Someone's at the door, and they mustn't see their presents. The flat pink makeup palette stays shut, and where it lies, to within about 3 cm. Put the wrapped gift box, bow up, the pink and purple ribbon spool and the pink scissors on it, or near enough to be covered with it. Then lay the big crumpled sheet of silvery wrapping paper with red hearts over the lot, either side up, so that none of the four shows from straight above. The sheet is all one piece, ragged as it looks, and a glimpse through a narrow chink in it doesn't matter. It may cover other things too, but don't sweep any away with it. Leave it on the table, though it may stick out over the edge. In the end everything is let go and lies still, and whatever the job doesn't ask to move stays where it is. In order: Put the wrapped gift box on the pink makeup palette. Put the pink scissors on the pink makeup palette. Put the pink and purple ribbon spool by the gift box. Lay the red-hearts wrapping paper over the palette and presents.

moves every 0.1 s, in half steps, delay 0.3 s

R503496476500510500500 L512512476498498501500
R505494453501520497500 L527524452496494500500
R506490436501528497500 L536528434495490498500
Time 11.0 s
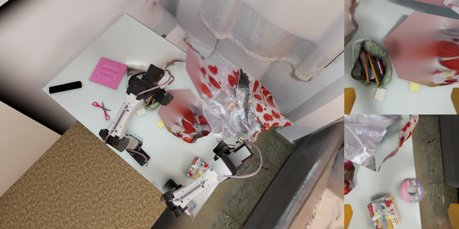C570 R568761294532589533572500431094 L488759373533588534569501428094

R501486450502522495500 L521508453498488496500
R501482448504524494500 L518506455500484496500
R503486440504528494500 L524514450498484496500
R504486428502532495500 L532522434496484497500
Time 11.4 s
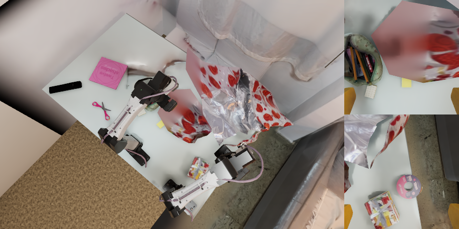C570 R569761287534589530565500424094 L494765364531591529569499427094

R501486448502524495500 L519512459498484496500
R501486448502524495500 L519512459500480496500
R501488441502528495500 L526514453500480496500
R502486429502532495500 L531520437495482496500
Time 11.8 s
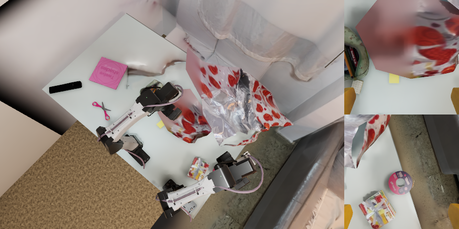C570 R570760278540588525554500416094 L499769355529592526571498429094

R500488451502522495500 L519510461497482495500
R500488451502522495500 L521514462497480495500
R501488444502526495500 L528518454498482496500
R501486432502530495500 L536526439496482497500
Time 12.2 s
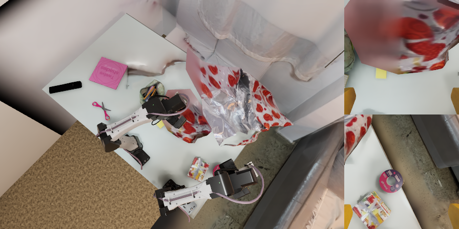C570 R571759269544587520541500409094 L504773345527593525574497432094

R497486454500520496500 L526520462496484497500
R497484454501520493500 L526522462496482497500
R501480445500522491500 L530524453496482497500
R502478434500528491500 L540532437495484498500
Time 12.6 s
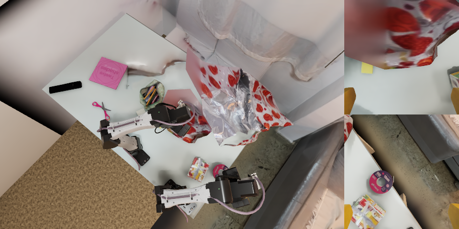C570 R572758259547587512526500404094 L508777336526594524576495435094

R501480457500518491500 L527524461497484499500
R502476456500516491500 L527522461497482499500
R505474448499520489500 L532524452496484497500
R508470436501526488500 L542530436495484498500
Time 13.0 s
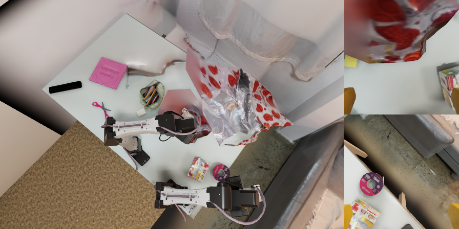C570 R572758250549587505512500401094 L513782327524594522579494439094

R508472458501516488500 L528522459496486497500
R510472459499516489500 L530520458496484497500
R513470451499518489500 L535518451495484496500
R515470436498524487500 L543526435494486496500
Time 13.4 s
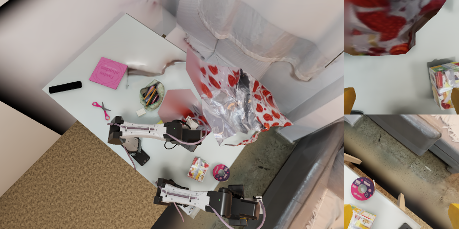C570 R572757240550587498497500400094 L518787319522595521582494443094

R513474455499516489500 L535512455497488495500
R510476479499506489500 L539508453495486491500
R508474494499500489500 L546508445493486490500
R508474498499500489500 L553518433491486491500
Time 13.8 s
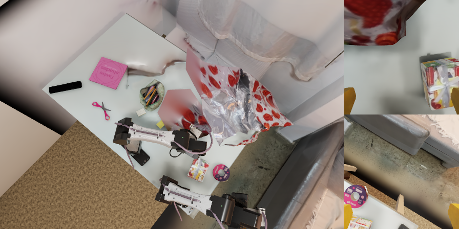C570 R572757232550586492484500401094 L522793310518596520584496446094

R508474498499498489500 L538510451495488494500
R506476499499498489500 L536516452492488493500
R506482499498498492500 L543522447491488491500
R503490501 L543532440490488494500
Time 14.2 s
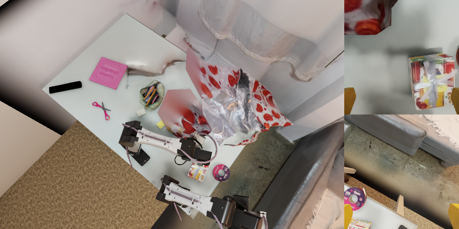C570 R573756231551586492483500401094 L527798302517597519587494451094

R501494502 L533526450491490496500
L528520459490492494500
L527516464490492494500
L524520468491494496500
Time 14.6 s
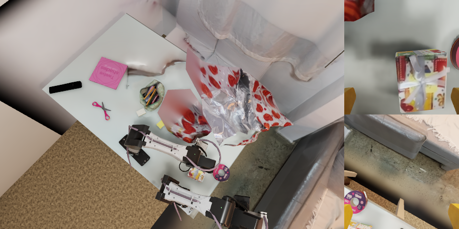C570 R573754231553584492484500401094 L531805296516597517589493455094

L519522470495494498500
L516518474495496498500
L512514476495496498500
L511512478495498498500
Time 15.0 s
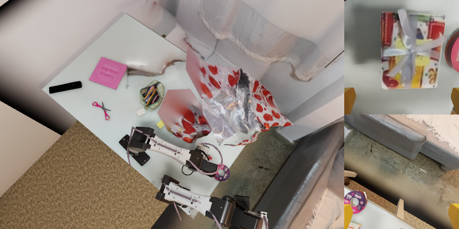C570 R573754231553584492484500401094 L534809292518597515590490458094

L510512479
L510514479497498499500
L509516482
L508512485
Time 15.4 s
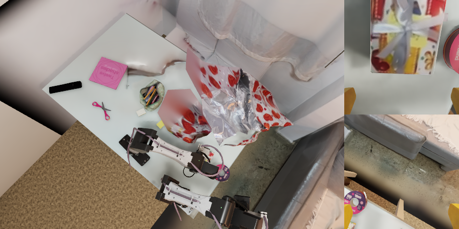C570 R573754231553584491484500401094 L536811290518597514591489460094

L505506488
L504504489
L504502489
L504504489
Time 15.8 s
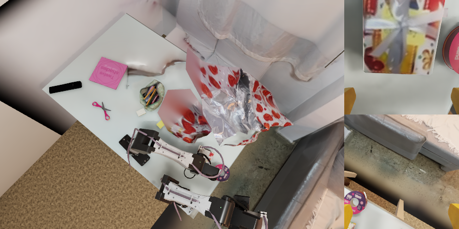C570 R573753231554584491484500401094 L536813289518597514591489460094

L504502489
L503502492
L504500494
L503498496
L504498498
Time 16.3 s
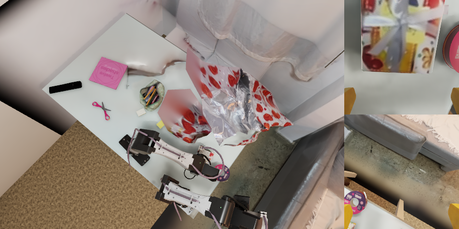C570 R573753231554584491484500401094 L536813288518597513591489460094

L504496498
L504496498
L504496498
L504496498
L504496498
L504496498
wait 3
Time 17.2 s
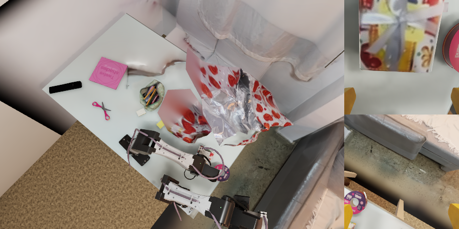C570 R573753231554584491484500401094 L537813288518597513591488460094

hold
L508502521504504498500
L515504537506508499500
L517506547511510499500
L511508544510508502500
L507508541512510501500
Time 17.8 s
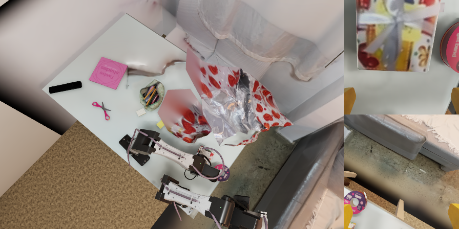C570 R573753231554584491484500401094 L538813288520597512590487459094

L507510539512510501500
L506510542512508501500
L502512544513508503500
L498512541513508503500
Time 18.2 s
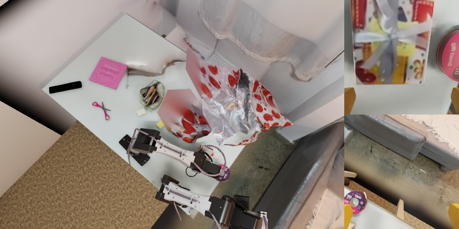C570 R573753231554584491484500401094 L541813292522597514589486456094

L498514539512508505500
L496516540512506505500
L495516538512506505500
L494516532511504504500
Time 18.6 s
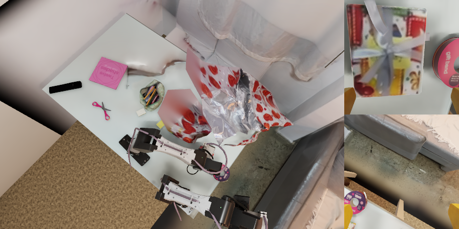C570 R573753231554584491484500401094 L543813295523596515587486453094

L491516527510502506500
L488516524508502507500
L487516522508502507500
L487514522507502505500
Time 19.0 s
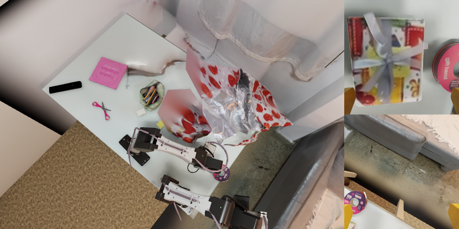C570 R573753231554584491484500401094 L544813296524596516586486452094

L487514522507500505500
L488512520507500505500
L493506513
L495504507
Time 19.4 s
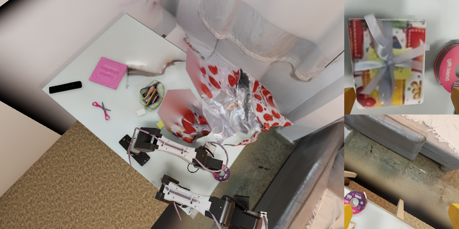C570 R573753231554584491484500401094 L543814298523596517586489451094

L496502505
hold
hold
hold
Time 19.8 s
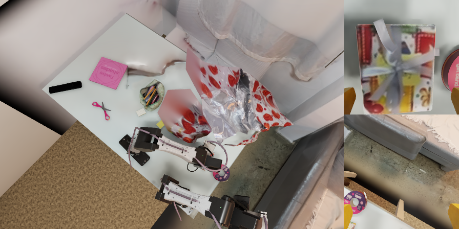C570 R573753231554584491484500401094 L542815299522596520586491450094

L500504500
L501510502499498503500
L501516502
L504518503500498504500
L504522500
L505522497500500504500
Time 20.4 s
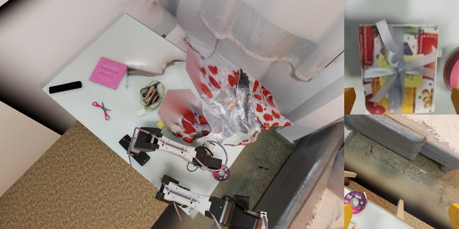C570 R573753231554584491484500401094 L542815300521596520587491451094

L505520497500500504500
L507518496
L507518496499500503500
L507518496
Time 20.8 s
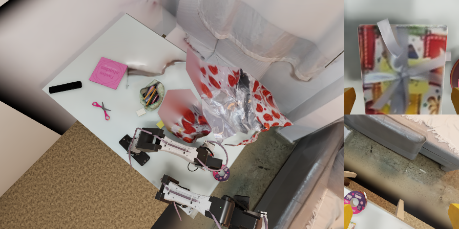C570 R573753231554584491484500401094 L541819300517596521587495451094

L509520495499500503500
L507520496
L505520497500500504500
L507518496
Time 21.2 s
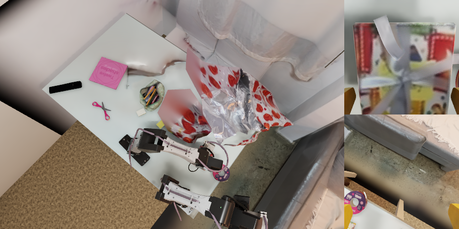C570 R573753231554584491484500401094 L542821300516596521587497451094

L509520495
L509518495498500501500
L505520497499500503500
L505522497
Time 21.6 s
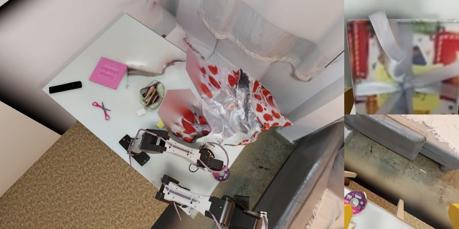C570 R573753231554584491484500401094 L542824300514597522587499451094

L504522495499500503500
L504520495
L503516496
L504510495
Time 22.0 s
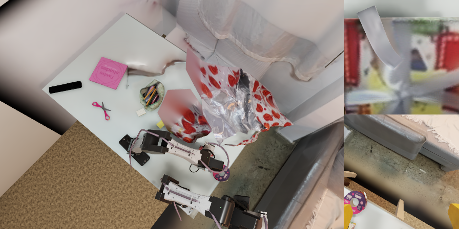C570 R573753231554584491484500401094 L542827300512597522587500451094

L503508496
L503508496
L503508496
L503508496
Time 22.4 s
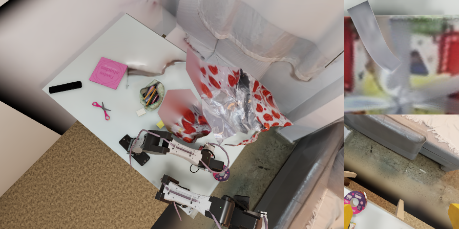C570 R573753231554584491484500401094 L542828300512597523587501451094

L501506497
L501504497
hold
hold
L501500497499500503481
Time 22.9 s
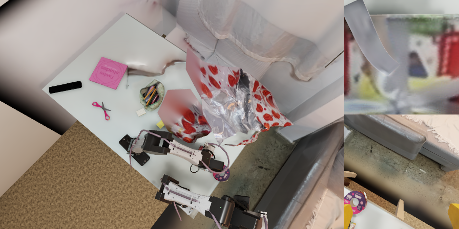C570 R573753231554584491484500401094 L542829300512597523587501451094

L501500497499500503481
L501500497498500501490
L503500496500500500494
L501500497498500501494
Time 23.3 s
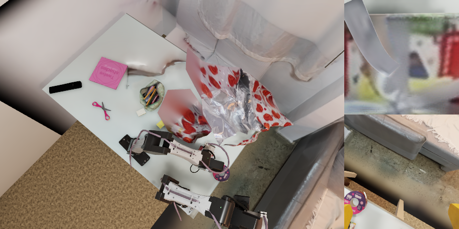C570 R573753231554584491484500401094 L542829300511597522587501451081

L503498496500500500494
L499452494500500500504
L496406488
L490368498498500492500
L493348508497498481500
L478368531498498479500
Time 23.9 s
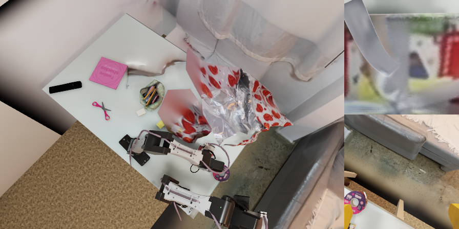C570 R573753231554584491484500401094 L539826301504597523587508451081

L474396547498498479500
L458428564501498484500
L457458551504500494500
L452470551504502495500
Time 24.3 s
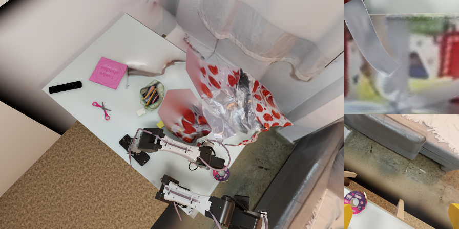C570 R573753231554584491484500401094 L537809303509597522588503452081

L449472558504502495500
L440468571504502494500
L458468555503502492500
L459470552503504492500
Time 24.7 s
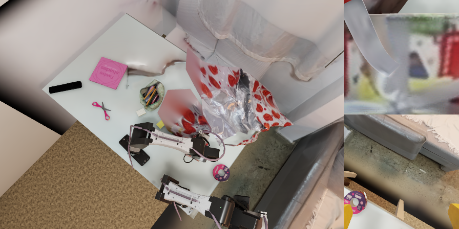C570 R573753231554584491484500401094 L529806312506597523589505454081

L452476556504504494500
L442476567504504494500
L458474550504504491500
L457476549504506491500
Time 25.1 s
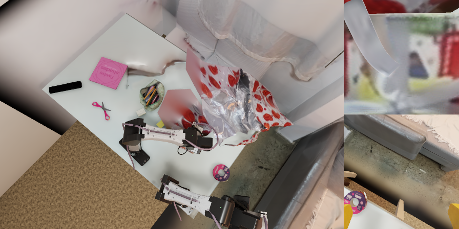C570 R573753231554584491484500401094 L521804322506597523589505455081

L451480554504506494500
L440478567504504494500
L457478549505506493500
L456482545506506495500
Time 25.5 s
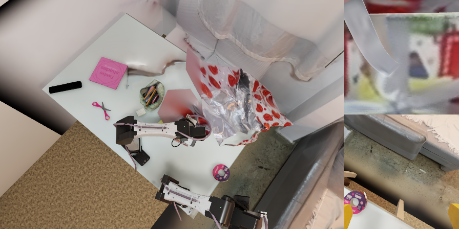C570 R573753231554584491484500401094 L514802331506597523590504456081

L451486550504506495500
L441484564504504495500
L456484547506506495500
L457486544506508495500
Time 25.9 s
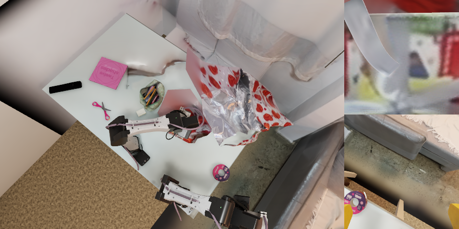C570 R573753231554584491484500401094 L507801340506597523591504458081

L450490548504508495500
L439488560504506495500
L456488541506510495500
L457490540507512496500
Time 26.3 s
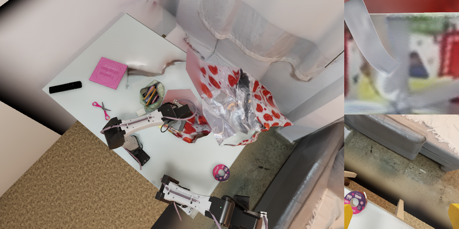C570 R573753231554584491484500401094 L499800350506597523591504459081

L451492545507510496500
L440492558507506496500
L456490538507508496500
L457492535505510497500
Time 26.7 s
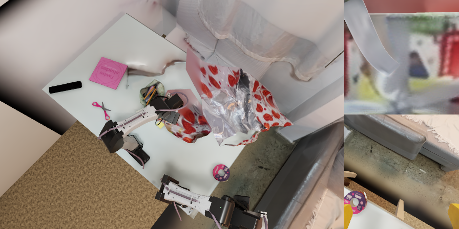C570 R573753231554584491484500401094 L491800359507597523592503460081

L452492542505510497500
L443492556508508498500
L461492538508510498500
L464494539506512499500
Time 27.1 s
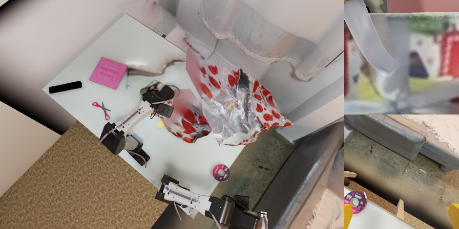C570 R573753231554584491484500401094 L482800368507597523592503462081

L456496547505510497500
L447496558506506499500
L465490545508508498500
L465484547510510497500
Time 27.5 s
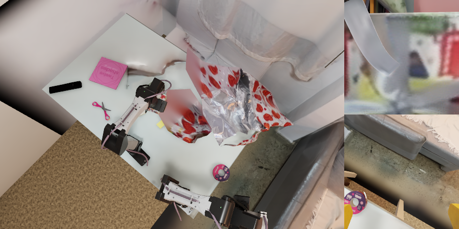C570 R573753231554584491484500401094 L474801375506597524592503462081

L458480555513508495500
L446480566513506495500
L464480548512508496500
L464482548513510498500
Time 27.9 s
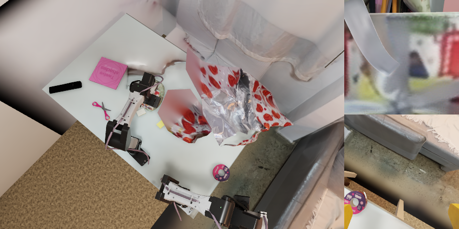C570 R573753231554584491484500401094 L465803382506597523593503463081

L457482551513508498500
L441484561513506498500
L458484546511508499500
L457484544513508498500
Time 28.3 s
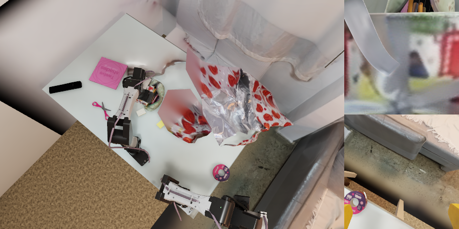C570 R573753231554584491484500401094 L456804389506597523593503463081

L451484550513508498500
L437486557513504500500
L456484545513506500500
L455486543513506500500
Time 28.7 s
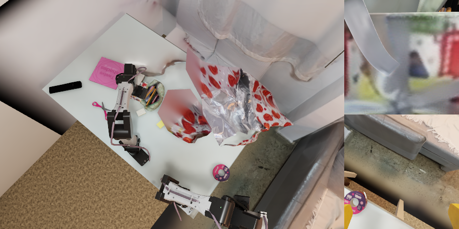C570 R573753231554584491484500401094 L446806396507597523593502463081

L448484547513506500500
L433488554513504500500
L452486542512506501500
L453486544512506501500
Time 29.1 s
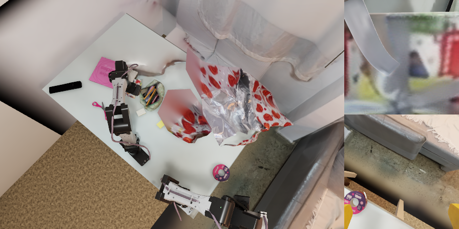C570 R573753231554584491484500401094 L437808401507597524593503464081

L447486550513506500500
L431488553513504500500
L449486541512504501500
L452486542512506501500
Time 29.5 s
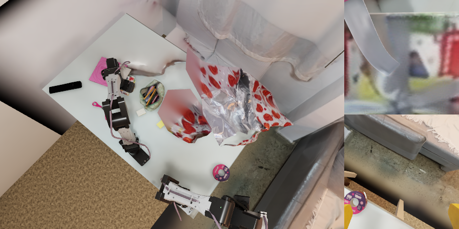C570 R573753231554584491484500401094 L427810407507597524593502464081

L447486550513506503500
L431490553513504503500
L447488538510502502500
L458500532507504501500
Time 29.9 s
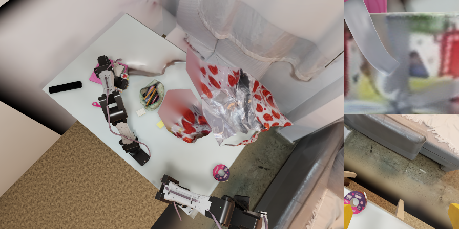C570 R573753231554584491484500401094 L417812413507596526593503464081

L467506532506504499500
L465514533505504497500
L471510526
L481504521504502498500
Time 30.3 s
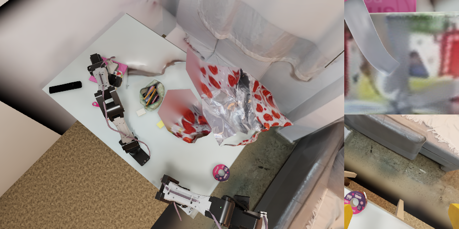C570 R573753231554584491484500401094 L408816418506596525594503465081

L491498518
L496498518504502498500
L497498513
L496498513504502498500
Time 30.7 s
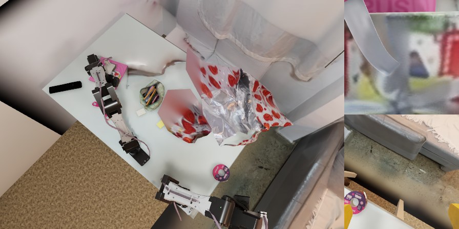C570 R573753231554584491484500401094 L405822419508597523594500465081

L497496513
L496496513504502498500
L497496513
L497492513
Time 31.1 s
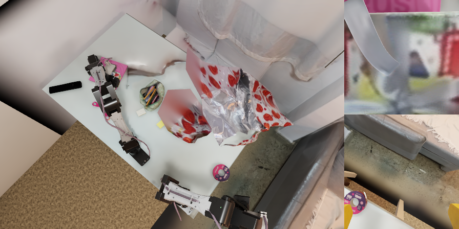C570 R573753231554584491484500401094 L404825420509597520594498465081

L498492510
L498492510
L498492510
L497492508
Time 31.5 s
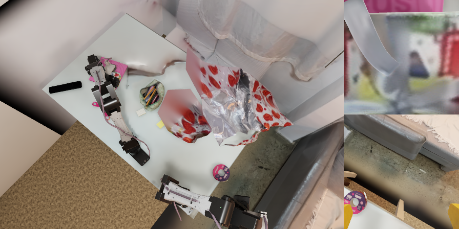C570 R573753231554584491484500401094 L404826420510597520593498464081

L499492507
L499492507
L499492507
L498492505
L500492504
L499494503
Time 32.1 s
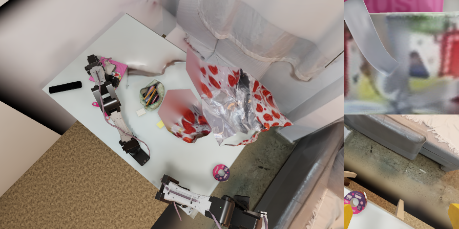C570 R573753231554584491484500401094 L404826421510597521593498464081

L499494503
L498494501
L500496500
hold
hold
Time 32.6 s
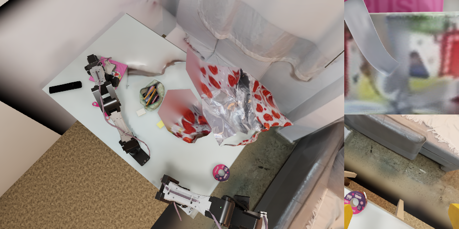C570 R573753231554584491484500401094 L404825421510597522593498464081

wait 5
L499498498500500500514
L500498500500500500513
L500498500500500500508
hold
hold
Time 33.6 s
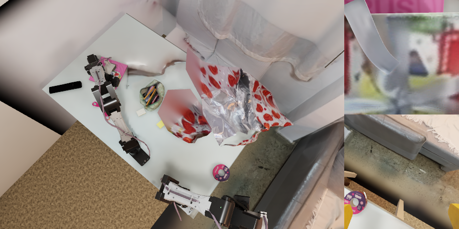C570 R573753231554584491484500401094 L404825421510597522593498464093

hold
L500450500509500504500
L500404500518500509500
L498398474523488511500
L496416448524478508500
L499474418514466502500
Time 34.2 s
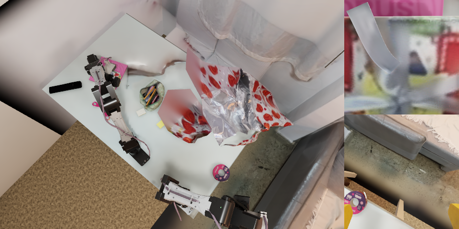C570 R573753231554584491484500401094 L404821421509597524593500464093

L499522406504458494500
L502540416497462490500
L500540417498460492500
L495534415502458495500
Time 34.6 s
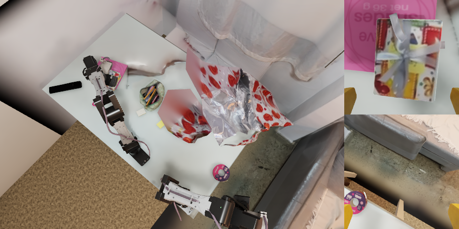C570 R573753231554584491484500401094 L403809413500592540596511475093

L497528419500460496500
L494528418500458496500
L494532413500456496500
L494532418499460494500
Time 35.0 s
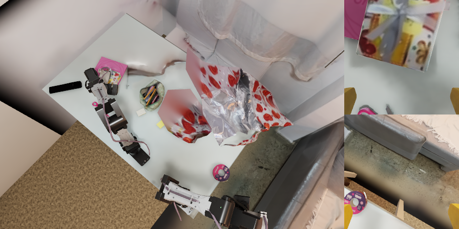C570 R573753231554584491484500401094 L403814401496591542599508493093

L493532416500458496500
L495532420502460495500
L498534420499462494500
L497528445497472495500
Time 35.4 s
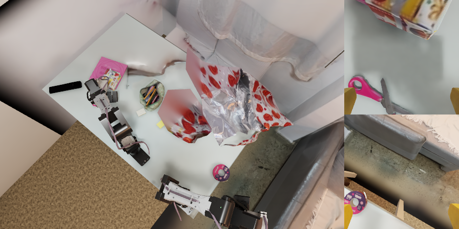C570 R573753231554584491484500401094 L402816389489589544599507511093

L499526453498474496500
L499526453498476496500
L500524451496476497500
L499522458496480497500
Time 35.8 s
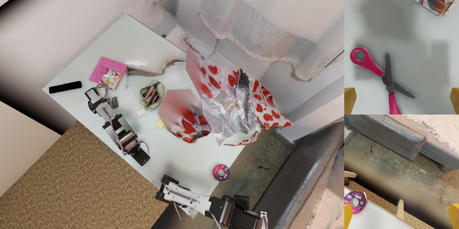C570 R573753231554584491484500401094 L401818381484588545597505525093

L500522464496482497500
L499524467496484497500
L500524469496484497500
L500522469496484497500
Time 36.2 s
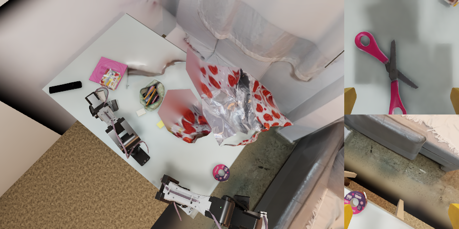C570 R573753231554584491484500401094 L401820376481588545594504533093

L502522468496484497500
L500520473495486498500
L502520477494490496500
L502518481494492496500
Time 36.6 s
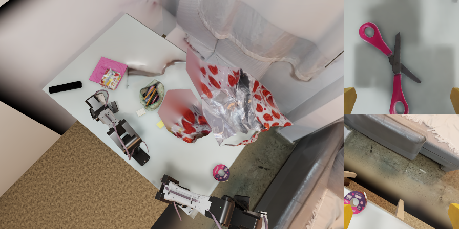C570 R573753231554584491484500401094 L401820373479587545593503537093

L503518483495492498500
L503518485495494498500
L503518485494494496500
L503514487495494498500
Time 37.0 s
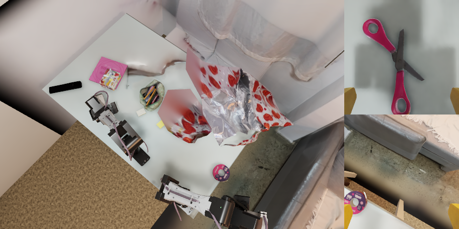C570 R573753231554584491484500401094 L401821372478587545592503539093

L500510491
L501508493
L501504497
hold
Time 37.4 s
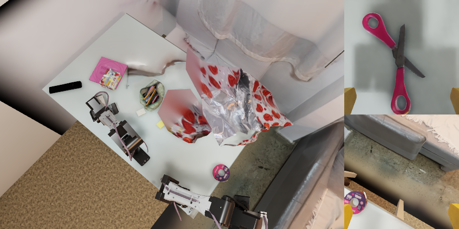C570 R573753231554584491484500401094 L401822370478588542591503541093

hold
hold
hold
L500506500499502498460
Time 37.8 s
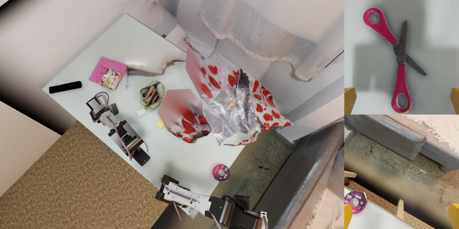C570 R573753231554584491484500401094 L401823370478588541591503542093

L500512500498502496460
L499518498496504497463
L499520498496504497481
L499522498495504496491
L499520498495506496500
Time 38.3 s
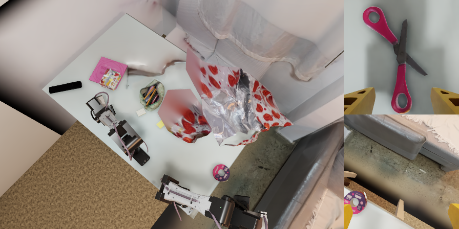C570 R573753231554584491484500401094 L401824370478589541591503542044

L498520496496506497500
L497518499499506498500
L502520499498506496500
L505522497496506493500
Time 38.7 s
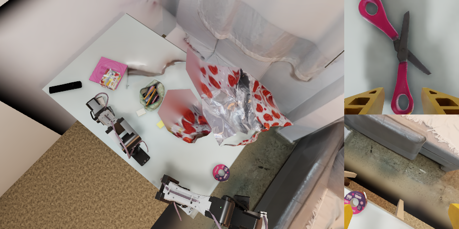C570 R573753231554584491484500401094 L400827369480590539590502543035

L506518499496506493500
L507518501496506493500
L507518501497506495500
L505514502497506495500
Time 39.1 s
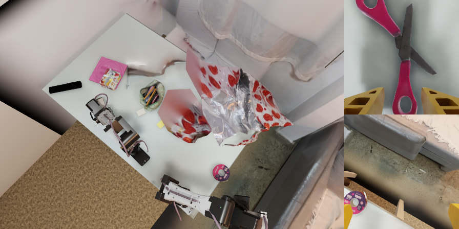C570 R573753231554584491484500401094 L400830368481591537590502543035

L507516501497506495500
L507518501497506495500
L507516501497506495500
L509518500496506493500
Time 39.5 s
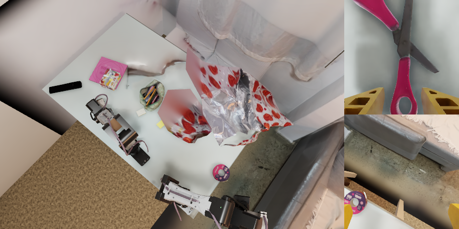C570 R573753231554584491484500401094 L401832368483592534591500543035

L508518498496506493500
L500500500500500500500
hold
L502498499
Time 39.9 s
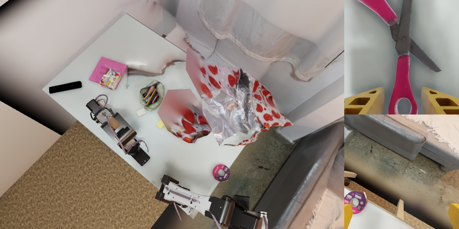C570 R573753231554584491484500401094 L401833367485593533590500543035

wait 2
L502496499500500500465
L502498499500500500465
L500498500500500500474
L500498500500500500474
L500498500500500500474
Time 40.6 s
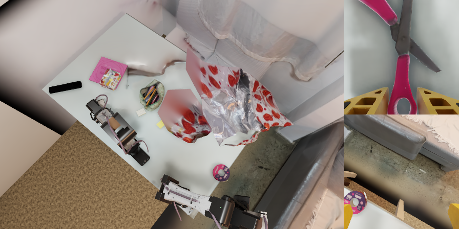C570 R573753231554584491484500401094 L401833367485593533590500543026

L496452506
L493404513
L466398549505508506490
L440410584514516513490
L444440589511524508490
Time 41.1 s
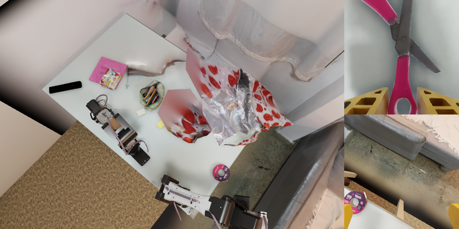C570 R573753231554584491484500401094 L404830364490596527590497543026

L456472585504530503490
L457480592505534502490
L455482597506536504490
L471486575506530504490
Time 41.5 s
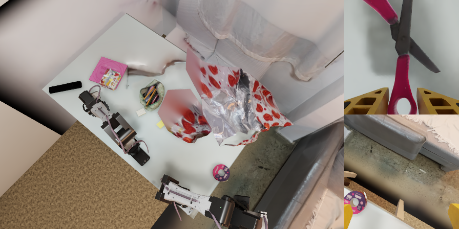C570 R573753231554584491484500401094 L395819375487594532592500538026

L471486575508532503490
L468486583507532501490
L458486598508536503490
L472490577508530503490
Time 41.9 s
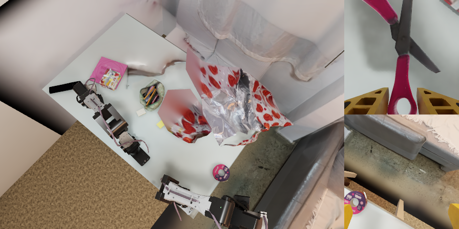C570 R573753231554584491484500401094 L389818385491594533596500526026

L478494581508532503490
L480496589507534501490
L475498605507536501490
L484500582507530501490
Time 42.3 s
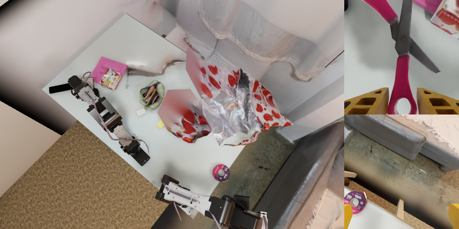C570 R573753231554584491484500401094 L383817395494594535599501515026

L491504583508530503490
L496506589507532501490
L497512605507536501490
L501512582506530499490
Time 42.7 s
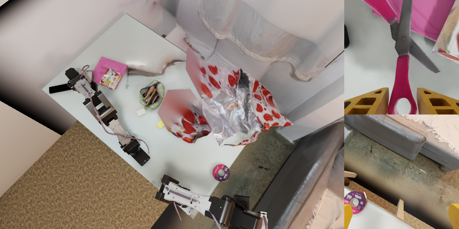C570 R573753231554584491484500401094 L380818406498594535600501502026

L504520579509530500490
L504520579509528500490
L506524582508528498490
L510526573505528497490
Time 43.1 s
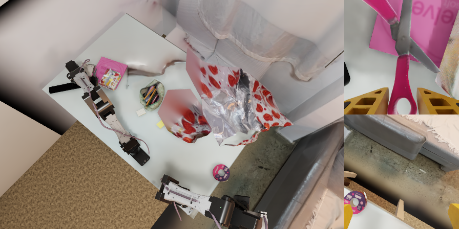C570 R573753231554584491484500401094 L379820418502593536599501490026

L510518555506522499490
L506520542506516499490
L506522533505512497490
L506528530503510496490
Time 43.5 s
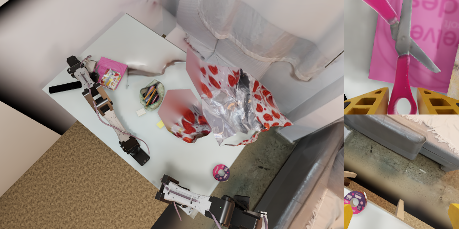C570 R573753231554584491484500401094 L379823427506593535598501480026

L509530527502508495490
L509528527502508495490
L509524527503508496490
L507522528503506496490
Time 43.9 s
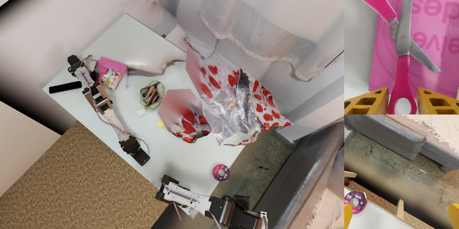C570 R573753231554584491484500401094 L379826429507594535598501478026

L509524527503506496490
L508518525504506495490
L506514521504506495490
L505510520505506497490
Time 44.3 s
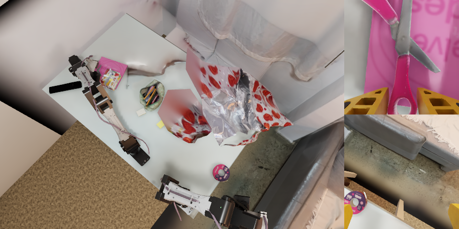C570 R573753231554584491484500401094 L379829430508594533597500478026

L504508521505506497490
L505508520505506497490
L505508520505506497490
L506508517504504498490
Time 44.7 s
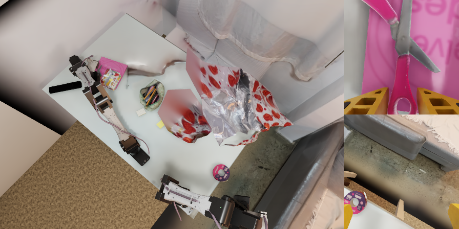C570 R573753231554584491484500401094 L379830430508594533597499477026

L506504512
L504504507
L502504504
hold
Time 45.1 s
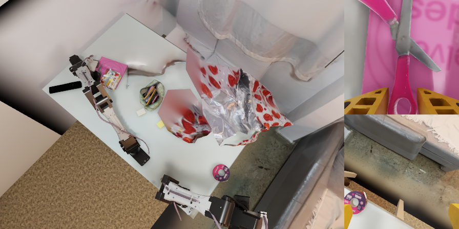C570 R573753231554584491484500401094 L380830432510593534597499476026

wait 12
L499502498499500498517
L499502498499500498517
L499502498499500498515
L498502496
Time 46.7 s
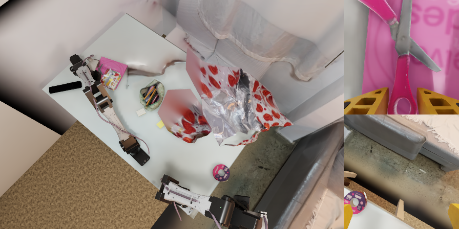C570 R573753231554584491484500401094 L380830432510593535597499475028

L498502496
L500502496
L496456497507500505500
L496408500514500511500
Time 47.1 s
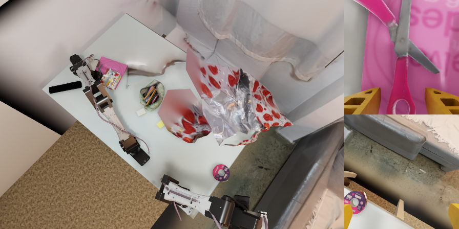C570 R573753231554584491484500401094 L380830433510593536597499475042

L509370495521502514500
L521330489526504520500
L518346495525504519500
L537380488520510517500
L558430473510514511500
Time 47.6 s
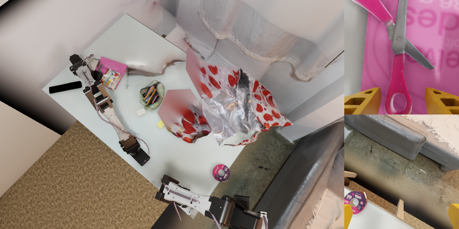C570 R573753231554584491484500401094 L381823431509592538597501475042

L577454457503516505500
L557450471505512506500
L555438472509512509500
L560436467512514510500
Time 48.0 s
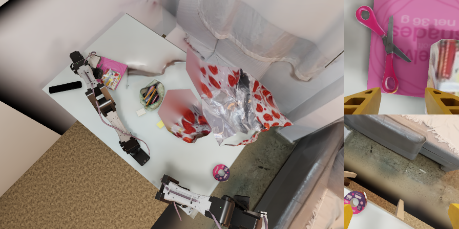C570 R573753231554584491484500401094 L389815428508591540595505469042

L576440459509516509500
L557442471510514511500
L557446471509512509500
L560452463509512509500
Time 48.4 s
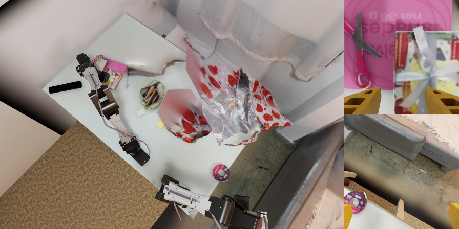C570 R573753231554584491484500401094 L399812423511591539592505462042

L572454457506514508500
L554452470509512509500
L553452468511512508500
L559458461508512507500
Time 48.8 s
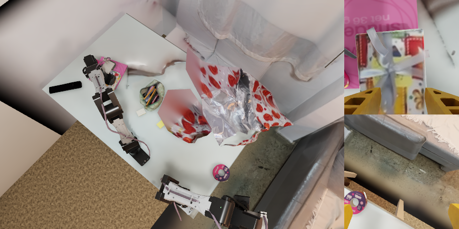C570 R573753231554584491484500401094 L410810417513592537589506455042

L573458454506514508500
L555458467508512507500
L553460464508512507500
L559466457505512506500
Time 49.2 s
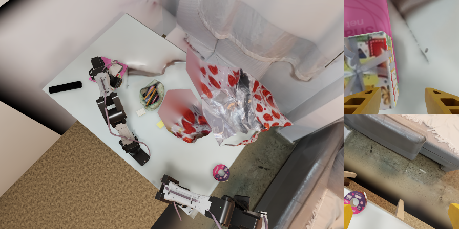C570 R573753231554584491484500401094 L420808413515592536585507448042

L575466449505514506500
L556466460507510505500
L552466460507508505500
L557472453505508504500
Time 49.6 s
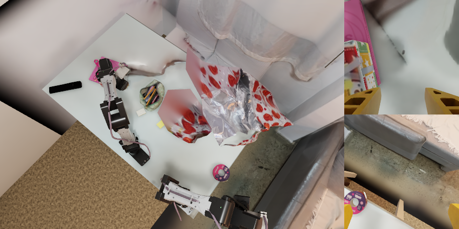C570 R573753231554584491484500401094 L431806408516592535580508441042

L570472444502510504500
L551472459504506503500
L548474458506504504500
L552478449504504503500
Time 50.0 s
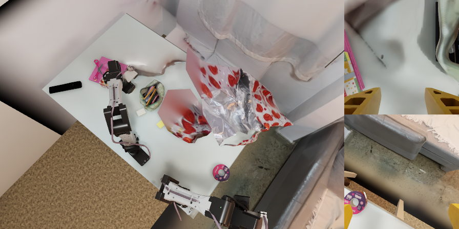C570 R573753231554584491484500401094 L441804402518593532574509434042

L566478440504508503500
L544476455505504502500
L544480453504502503500
L546484445504504503500
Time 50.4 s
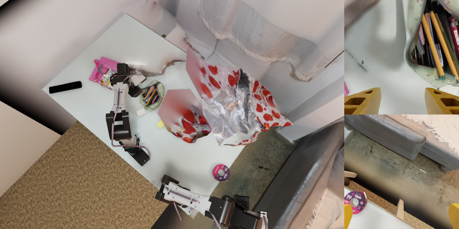C570 R573753231554584491484500401094 L451802396520593530569509428042

L559484434504508503500
L540482451
L538484451504502500500
L541488443501502502500
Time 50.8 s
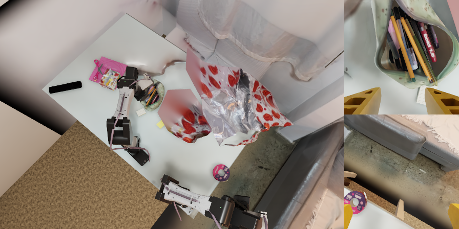C570 R573753231554584491484500401094 L461801388521594528563509423042

L552488431501506502500
L535486451
L533488450504500500500
L535492442503502501500
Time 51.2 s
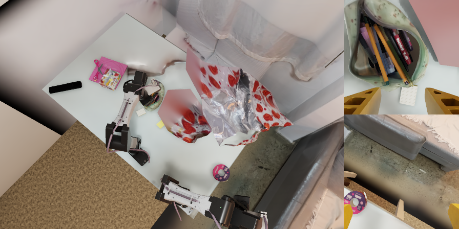C570 R573753231554584491484500401094 L470800380522594525556509418042

L547492429503506501500
L530490449
L529492452504498500500
L533494445503500501500
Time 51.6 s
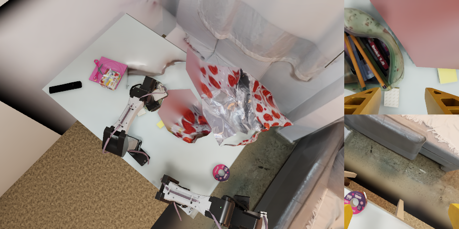C570 R573753231554584491484500401094 L479800372523595522549509413042

L542496434503504501500
L525494452
L523494452502496499500
L529496447502498499500
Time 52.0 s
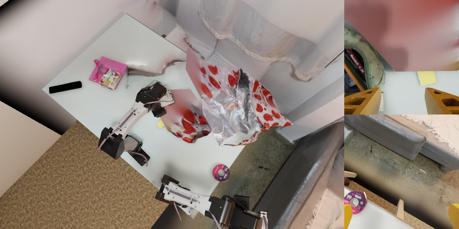C570 R573753231554584491484500401094 L488800363523595520542509410042

L543496438502502499500
L527496457
L527496460504496498500
L533498454502498499500
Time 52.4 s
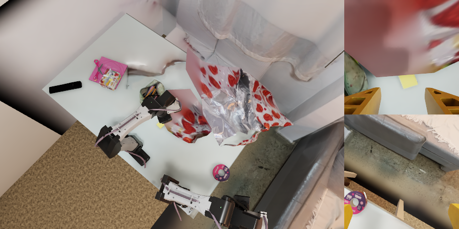C570 R573753231554584491484500401094 L495800354524596517535508407042

L543498444502504499500
L533494463
L536488466504498494500
L545484461504500491500
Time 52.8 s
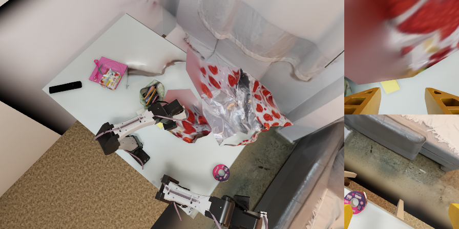C570 R573753231554584491484500401094 L502802344522597514528507404042

L558484450504504491500
L544480467506498490500
L546482467505498488500
L552482460504500489500
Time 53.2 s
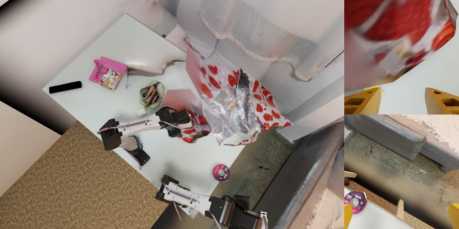C570 R573753231554584491484500401094 L508804335520597511521506403042

L561486449502504490500
L545484466502500490500
L545484466504500489500
L552484458503502487500
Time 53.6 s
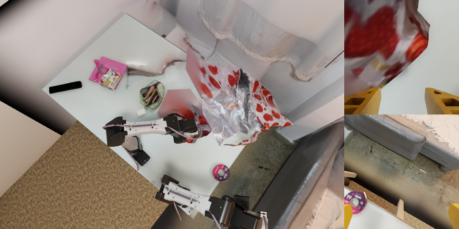C570 R573753231554584491484500401094 L516805327520598509515506401042

L563486443501506488500
L545484461502502490500
L548484462502502490500
L553484455501504488500
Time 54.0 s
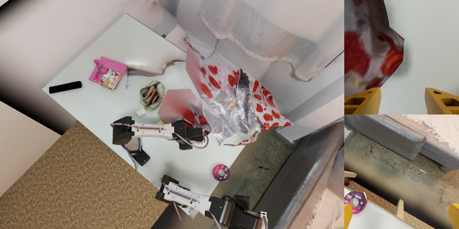C570 R573753231554584491484500401094 L523807318520598507509505401042

L563486443499506489500
L547484460499502489500
L549484459499502489500
L553484450497506490500
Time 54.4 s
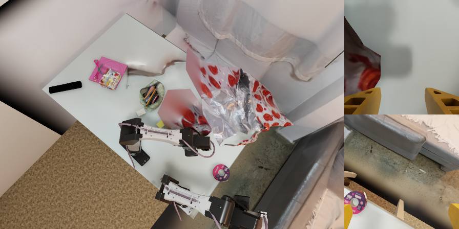C570 R573753231554584491484500401094 L530809310519598505502505400042

L562486437497510490500
L547484456497506490500
L547484456497504490500
L554482448495506491500
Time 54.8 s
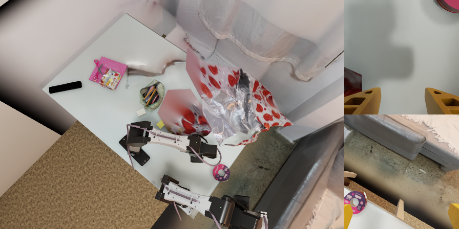C570 R573753231554584491484500401094 L538811302519598504496505400042

L561486435495510491500
L542486450495506494500
L541492452495506494500
L549494450495508494500
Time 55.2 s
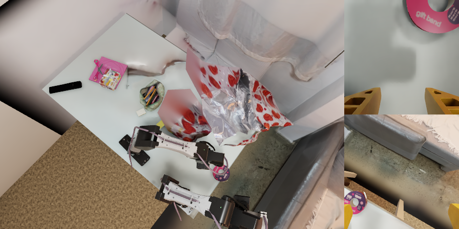C570 R573753231554584491484500401094 L546813293520598502489504401042

L556500442495510494500
L539496453495508496500
L533496463495508496500
L531492468495508494500
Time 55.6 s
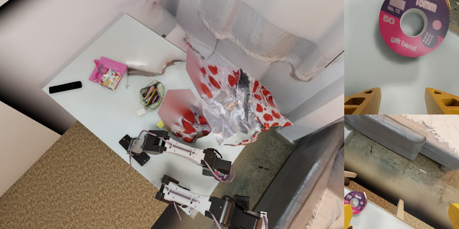C570 R573753231554584491484500401094 L554816285520598499484502401042

L532494470496508493500
L527494473497508495500
L524490477496508493500
L521486480496506493500
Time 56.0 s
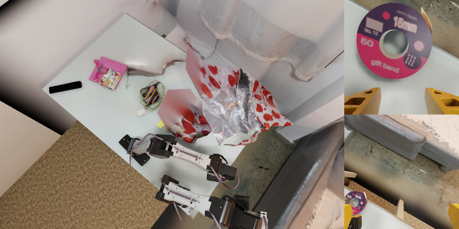C570 R573753231554584491484500401094 L558820280518598497481501402042

L520484483496506493500
L520482481496506493500
L518484482496506493500
L518484482497504495500
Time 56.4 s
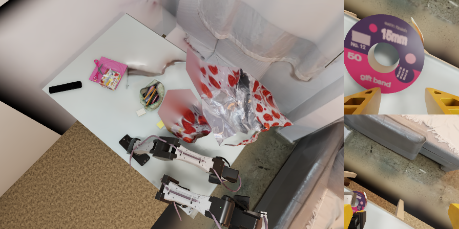C570 R573753231554584491484500401094 L561822278518598496478500403042

L515482486497504495500
L510480488497502495500
L507476492496502493500
L507474492498502492500
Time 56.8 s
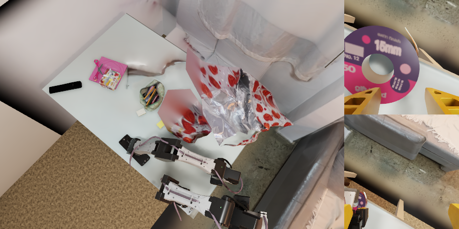C570 R573753231554584491484500401094 L563823276518598496476500403042

L506474495498502492500
L506474495498502492500
L506476495498500492500
L507476496499500494500
L505476497
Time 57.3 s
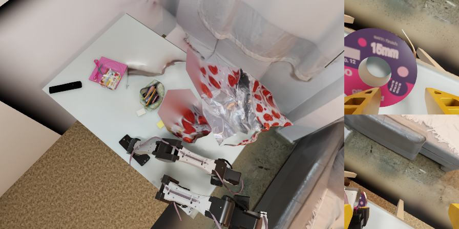C570 R573753231554584491484500401094 L563824276517598495475500403042

L504476500
L503480501
L501484502
L501486502
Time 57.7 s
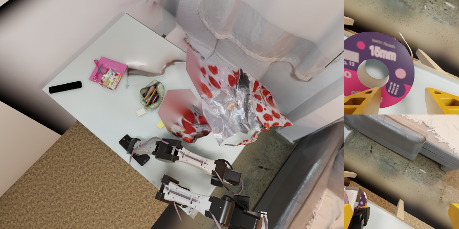C570 R573753231554584491484500401094 L563823275519598495474500403042

L501490502
hold
hold
hold
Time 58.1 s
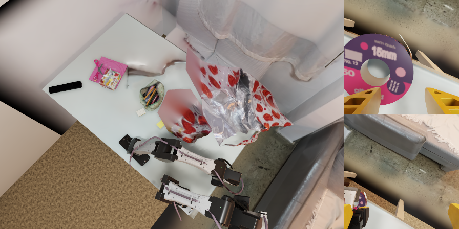C570 R573753231554584491484500401094 L563821275520598494474500403042

hold
L502506499499500498508
L504510500499498498508
L506514499
L504520500
L504522500
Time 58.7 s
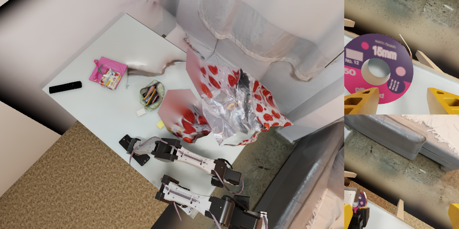C570 R573753231554584491484500401094 L564821275521598494474500403049

L506526499500498500500
L506532499
L503538501
L496544502
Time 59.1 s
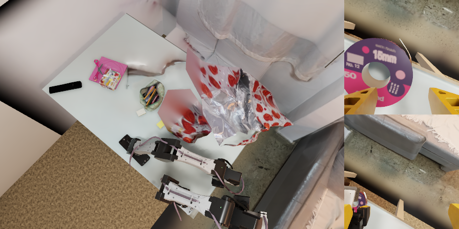C570 R573753231554584491484500401094 L565820274523597493474499403049

L495550503502498508500
L491554505503498510500
L489560505504498512500
L489566505504498512500
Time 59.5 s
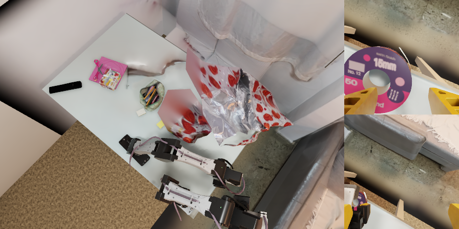C570 R573753231554584491484500401094 L567820274526596492474499403049

L488570506505498513500
L483576506505498515500
L481580507506498517500
L481584507505498520500
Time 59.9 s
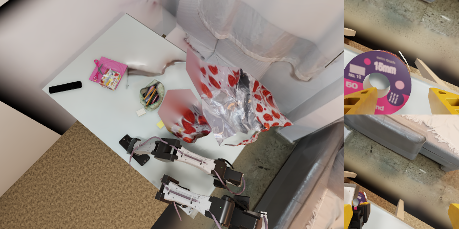C570 R573753231554584491484500401094 L568819273527596492474499403049

L481588507505498520500
L481580507506498517500
L483570506505498515500
L483564506505498513500
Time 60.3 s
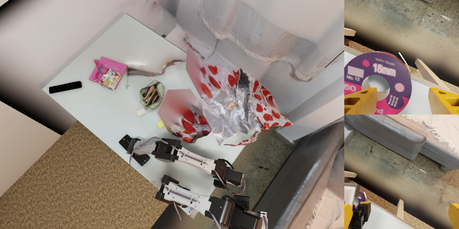C570 R573753231554584491484500401094 L568822273526596492474499403049

L483564506505498513500
L483564506505498513500
L483564506505498513500
L483558506505498513500
L488538506503498510500
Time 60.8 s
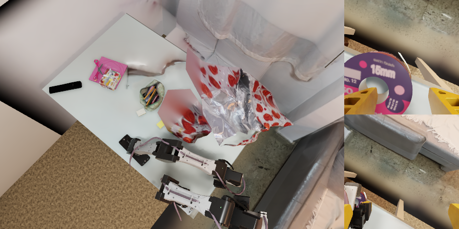C570 R573753231554584491484500401094 L568824273525596493474499403049

L495514503
hold
hold
hold
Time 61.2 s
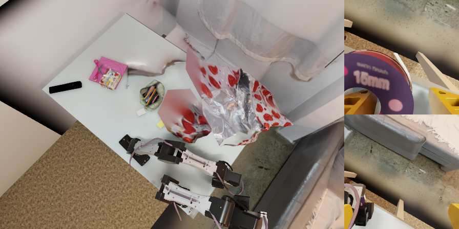C570 R573753231554584491484500401094 L566831274519598495475500403049

L500498500500500500474
L500498500500500500474
L500498500500500500488
L500498500500500500492
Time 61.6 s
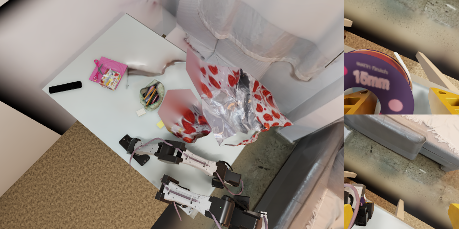C570 R573753231554584491484500401094 L566831274519598495475500403036

L500498500500500500492
L500498500500500500492
L496452505
L488406508
L474378529497492495490
L473356545495486480490
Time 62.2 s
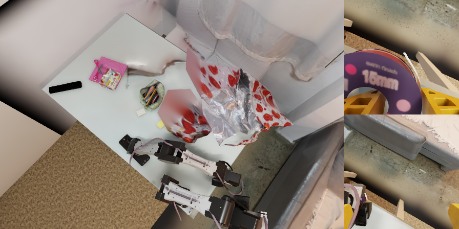C570 R573753231554584491484500401094 L565831274518598495475500403033

L461368556494482479490
L450402570496478484490
L446442575499478489490
L463466555501482493490
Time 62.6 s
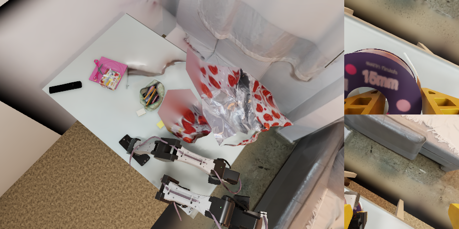C570 R573753231554584491484500401094 L557817279516599496479499402033

L464464552501484493490
L461456556499482489490
L451450567501480488490
L469450554500484487490
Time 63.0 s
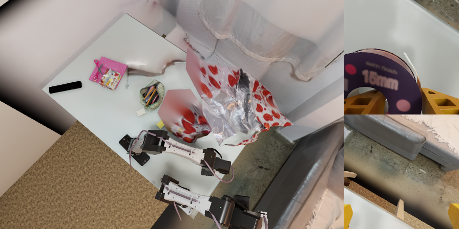C570 R573753231554584491484500401094 L548814288516599498488500401033

L468454552500484487490
L459462557501482488490
L449462568502480490490
L467462555501484488490
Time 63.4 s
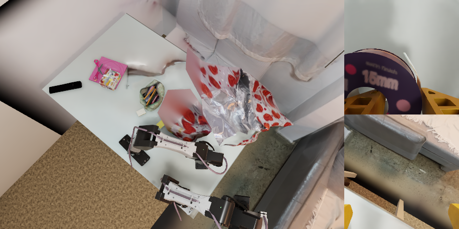C570 R573753231554584491484500401094 L540810296517598500496501400033

L467464555501484488490
L457470560500484491490
L448470569502482490490
L464470552502486490490
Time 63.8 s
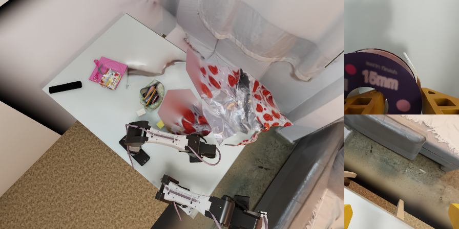C570 R573753231554584491484500401094 L532808305518598502504501400033

L462472553503488492490
L454480559502486495490
L444480571502484495490
L459478552503492492490
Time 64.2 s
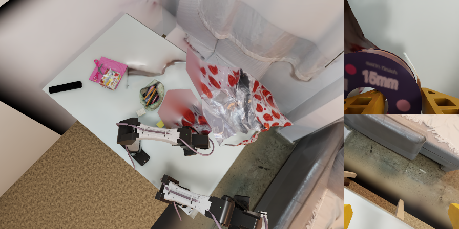C570 R573753231554584491484500401094 L525805313520598504514501401033

L461478551503494492490
L455482557502492495490
L445482568502488495490
L459484548502494495490
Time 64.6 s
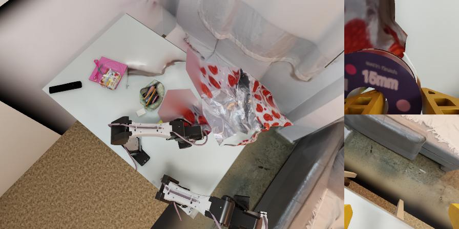C570 R573753231554584491484500401094 L518804323520598506524501403033

L461484547502496495490
L457488553500494496490
L448488565502490495490
L462486544502496495490
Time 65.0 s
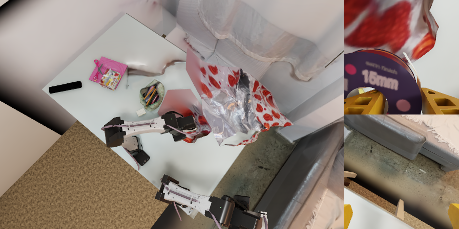C570 R573753231554584491484500401094 L511804333520598509532503405032

L461486542502498495490
L458488550500496496490
L449488564502492495490
L464488543502498495490
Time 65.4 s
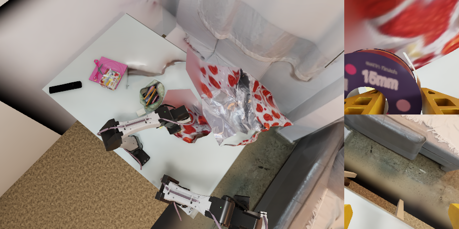C570 R573753231554584491484500401094 L503803343519597512541503409032

L465488542502500495490
L462490549501498493490
L453490562503494492490
L469490545504498494490
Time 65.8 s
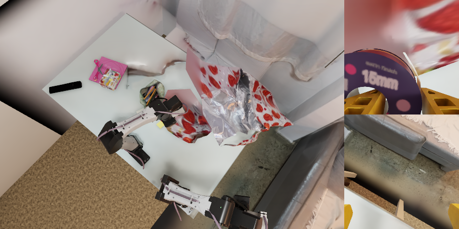C570 R573753231554584491484500401094 L496803353518597513548503412032

L472490546504500494490
L470490556504496494490
L463490573504492494490
L478486558505498493490
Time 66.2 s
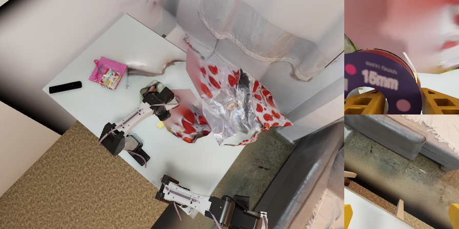C570 R573753231554584491484500401094 L489803361517597514555503416032

L481478564507498492490
L478474572509496491490
L469474585511492490490
L482476565509498491490
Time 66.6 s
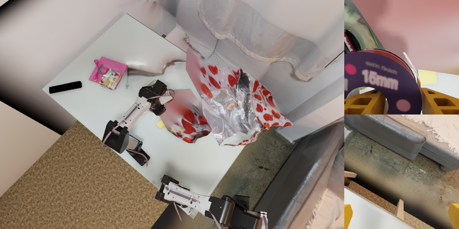C570 R573753231554584491484500401094 L481805369515598513561501421032

L480476566509498491490
L477476574509496491490
L467476589512490492490
L479476569512494492490
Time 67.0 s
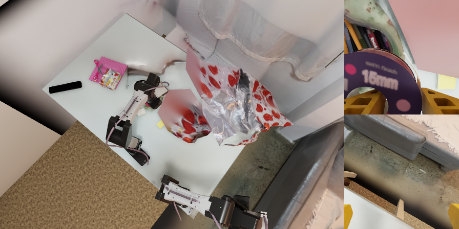C570 R573753231554584491484500401094 L475806379515598514567501426032

L478478567510494493490
L474478576510494493490
L465482590511490495490
L475480571511494495490
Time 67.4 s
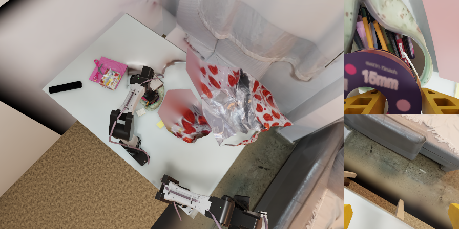C570 R573753231554584491484500401094 L470806389514598516572501431032

L475480571511494495490
L471480580512492494490
L461484591512488494490
L473484570511492495490
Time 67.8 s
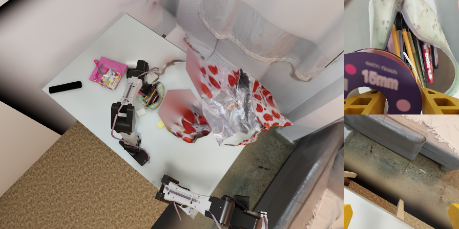C570 R573753231554584491484500401094 L464807399513598517577501436032

L473484570511492495490
L471484580511490495490
L461488591511486495490
L471488571509490495490
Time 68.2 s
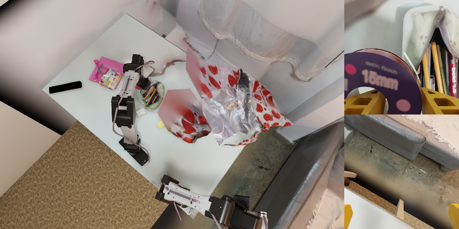C570 R573753231554584491484500401094 L459809409513597519582501442032

L470486569509488495490
L468484579511486495490
L459488588509482495490
L466492565506486495490
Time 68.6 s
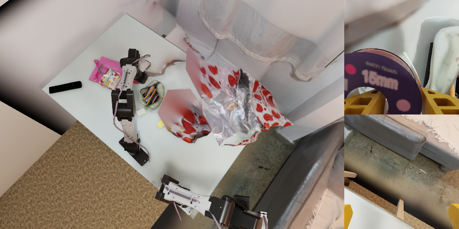C570 R573753231554584491484500401094 L453811420512597521585501447032

L466492565506484495490
L462490571507484496490
L454492586509480495490
L463492564507484496490
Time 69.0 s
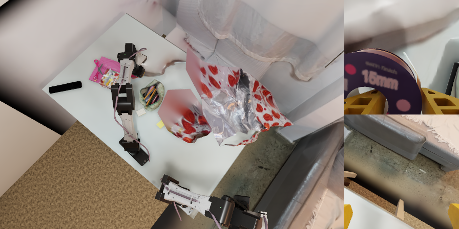C570 R573753231554584491484500401094 L448812430511597523589501454032

L450498552507484496490
L439500547508482498490
L424504554508478498490
L439502540505484497490
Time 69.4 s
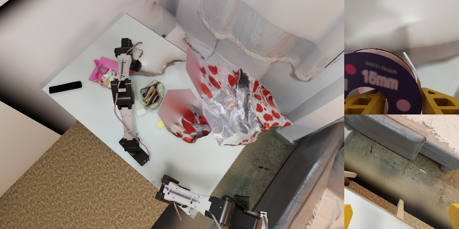C570 R573753231554584491484500401094 L442815440510597524592501461032

L438508529505484497490
L439508522506486499490
L437508521508484498490
L438508523509486500490
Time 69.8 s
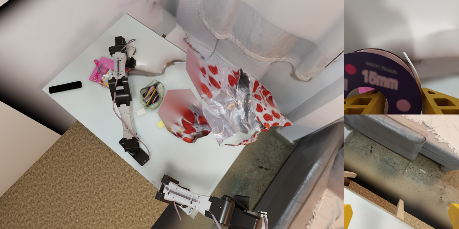C570 R573753231554584491484500401094 L433819445508597525595500470032

L456500520509490500490
L473504518506494499490
L482506518
L484508517504498498490
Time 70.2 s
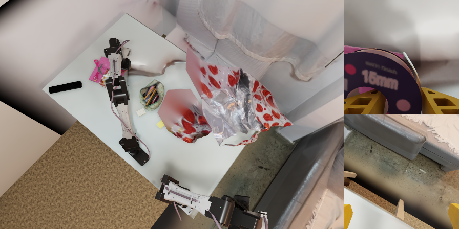C570 R573753231554584491484500401094 L424823446506596526597500477032

L486508516
L485504514
L485500514504498498490
L483500515
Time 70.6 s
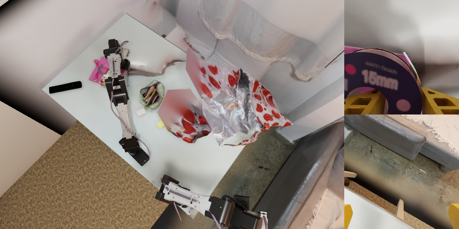C570 R573753231554584491484500401094 L424827447506597525597499478032

L483506515
L485506510
L487506509
L487506509
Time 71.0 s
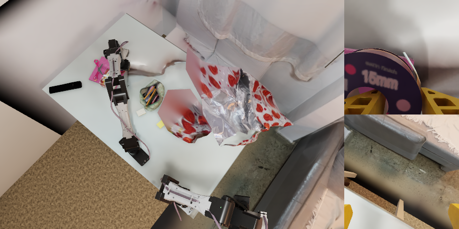C570 R573753231554584491484500401094 L423827448506597525598499478032

L487506509
L488506508
L488506508
L490506507
L493506504
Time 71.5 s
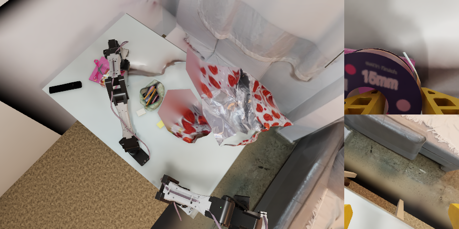C570 R573753231554584491484500401094 L423827448506597525598500478032

L498508501
L502508499
L504508498
L504508498
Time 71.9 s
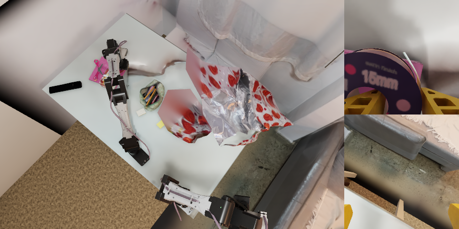C570 R573753231554584491484500401094 L421827449506596527598500479032

L504508498497502499514
L504508498497502499514
L503506496497502499510
L503498496
L503498496
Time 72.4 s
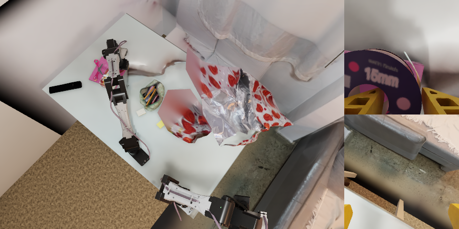C570 R573753231554584491484500401094 L421828449507596527598499479045

L503498496
L499452494506500504500
L496404493515498503500
L526384471520494495500
L555364450524488486500
L571364450528486479500
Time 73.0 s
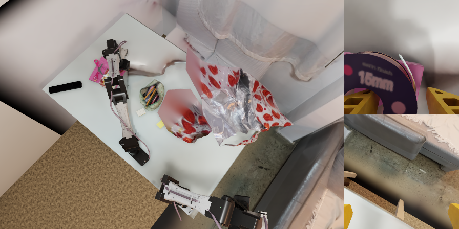C570 R573753231554584491484500401094 L421828449507596526598499479045

L575378453526484476500
L585406455520484474500
L568432466512488480500
L567434464512488480500
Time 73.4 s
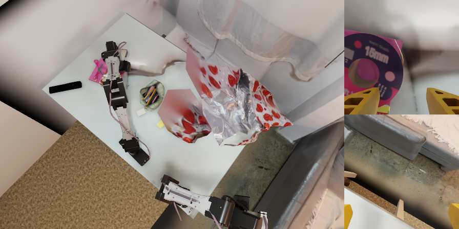C570 R573753231554584491484500401094 L427816440512594533598492484045

L568428461517488480500
L576420450518486478500
L563420466518488482500
L563424466517488480500
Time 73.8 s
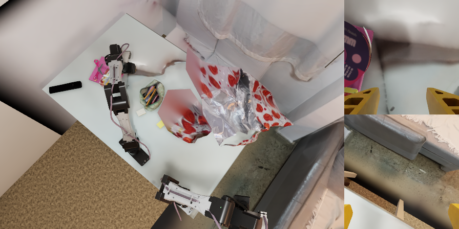C570 R573753231554584491484500401094 L437813433520592535598482490045

L566430458516486478500
L576432446514486475500
L561432460515490481500
L561432460514488479500
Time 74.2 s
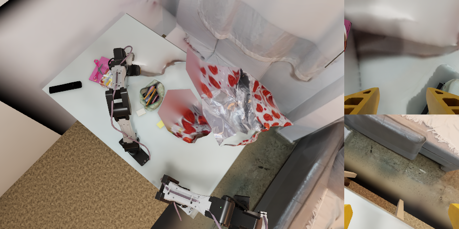C570 R573753231554584491484500401094 L446808427526588540596474494045

L564438454515486477500
L576438441514486475500
L559440457512488480500
L556442456511488478500
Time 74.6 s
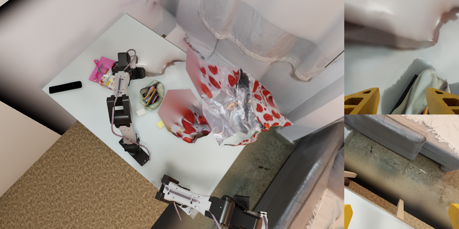C570 R573753231554584491484500401094 L455804421532584544594465498045

L558448450512486476500
L570448435511486474500
L553448450511488478500
L552452451511488478500
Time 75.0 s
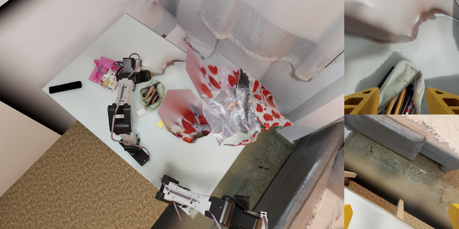C570 R573753231554584491484500401094 L464799414538579549590456501045

L553458446511486477500
L566460431511484474500
L545460448510484479500
L539464449510482479500
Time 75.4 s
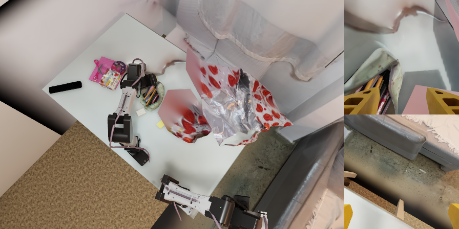C570 R573753231554584491484500401094 L473796406544573552585447502045

L541468448509482478500
L551470433510482475500
L534468451508482480500
L529472452507480478500
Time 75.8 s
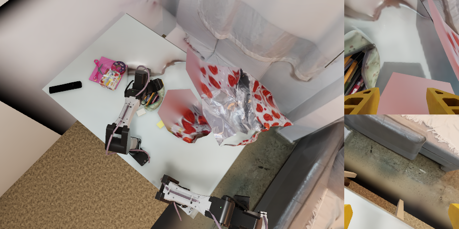C570 R573753231554584491484500401094 L483793398549566556579438504045

L535476449509478478500
L543476435510478475500
L525476456508478480500
L519476459509476478500
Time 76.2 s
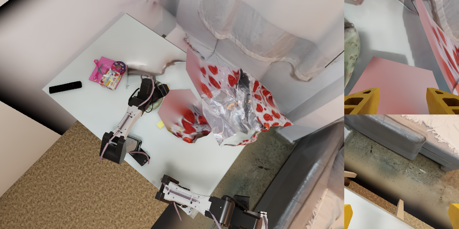C570 R573753231554584491484500401094 L492791389554560560572431505045

L527476455510474475500
L537476441511476472500
L517476462509476478500
L511480465508472476500
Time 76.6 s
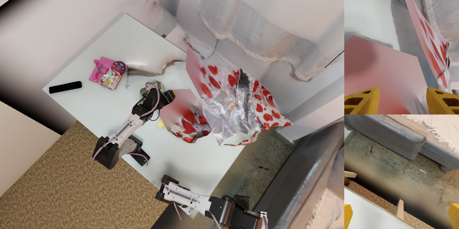C570 R573753231554584491484500401094 L500790379557553563565424505045

L519478459509472473500
L530478444510472470500
L508478467507472474500
L505482470507470474500
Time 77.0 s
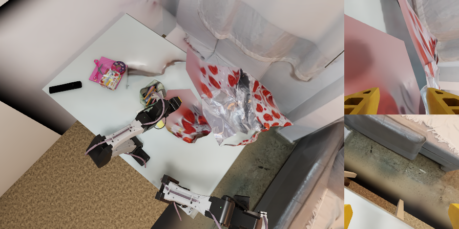C570 R573753231554584491484500401094 L509789370559546566558419505045

L513486464507472474500
L527490448508474471500
L507490470506474477500
L502490470504476478500
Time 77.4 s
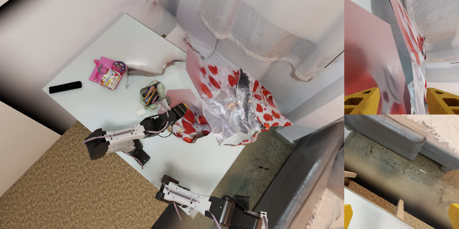C570 R573753231554584491484500401094 L517787361560538570549413505045

L510488461503482476500
L524490445503488474500
L511488465503486479500
L511484465502486477500
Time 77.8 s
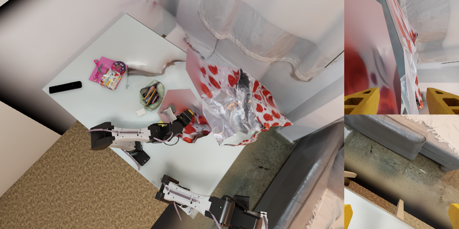C570 R573753231554584491484500401094 L523788353560532574542409505045

L520478456502488472500
L534478443501490470500
L521470462501490475500
L523464461501488470500
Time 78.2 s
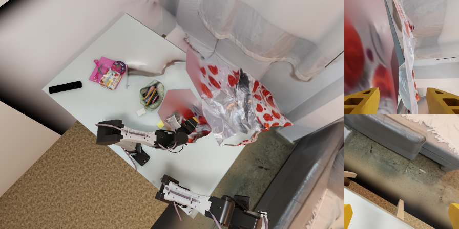C570 R573753231554584491484500401094 L529791344562528574537407504045

L528462454500490469500
L539470440500492469500
L522470460500492473500
L525470460499490471500
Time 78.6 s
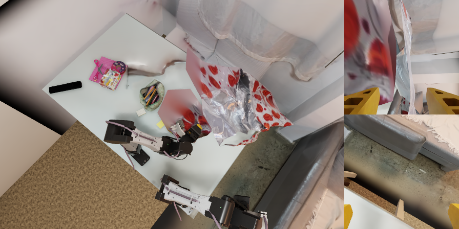C570 R573753231554584491484500401094 L536793335564523574531405503045

L530472453499492471500
L538478442499494471500
L524478459499494476500
L517484476498490479500
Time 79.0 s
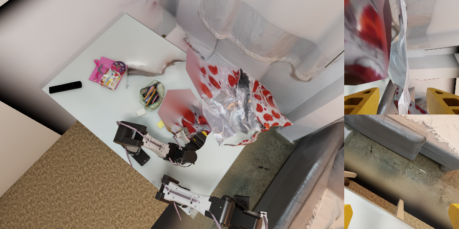C570 R573753231554584491484500401094 L543794327566517573522402503045

L515488486498490479500
L516494487499490480500
L512494489499492485500
L508488489501492488500
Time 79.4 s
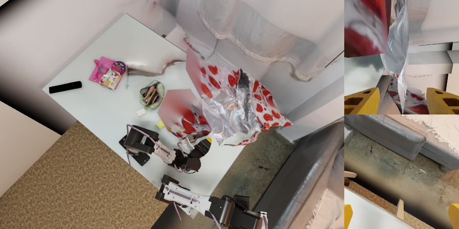C570 R573753231554584491484500401094 L549797321567512574514401503045

L508480489500494487500
L506478490500494487500
L504480491501494488500
L504482489502494490500
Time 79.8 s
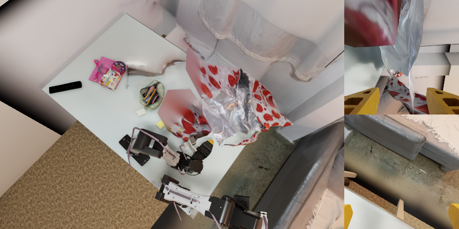C570 R573753231554584491484500401094 L552801320566510575511401503045

L505482488500496491500
L502478490500496491500
L499472494499496489500
L496468493499496489500
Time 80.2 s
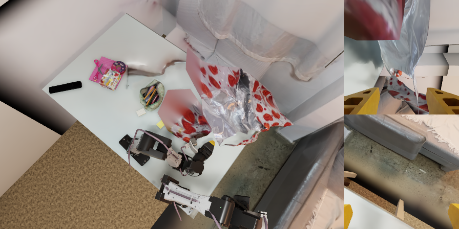C570 R573753231554584491484500401094 L553804319565508575510401503045

L496468493500496491500
L496468493500496491500
L496468493499496489500
L495474496498496492500
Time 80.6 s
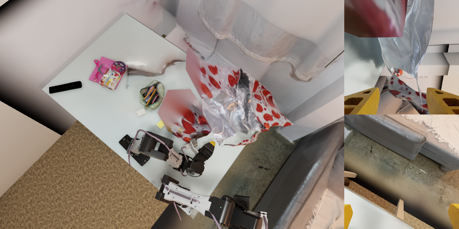C570 R573753231554584491484500401094 L554804319565508575509400503045

L496478500499498494500
L498482501
L498484501
L498486501
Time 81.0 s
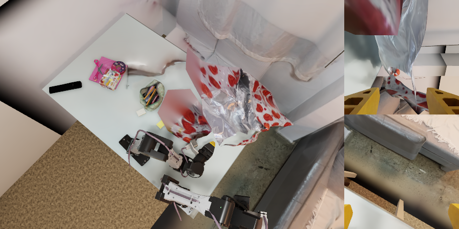C570 R573753231554584491484500401094 L553802318564506576507400502045

L500490500
hold
hold
hold
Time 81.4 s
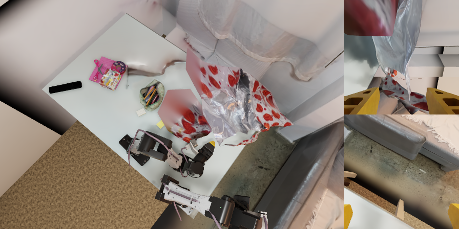C570 R573753231554584491484500401094 L553800318564505576505400503045

L512502514501498502525
L524502530502498504525
L537500542502498504511
L543506550503498505500
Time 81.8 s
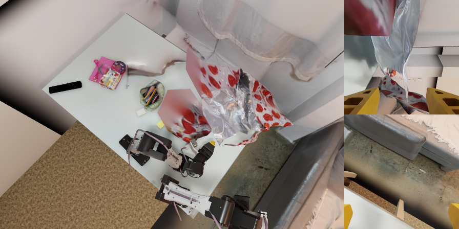C570 R573753231554584491484500401094 L553800318564505576505400503059

L547514548504500507500
L548524545504500512500
L535530529504502512500
L531528527504502512500
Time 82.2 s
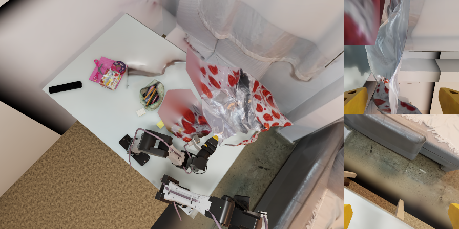C570 R573753231554584491484500401094 L558796325562504579502400503069

L531530527504502512500
L533528530503502510500
L525530523503502510500
L523532520501502511500
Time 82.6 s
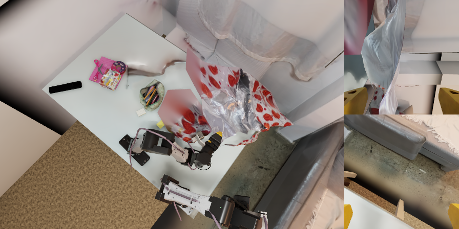C570 R573753231554584491484500401094 L562796330561504579504400502069

L522532518501502511500
L522530520503502510500
L520530521503502510500
L522532520503502510500
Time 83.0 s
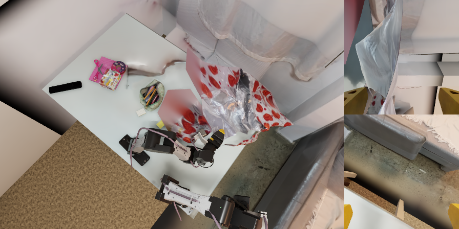C570 R573753231554584491484500401094 L565796333560504580505400502069

L522528520500502509500
L520530517500502509500
L515530512500502509500
L511532508501502506500
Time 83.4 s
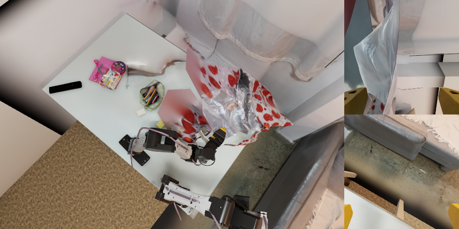C570 R573753231554584491484500401094 L567796335560504580506400501069

L511534508500502509500
L509534509500502509500
L508532507500502509500
L507526505501500506500
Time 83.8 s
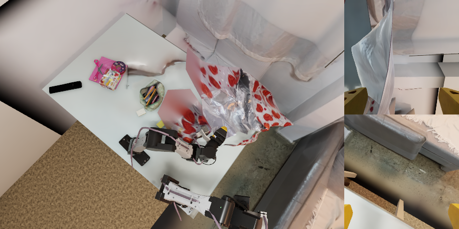C570 R573753231554584491484500401094 L568796336560504580505400501069

L504516503
L504506503
L501500502
hold
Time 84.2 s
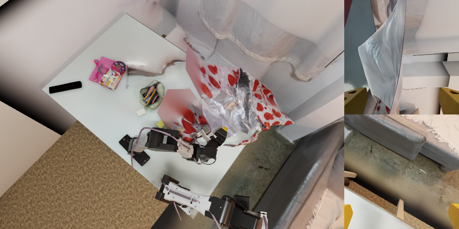C570 R573753231554584491484500401094 L569800336560506579509400500069

hold
hold
L498502501500500500460
L500502500500500500460
L498500501500500500460
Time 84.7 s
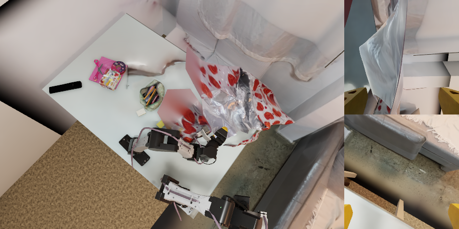C570 R573753231554584491484500401094 L569799336560506579509400501069

L498498501500500500460
L498498501500500500460
L498498501500500500460
L498454501508500498490
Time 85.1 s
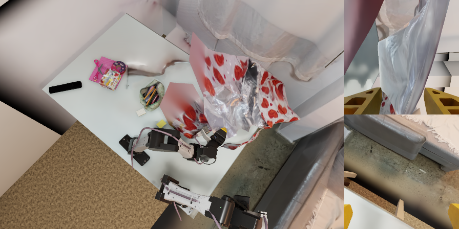C570 R573753231554584491484500401094 L569800336560506579509400500040

L498412501516500496490
L495372498521500494490
L494340496525500492490
L488326490524500490490
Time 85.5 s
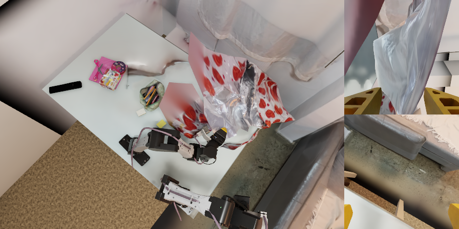C570 R573753231554584491484500401094 L569798336561505579511401498040

L482332487523498493490
L477340480522498495490
L473342478521498494490
L477384478515500495490
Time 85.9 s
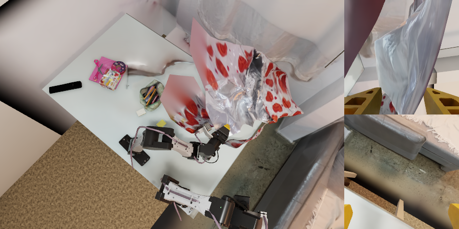C570 R573753231554584491484500401094 L568777336561493579507401486040

L483424484509500495490
L488460490
L490470489
L492470488
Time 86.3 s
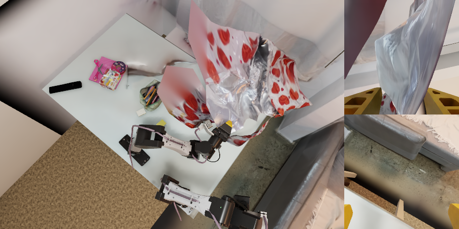C570 R573753231554584491484500401094 L566761335560486579506403478040

L492470488499502494490
L493470490499502494490
L493474495499502494490
L495484498
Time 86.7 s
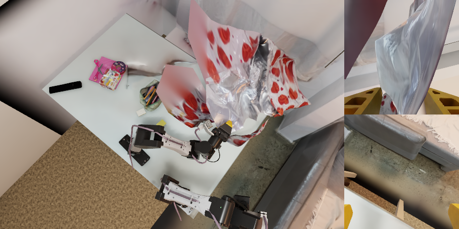C570 R573753231554584491484500401094 L566761334560486579508403477040

L500498500
hold
L502504499
L502504499
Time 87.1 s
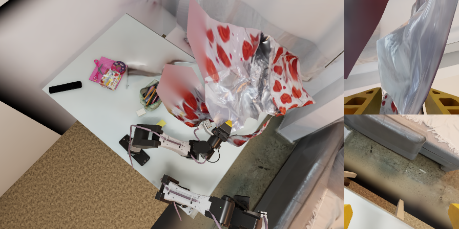C570 R573753231554584491484500401094 L565757334559484579504403477040

L502504499
L502504499
hold
hold
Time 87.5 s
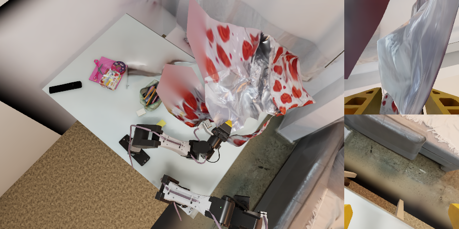C570 R573753231554584491484500401094 L565757334559484579504403477040

hold
hold
hold
hold
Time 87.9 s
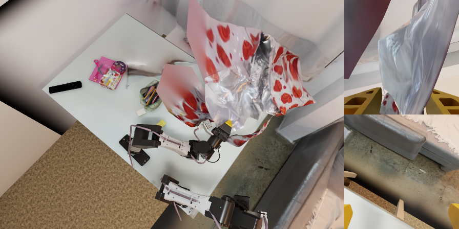C570 R573753231554584491484500401094 L565757334559484579505403477040

hold
hold
hold
hold
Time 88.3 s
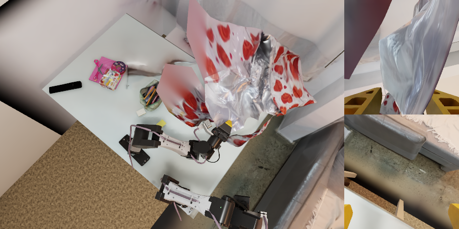C570 R573753231554584491484500401094 L565757334559484579505403477040

hold
hold
hold
hold
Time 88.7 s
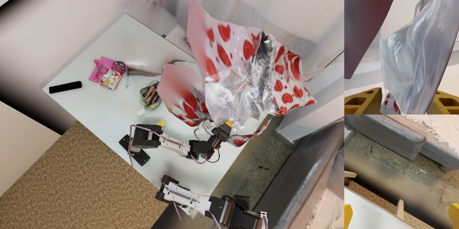C570 R573753231554584491484500401094 L565757334560484579505403477040

hold
hold
hold
hold
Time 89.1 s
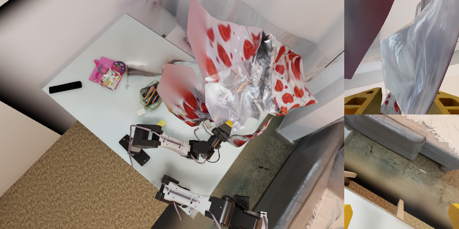C570 R573753231554584491484500401094 L565757334560484579505403477040

hold
hold
hold
hold
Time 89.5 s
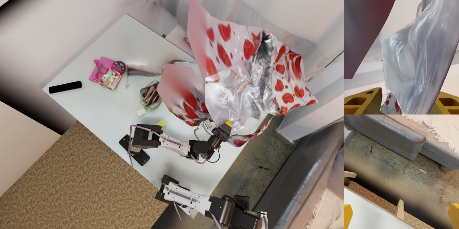C570 R573753231554584491484500401094 L565757334560484579504403477040

hold
hold
hold
hold
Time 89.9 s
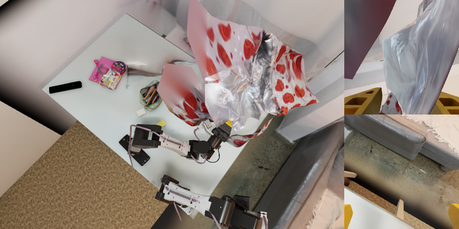C570 R573753231554584491484500401094 L565757334560484579504403477040

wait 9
L480504523496494502490
L461504547494490501490
L443496565492486497490
L449478559492486488490
L449476559492484488490
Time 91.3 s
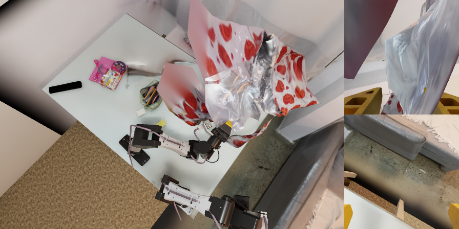C570 R573753231554584491484500401094 L564761335560488579510403477040

L447488563492484493490
L436492577490480494490
L448486560491484491490
L448482556492486488490
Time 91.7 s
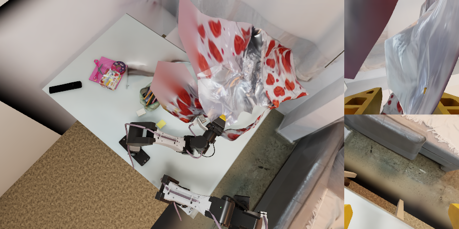C570 R573753231554584491484500401094 L557760344555490583510402481040

L445488559491484491490
L436490573490482494490
L449486555493486490490
L448486551494486488490
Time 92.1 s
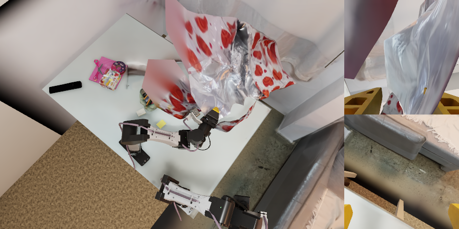C570 R573753231554584491484500401094 L549761353548494588512402486040

L444492553493486490490
L432496566492482493490
L447488550493486490490
L444490544495486489490
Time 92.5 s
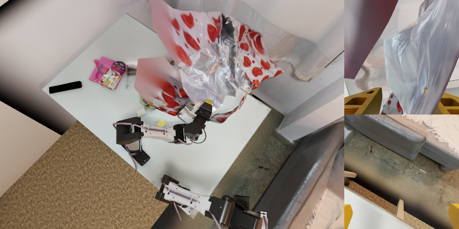C570 R573753231554584491484500401094 L541761362541497591513401491040

L438494545493486490490
L424498554492482493490
L442490541495484489490
L441492539496484488490
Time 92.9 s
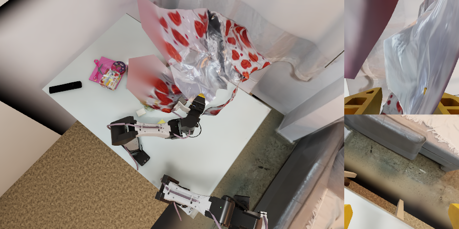C570 R573753231554584491484500401094 L532762370534501594513401496040

L435498544494484492490
L421502552492480493490
L440492537495484489490
L441494534496486488490
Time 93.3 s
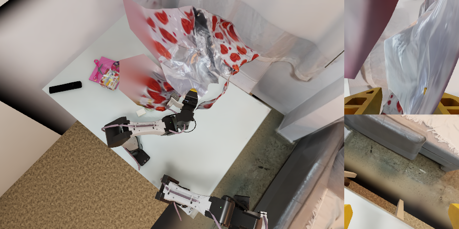C570 R573753231554584491484500401094 L522763377526504597513401501040

L434500538495484491490
L420504545495480494490
L439498531496484493490
L438500527496484493490
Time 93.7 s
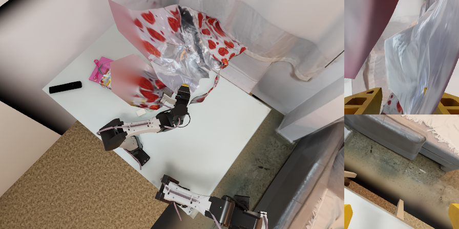C570 R573753231554584491484500401094 L512764384518508598510401506040

L430504529496482493490
L414506535495478491490
L437500525498484492490
L438502523498484492490
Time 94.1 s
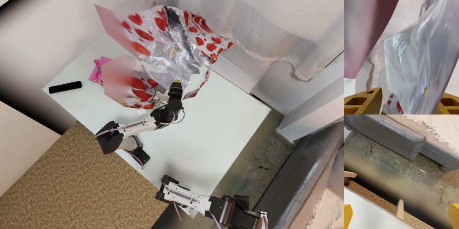C570 R573753231554584491484500401094 L502766389510511599509401510040

L430506525496484493490
L413510528495478494490
L437502521496484493490
L438504518498484492490
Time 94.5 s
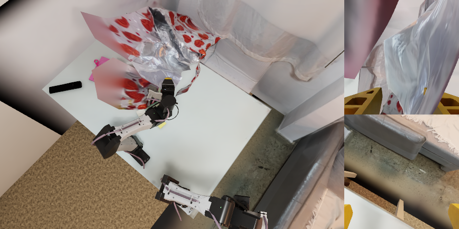C570 R573753231554584491484500401094 L491768393501514599506401514040

L429508518498482492490
L412512520496478493490
L435506513497484495490
L436508510497484495490
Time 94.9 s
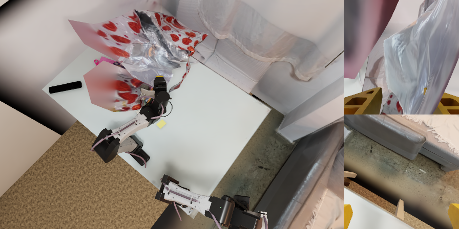C570 R573753231554584491484500401094 L480770397492517598502402518040

L429512511496482493490
L412516513496478493490
L435508508499484494490
L437510505499484494490
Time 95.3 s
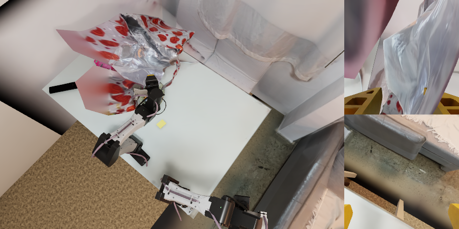C570 R573753231554584491484500401094 L468773399484521596498402521040

L429514507499482494490
L414518508496478493490
L436512506497484495490
L456530502497490495490
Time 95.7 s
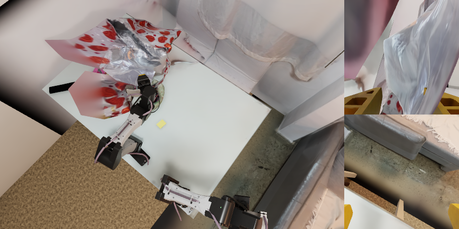C570 R573753231554584491484500401094 L457776401475524594493403523040

L465552502496492493490
L463564503495490491490
L472548503496492493490
L483542502497494495490
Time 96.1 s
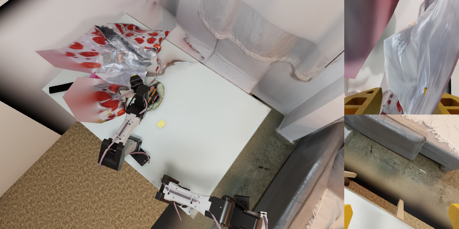C570 R573753231554584491484500401094 L448782401470528591489404526040

L490536503500496496490
L490538503499494498490
L487536502497494499490
L487522502499494498490
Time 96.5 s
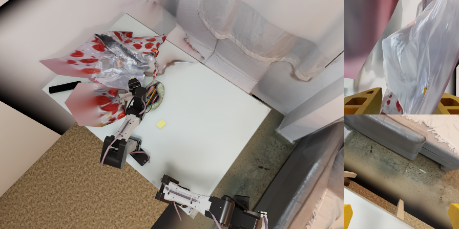C570 R573753231554584491484500401094 L446790401470531590485405528040

L487516502499494498490
L487512502502494499490
L487516502502494499490
L487518500500494500490
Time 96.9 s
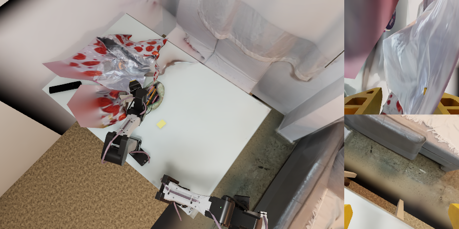C570 R573753231554584491484500401094 L446795401470533590484406530040

L487518500500494500490
L487514502500494500490
L487508502500492500490
L487502502501492502490
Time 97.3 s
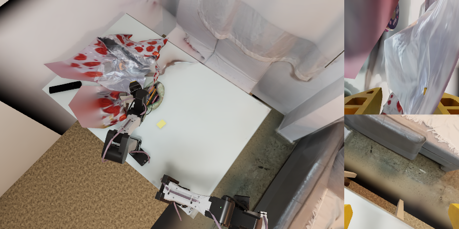C570 R573753231554584491484500401094 L446798401471533590484406530040

L487498502503494501490
L487498500503494501490
L487498500503494501490
L487496502503494501490
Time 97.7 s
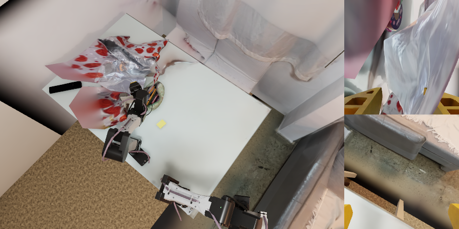C570 R573753231554584491484500401094 L446799401471534589483406530040

L489498501501494502490
L491498500
L491498500
L494496501
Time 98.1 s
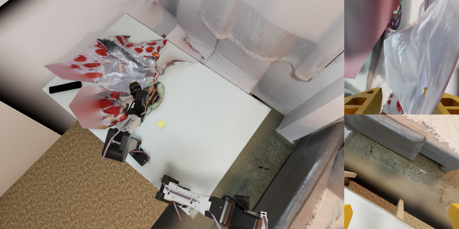C570 R573753231554584491484500401094 L446800401470534589483406530040

L496496502
hold
hold
hold
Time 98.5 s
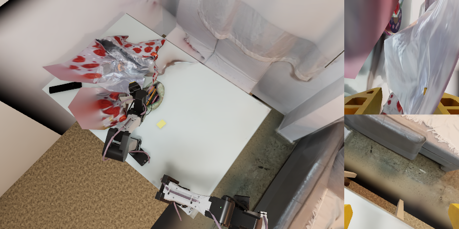C570 R573753231554584491484500401094 L445800401468534589483406529040

hold
hold
hold
L501496502
hold
L501496502
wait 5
L501496502502500499540
L501498502502500499540
L501498502500500500535
L501498502500500500505
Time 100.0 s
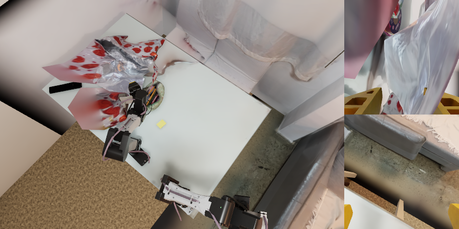C570 R573753231554584491484500401094 L445800401468533589483406529047

L500500500
hold
L501504497
L499504498
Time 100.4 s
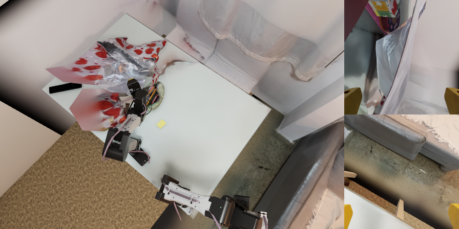C570 R573753231554584491484500401094 L445799402468533589483406529081

L510504475501504502500
L523504452505508504500
L528506432505510506500
L531516424503512510500
L526514424501510511500
L523510430502510513500
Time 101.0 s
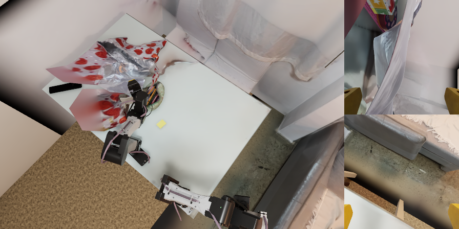C570 R573753231554584491484500401094 L448797397471529591484405525081

L516508447503506510500
L512508458501506511500
L510510463496506511500
L510510466496508511500
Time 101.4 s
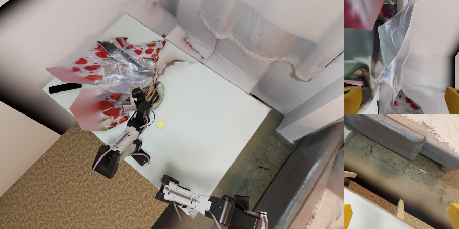C570 R573753231554584491484500401094 L453795387477525594488403523081

L508508471498506510500
L508508476498506510500
L507512478496506509500
L506510481497506508500
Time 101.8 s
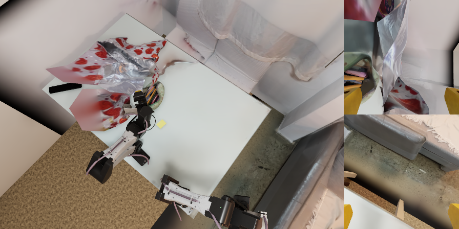C570 R573753231554584491484500401094 L455793382480523595491403522081

L509504482499506507500
L508504485499506507500
L505506488499504507500
L504506494
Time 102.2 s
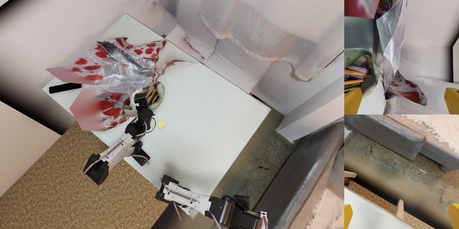C570 R573753231554584491484500401094 L457793379482523596495403523081

L502508495
L502508495
L503510496
L501510497
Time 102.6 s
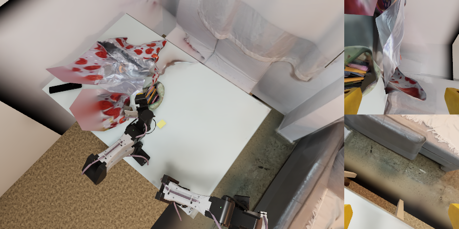C570 R573753231554584491484500401094 L457793379482523596496403522081

L501510497
L501510497
L499510498
L499506498
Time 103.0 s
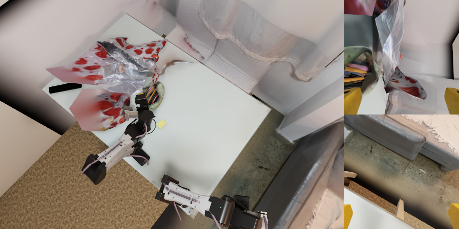C570 R573753231554584491484500401094 L457793378483523596497403522081

hold
hold
hold
hold
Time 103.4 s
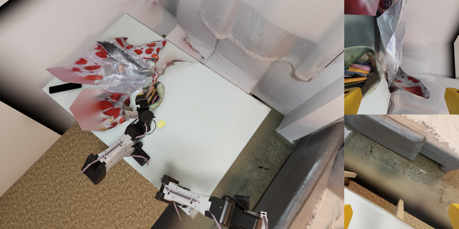C570 R573753231554584491484500401094 L457794378483523596498403523081

hold
hold
hold
hold
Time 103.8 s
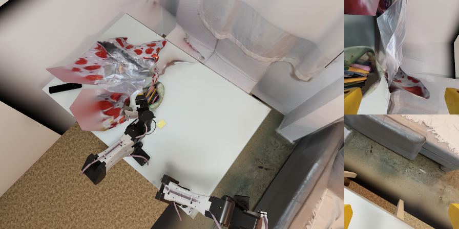C570 R573753231554584491484500401094 L457794378483523596498403523081

hold
hold
hold
hold
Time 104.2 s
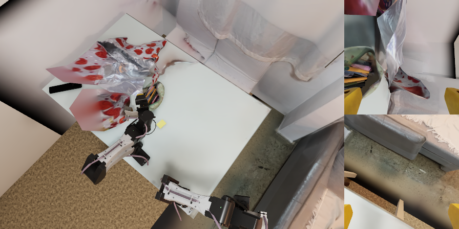C570 R573753231554584491484500401094 L457794378483523596498403523081

hold
hold
hold
hold
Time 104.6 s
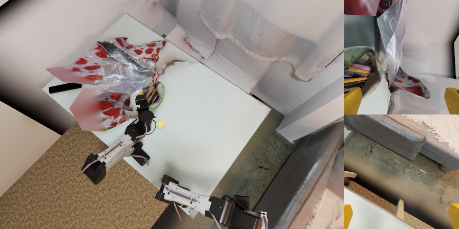C570 R573753231554584491484500401094 L457794378483523596498403523081

done
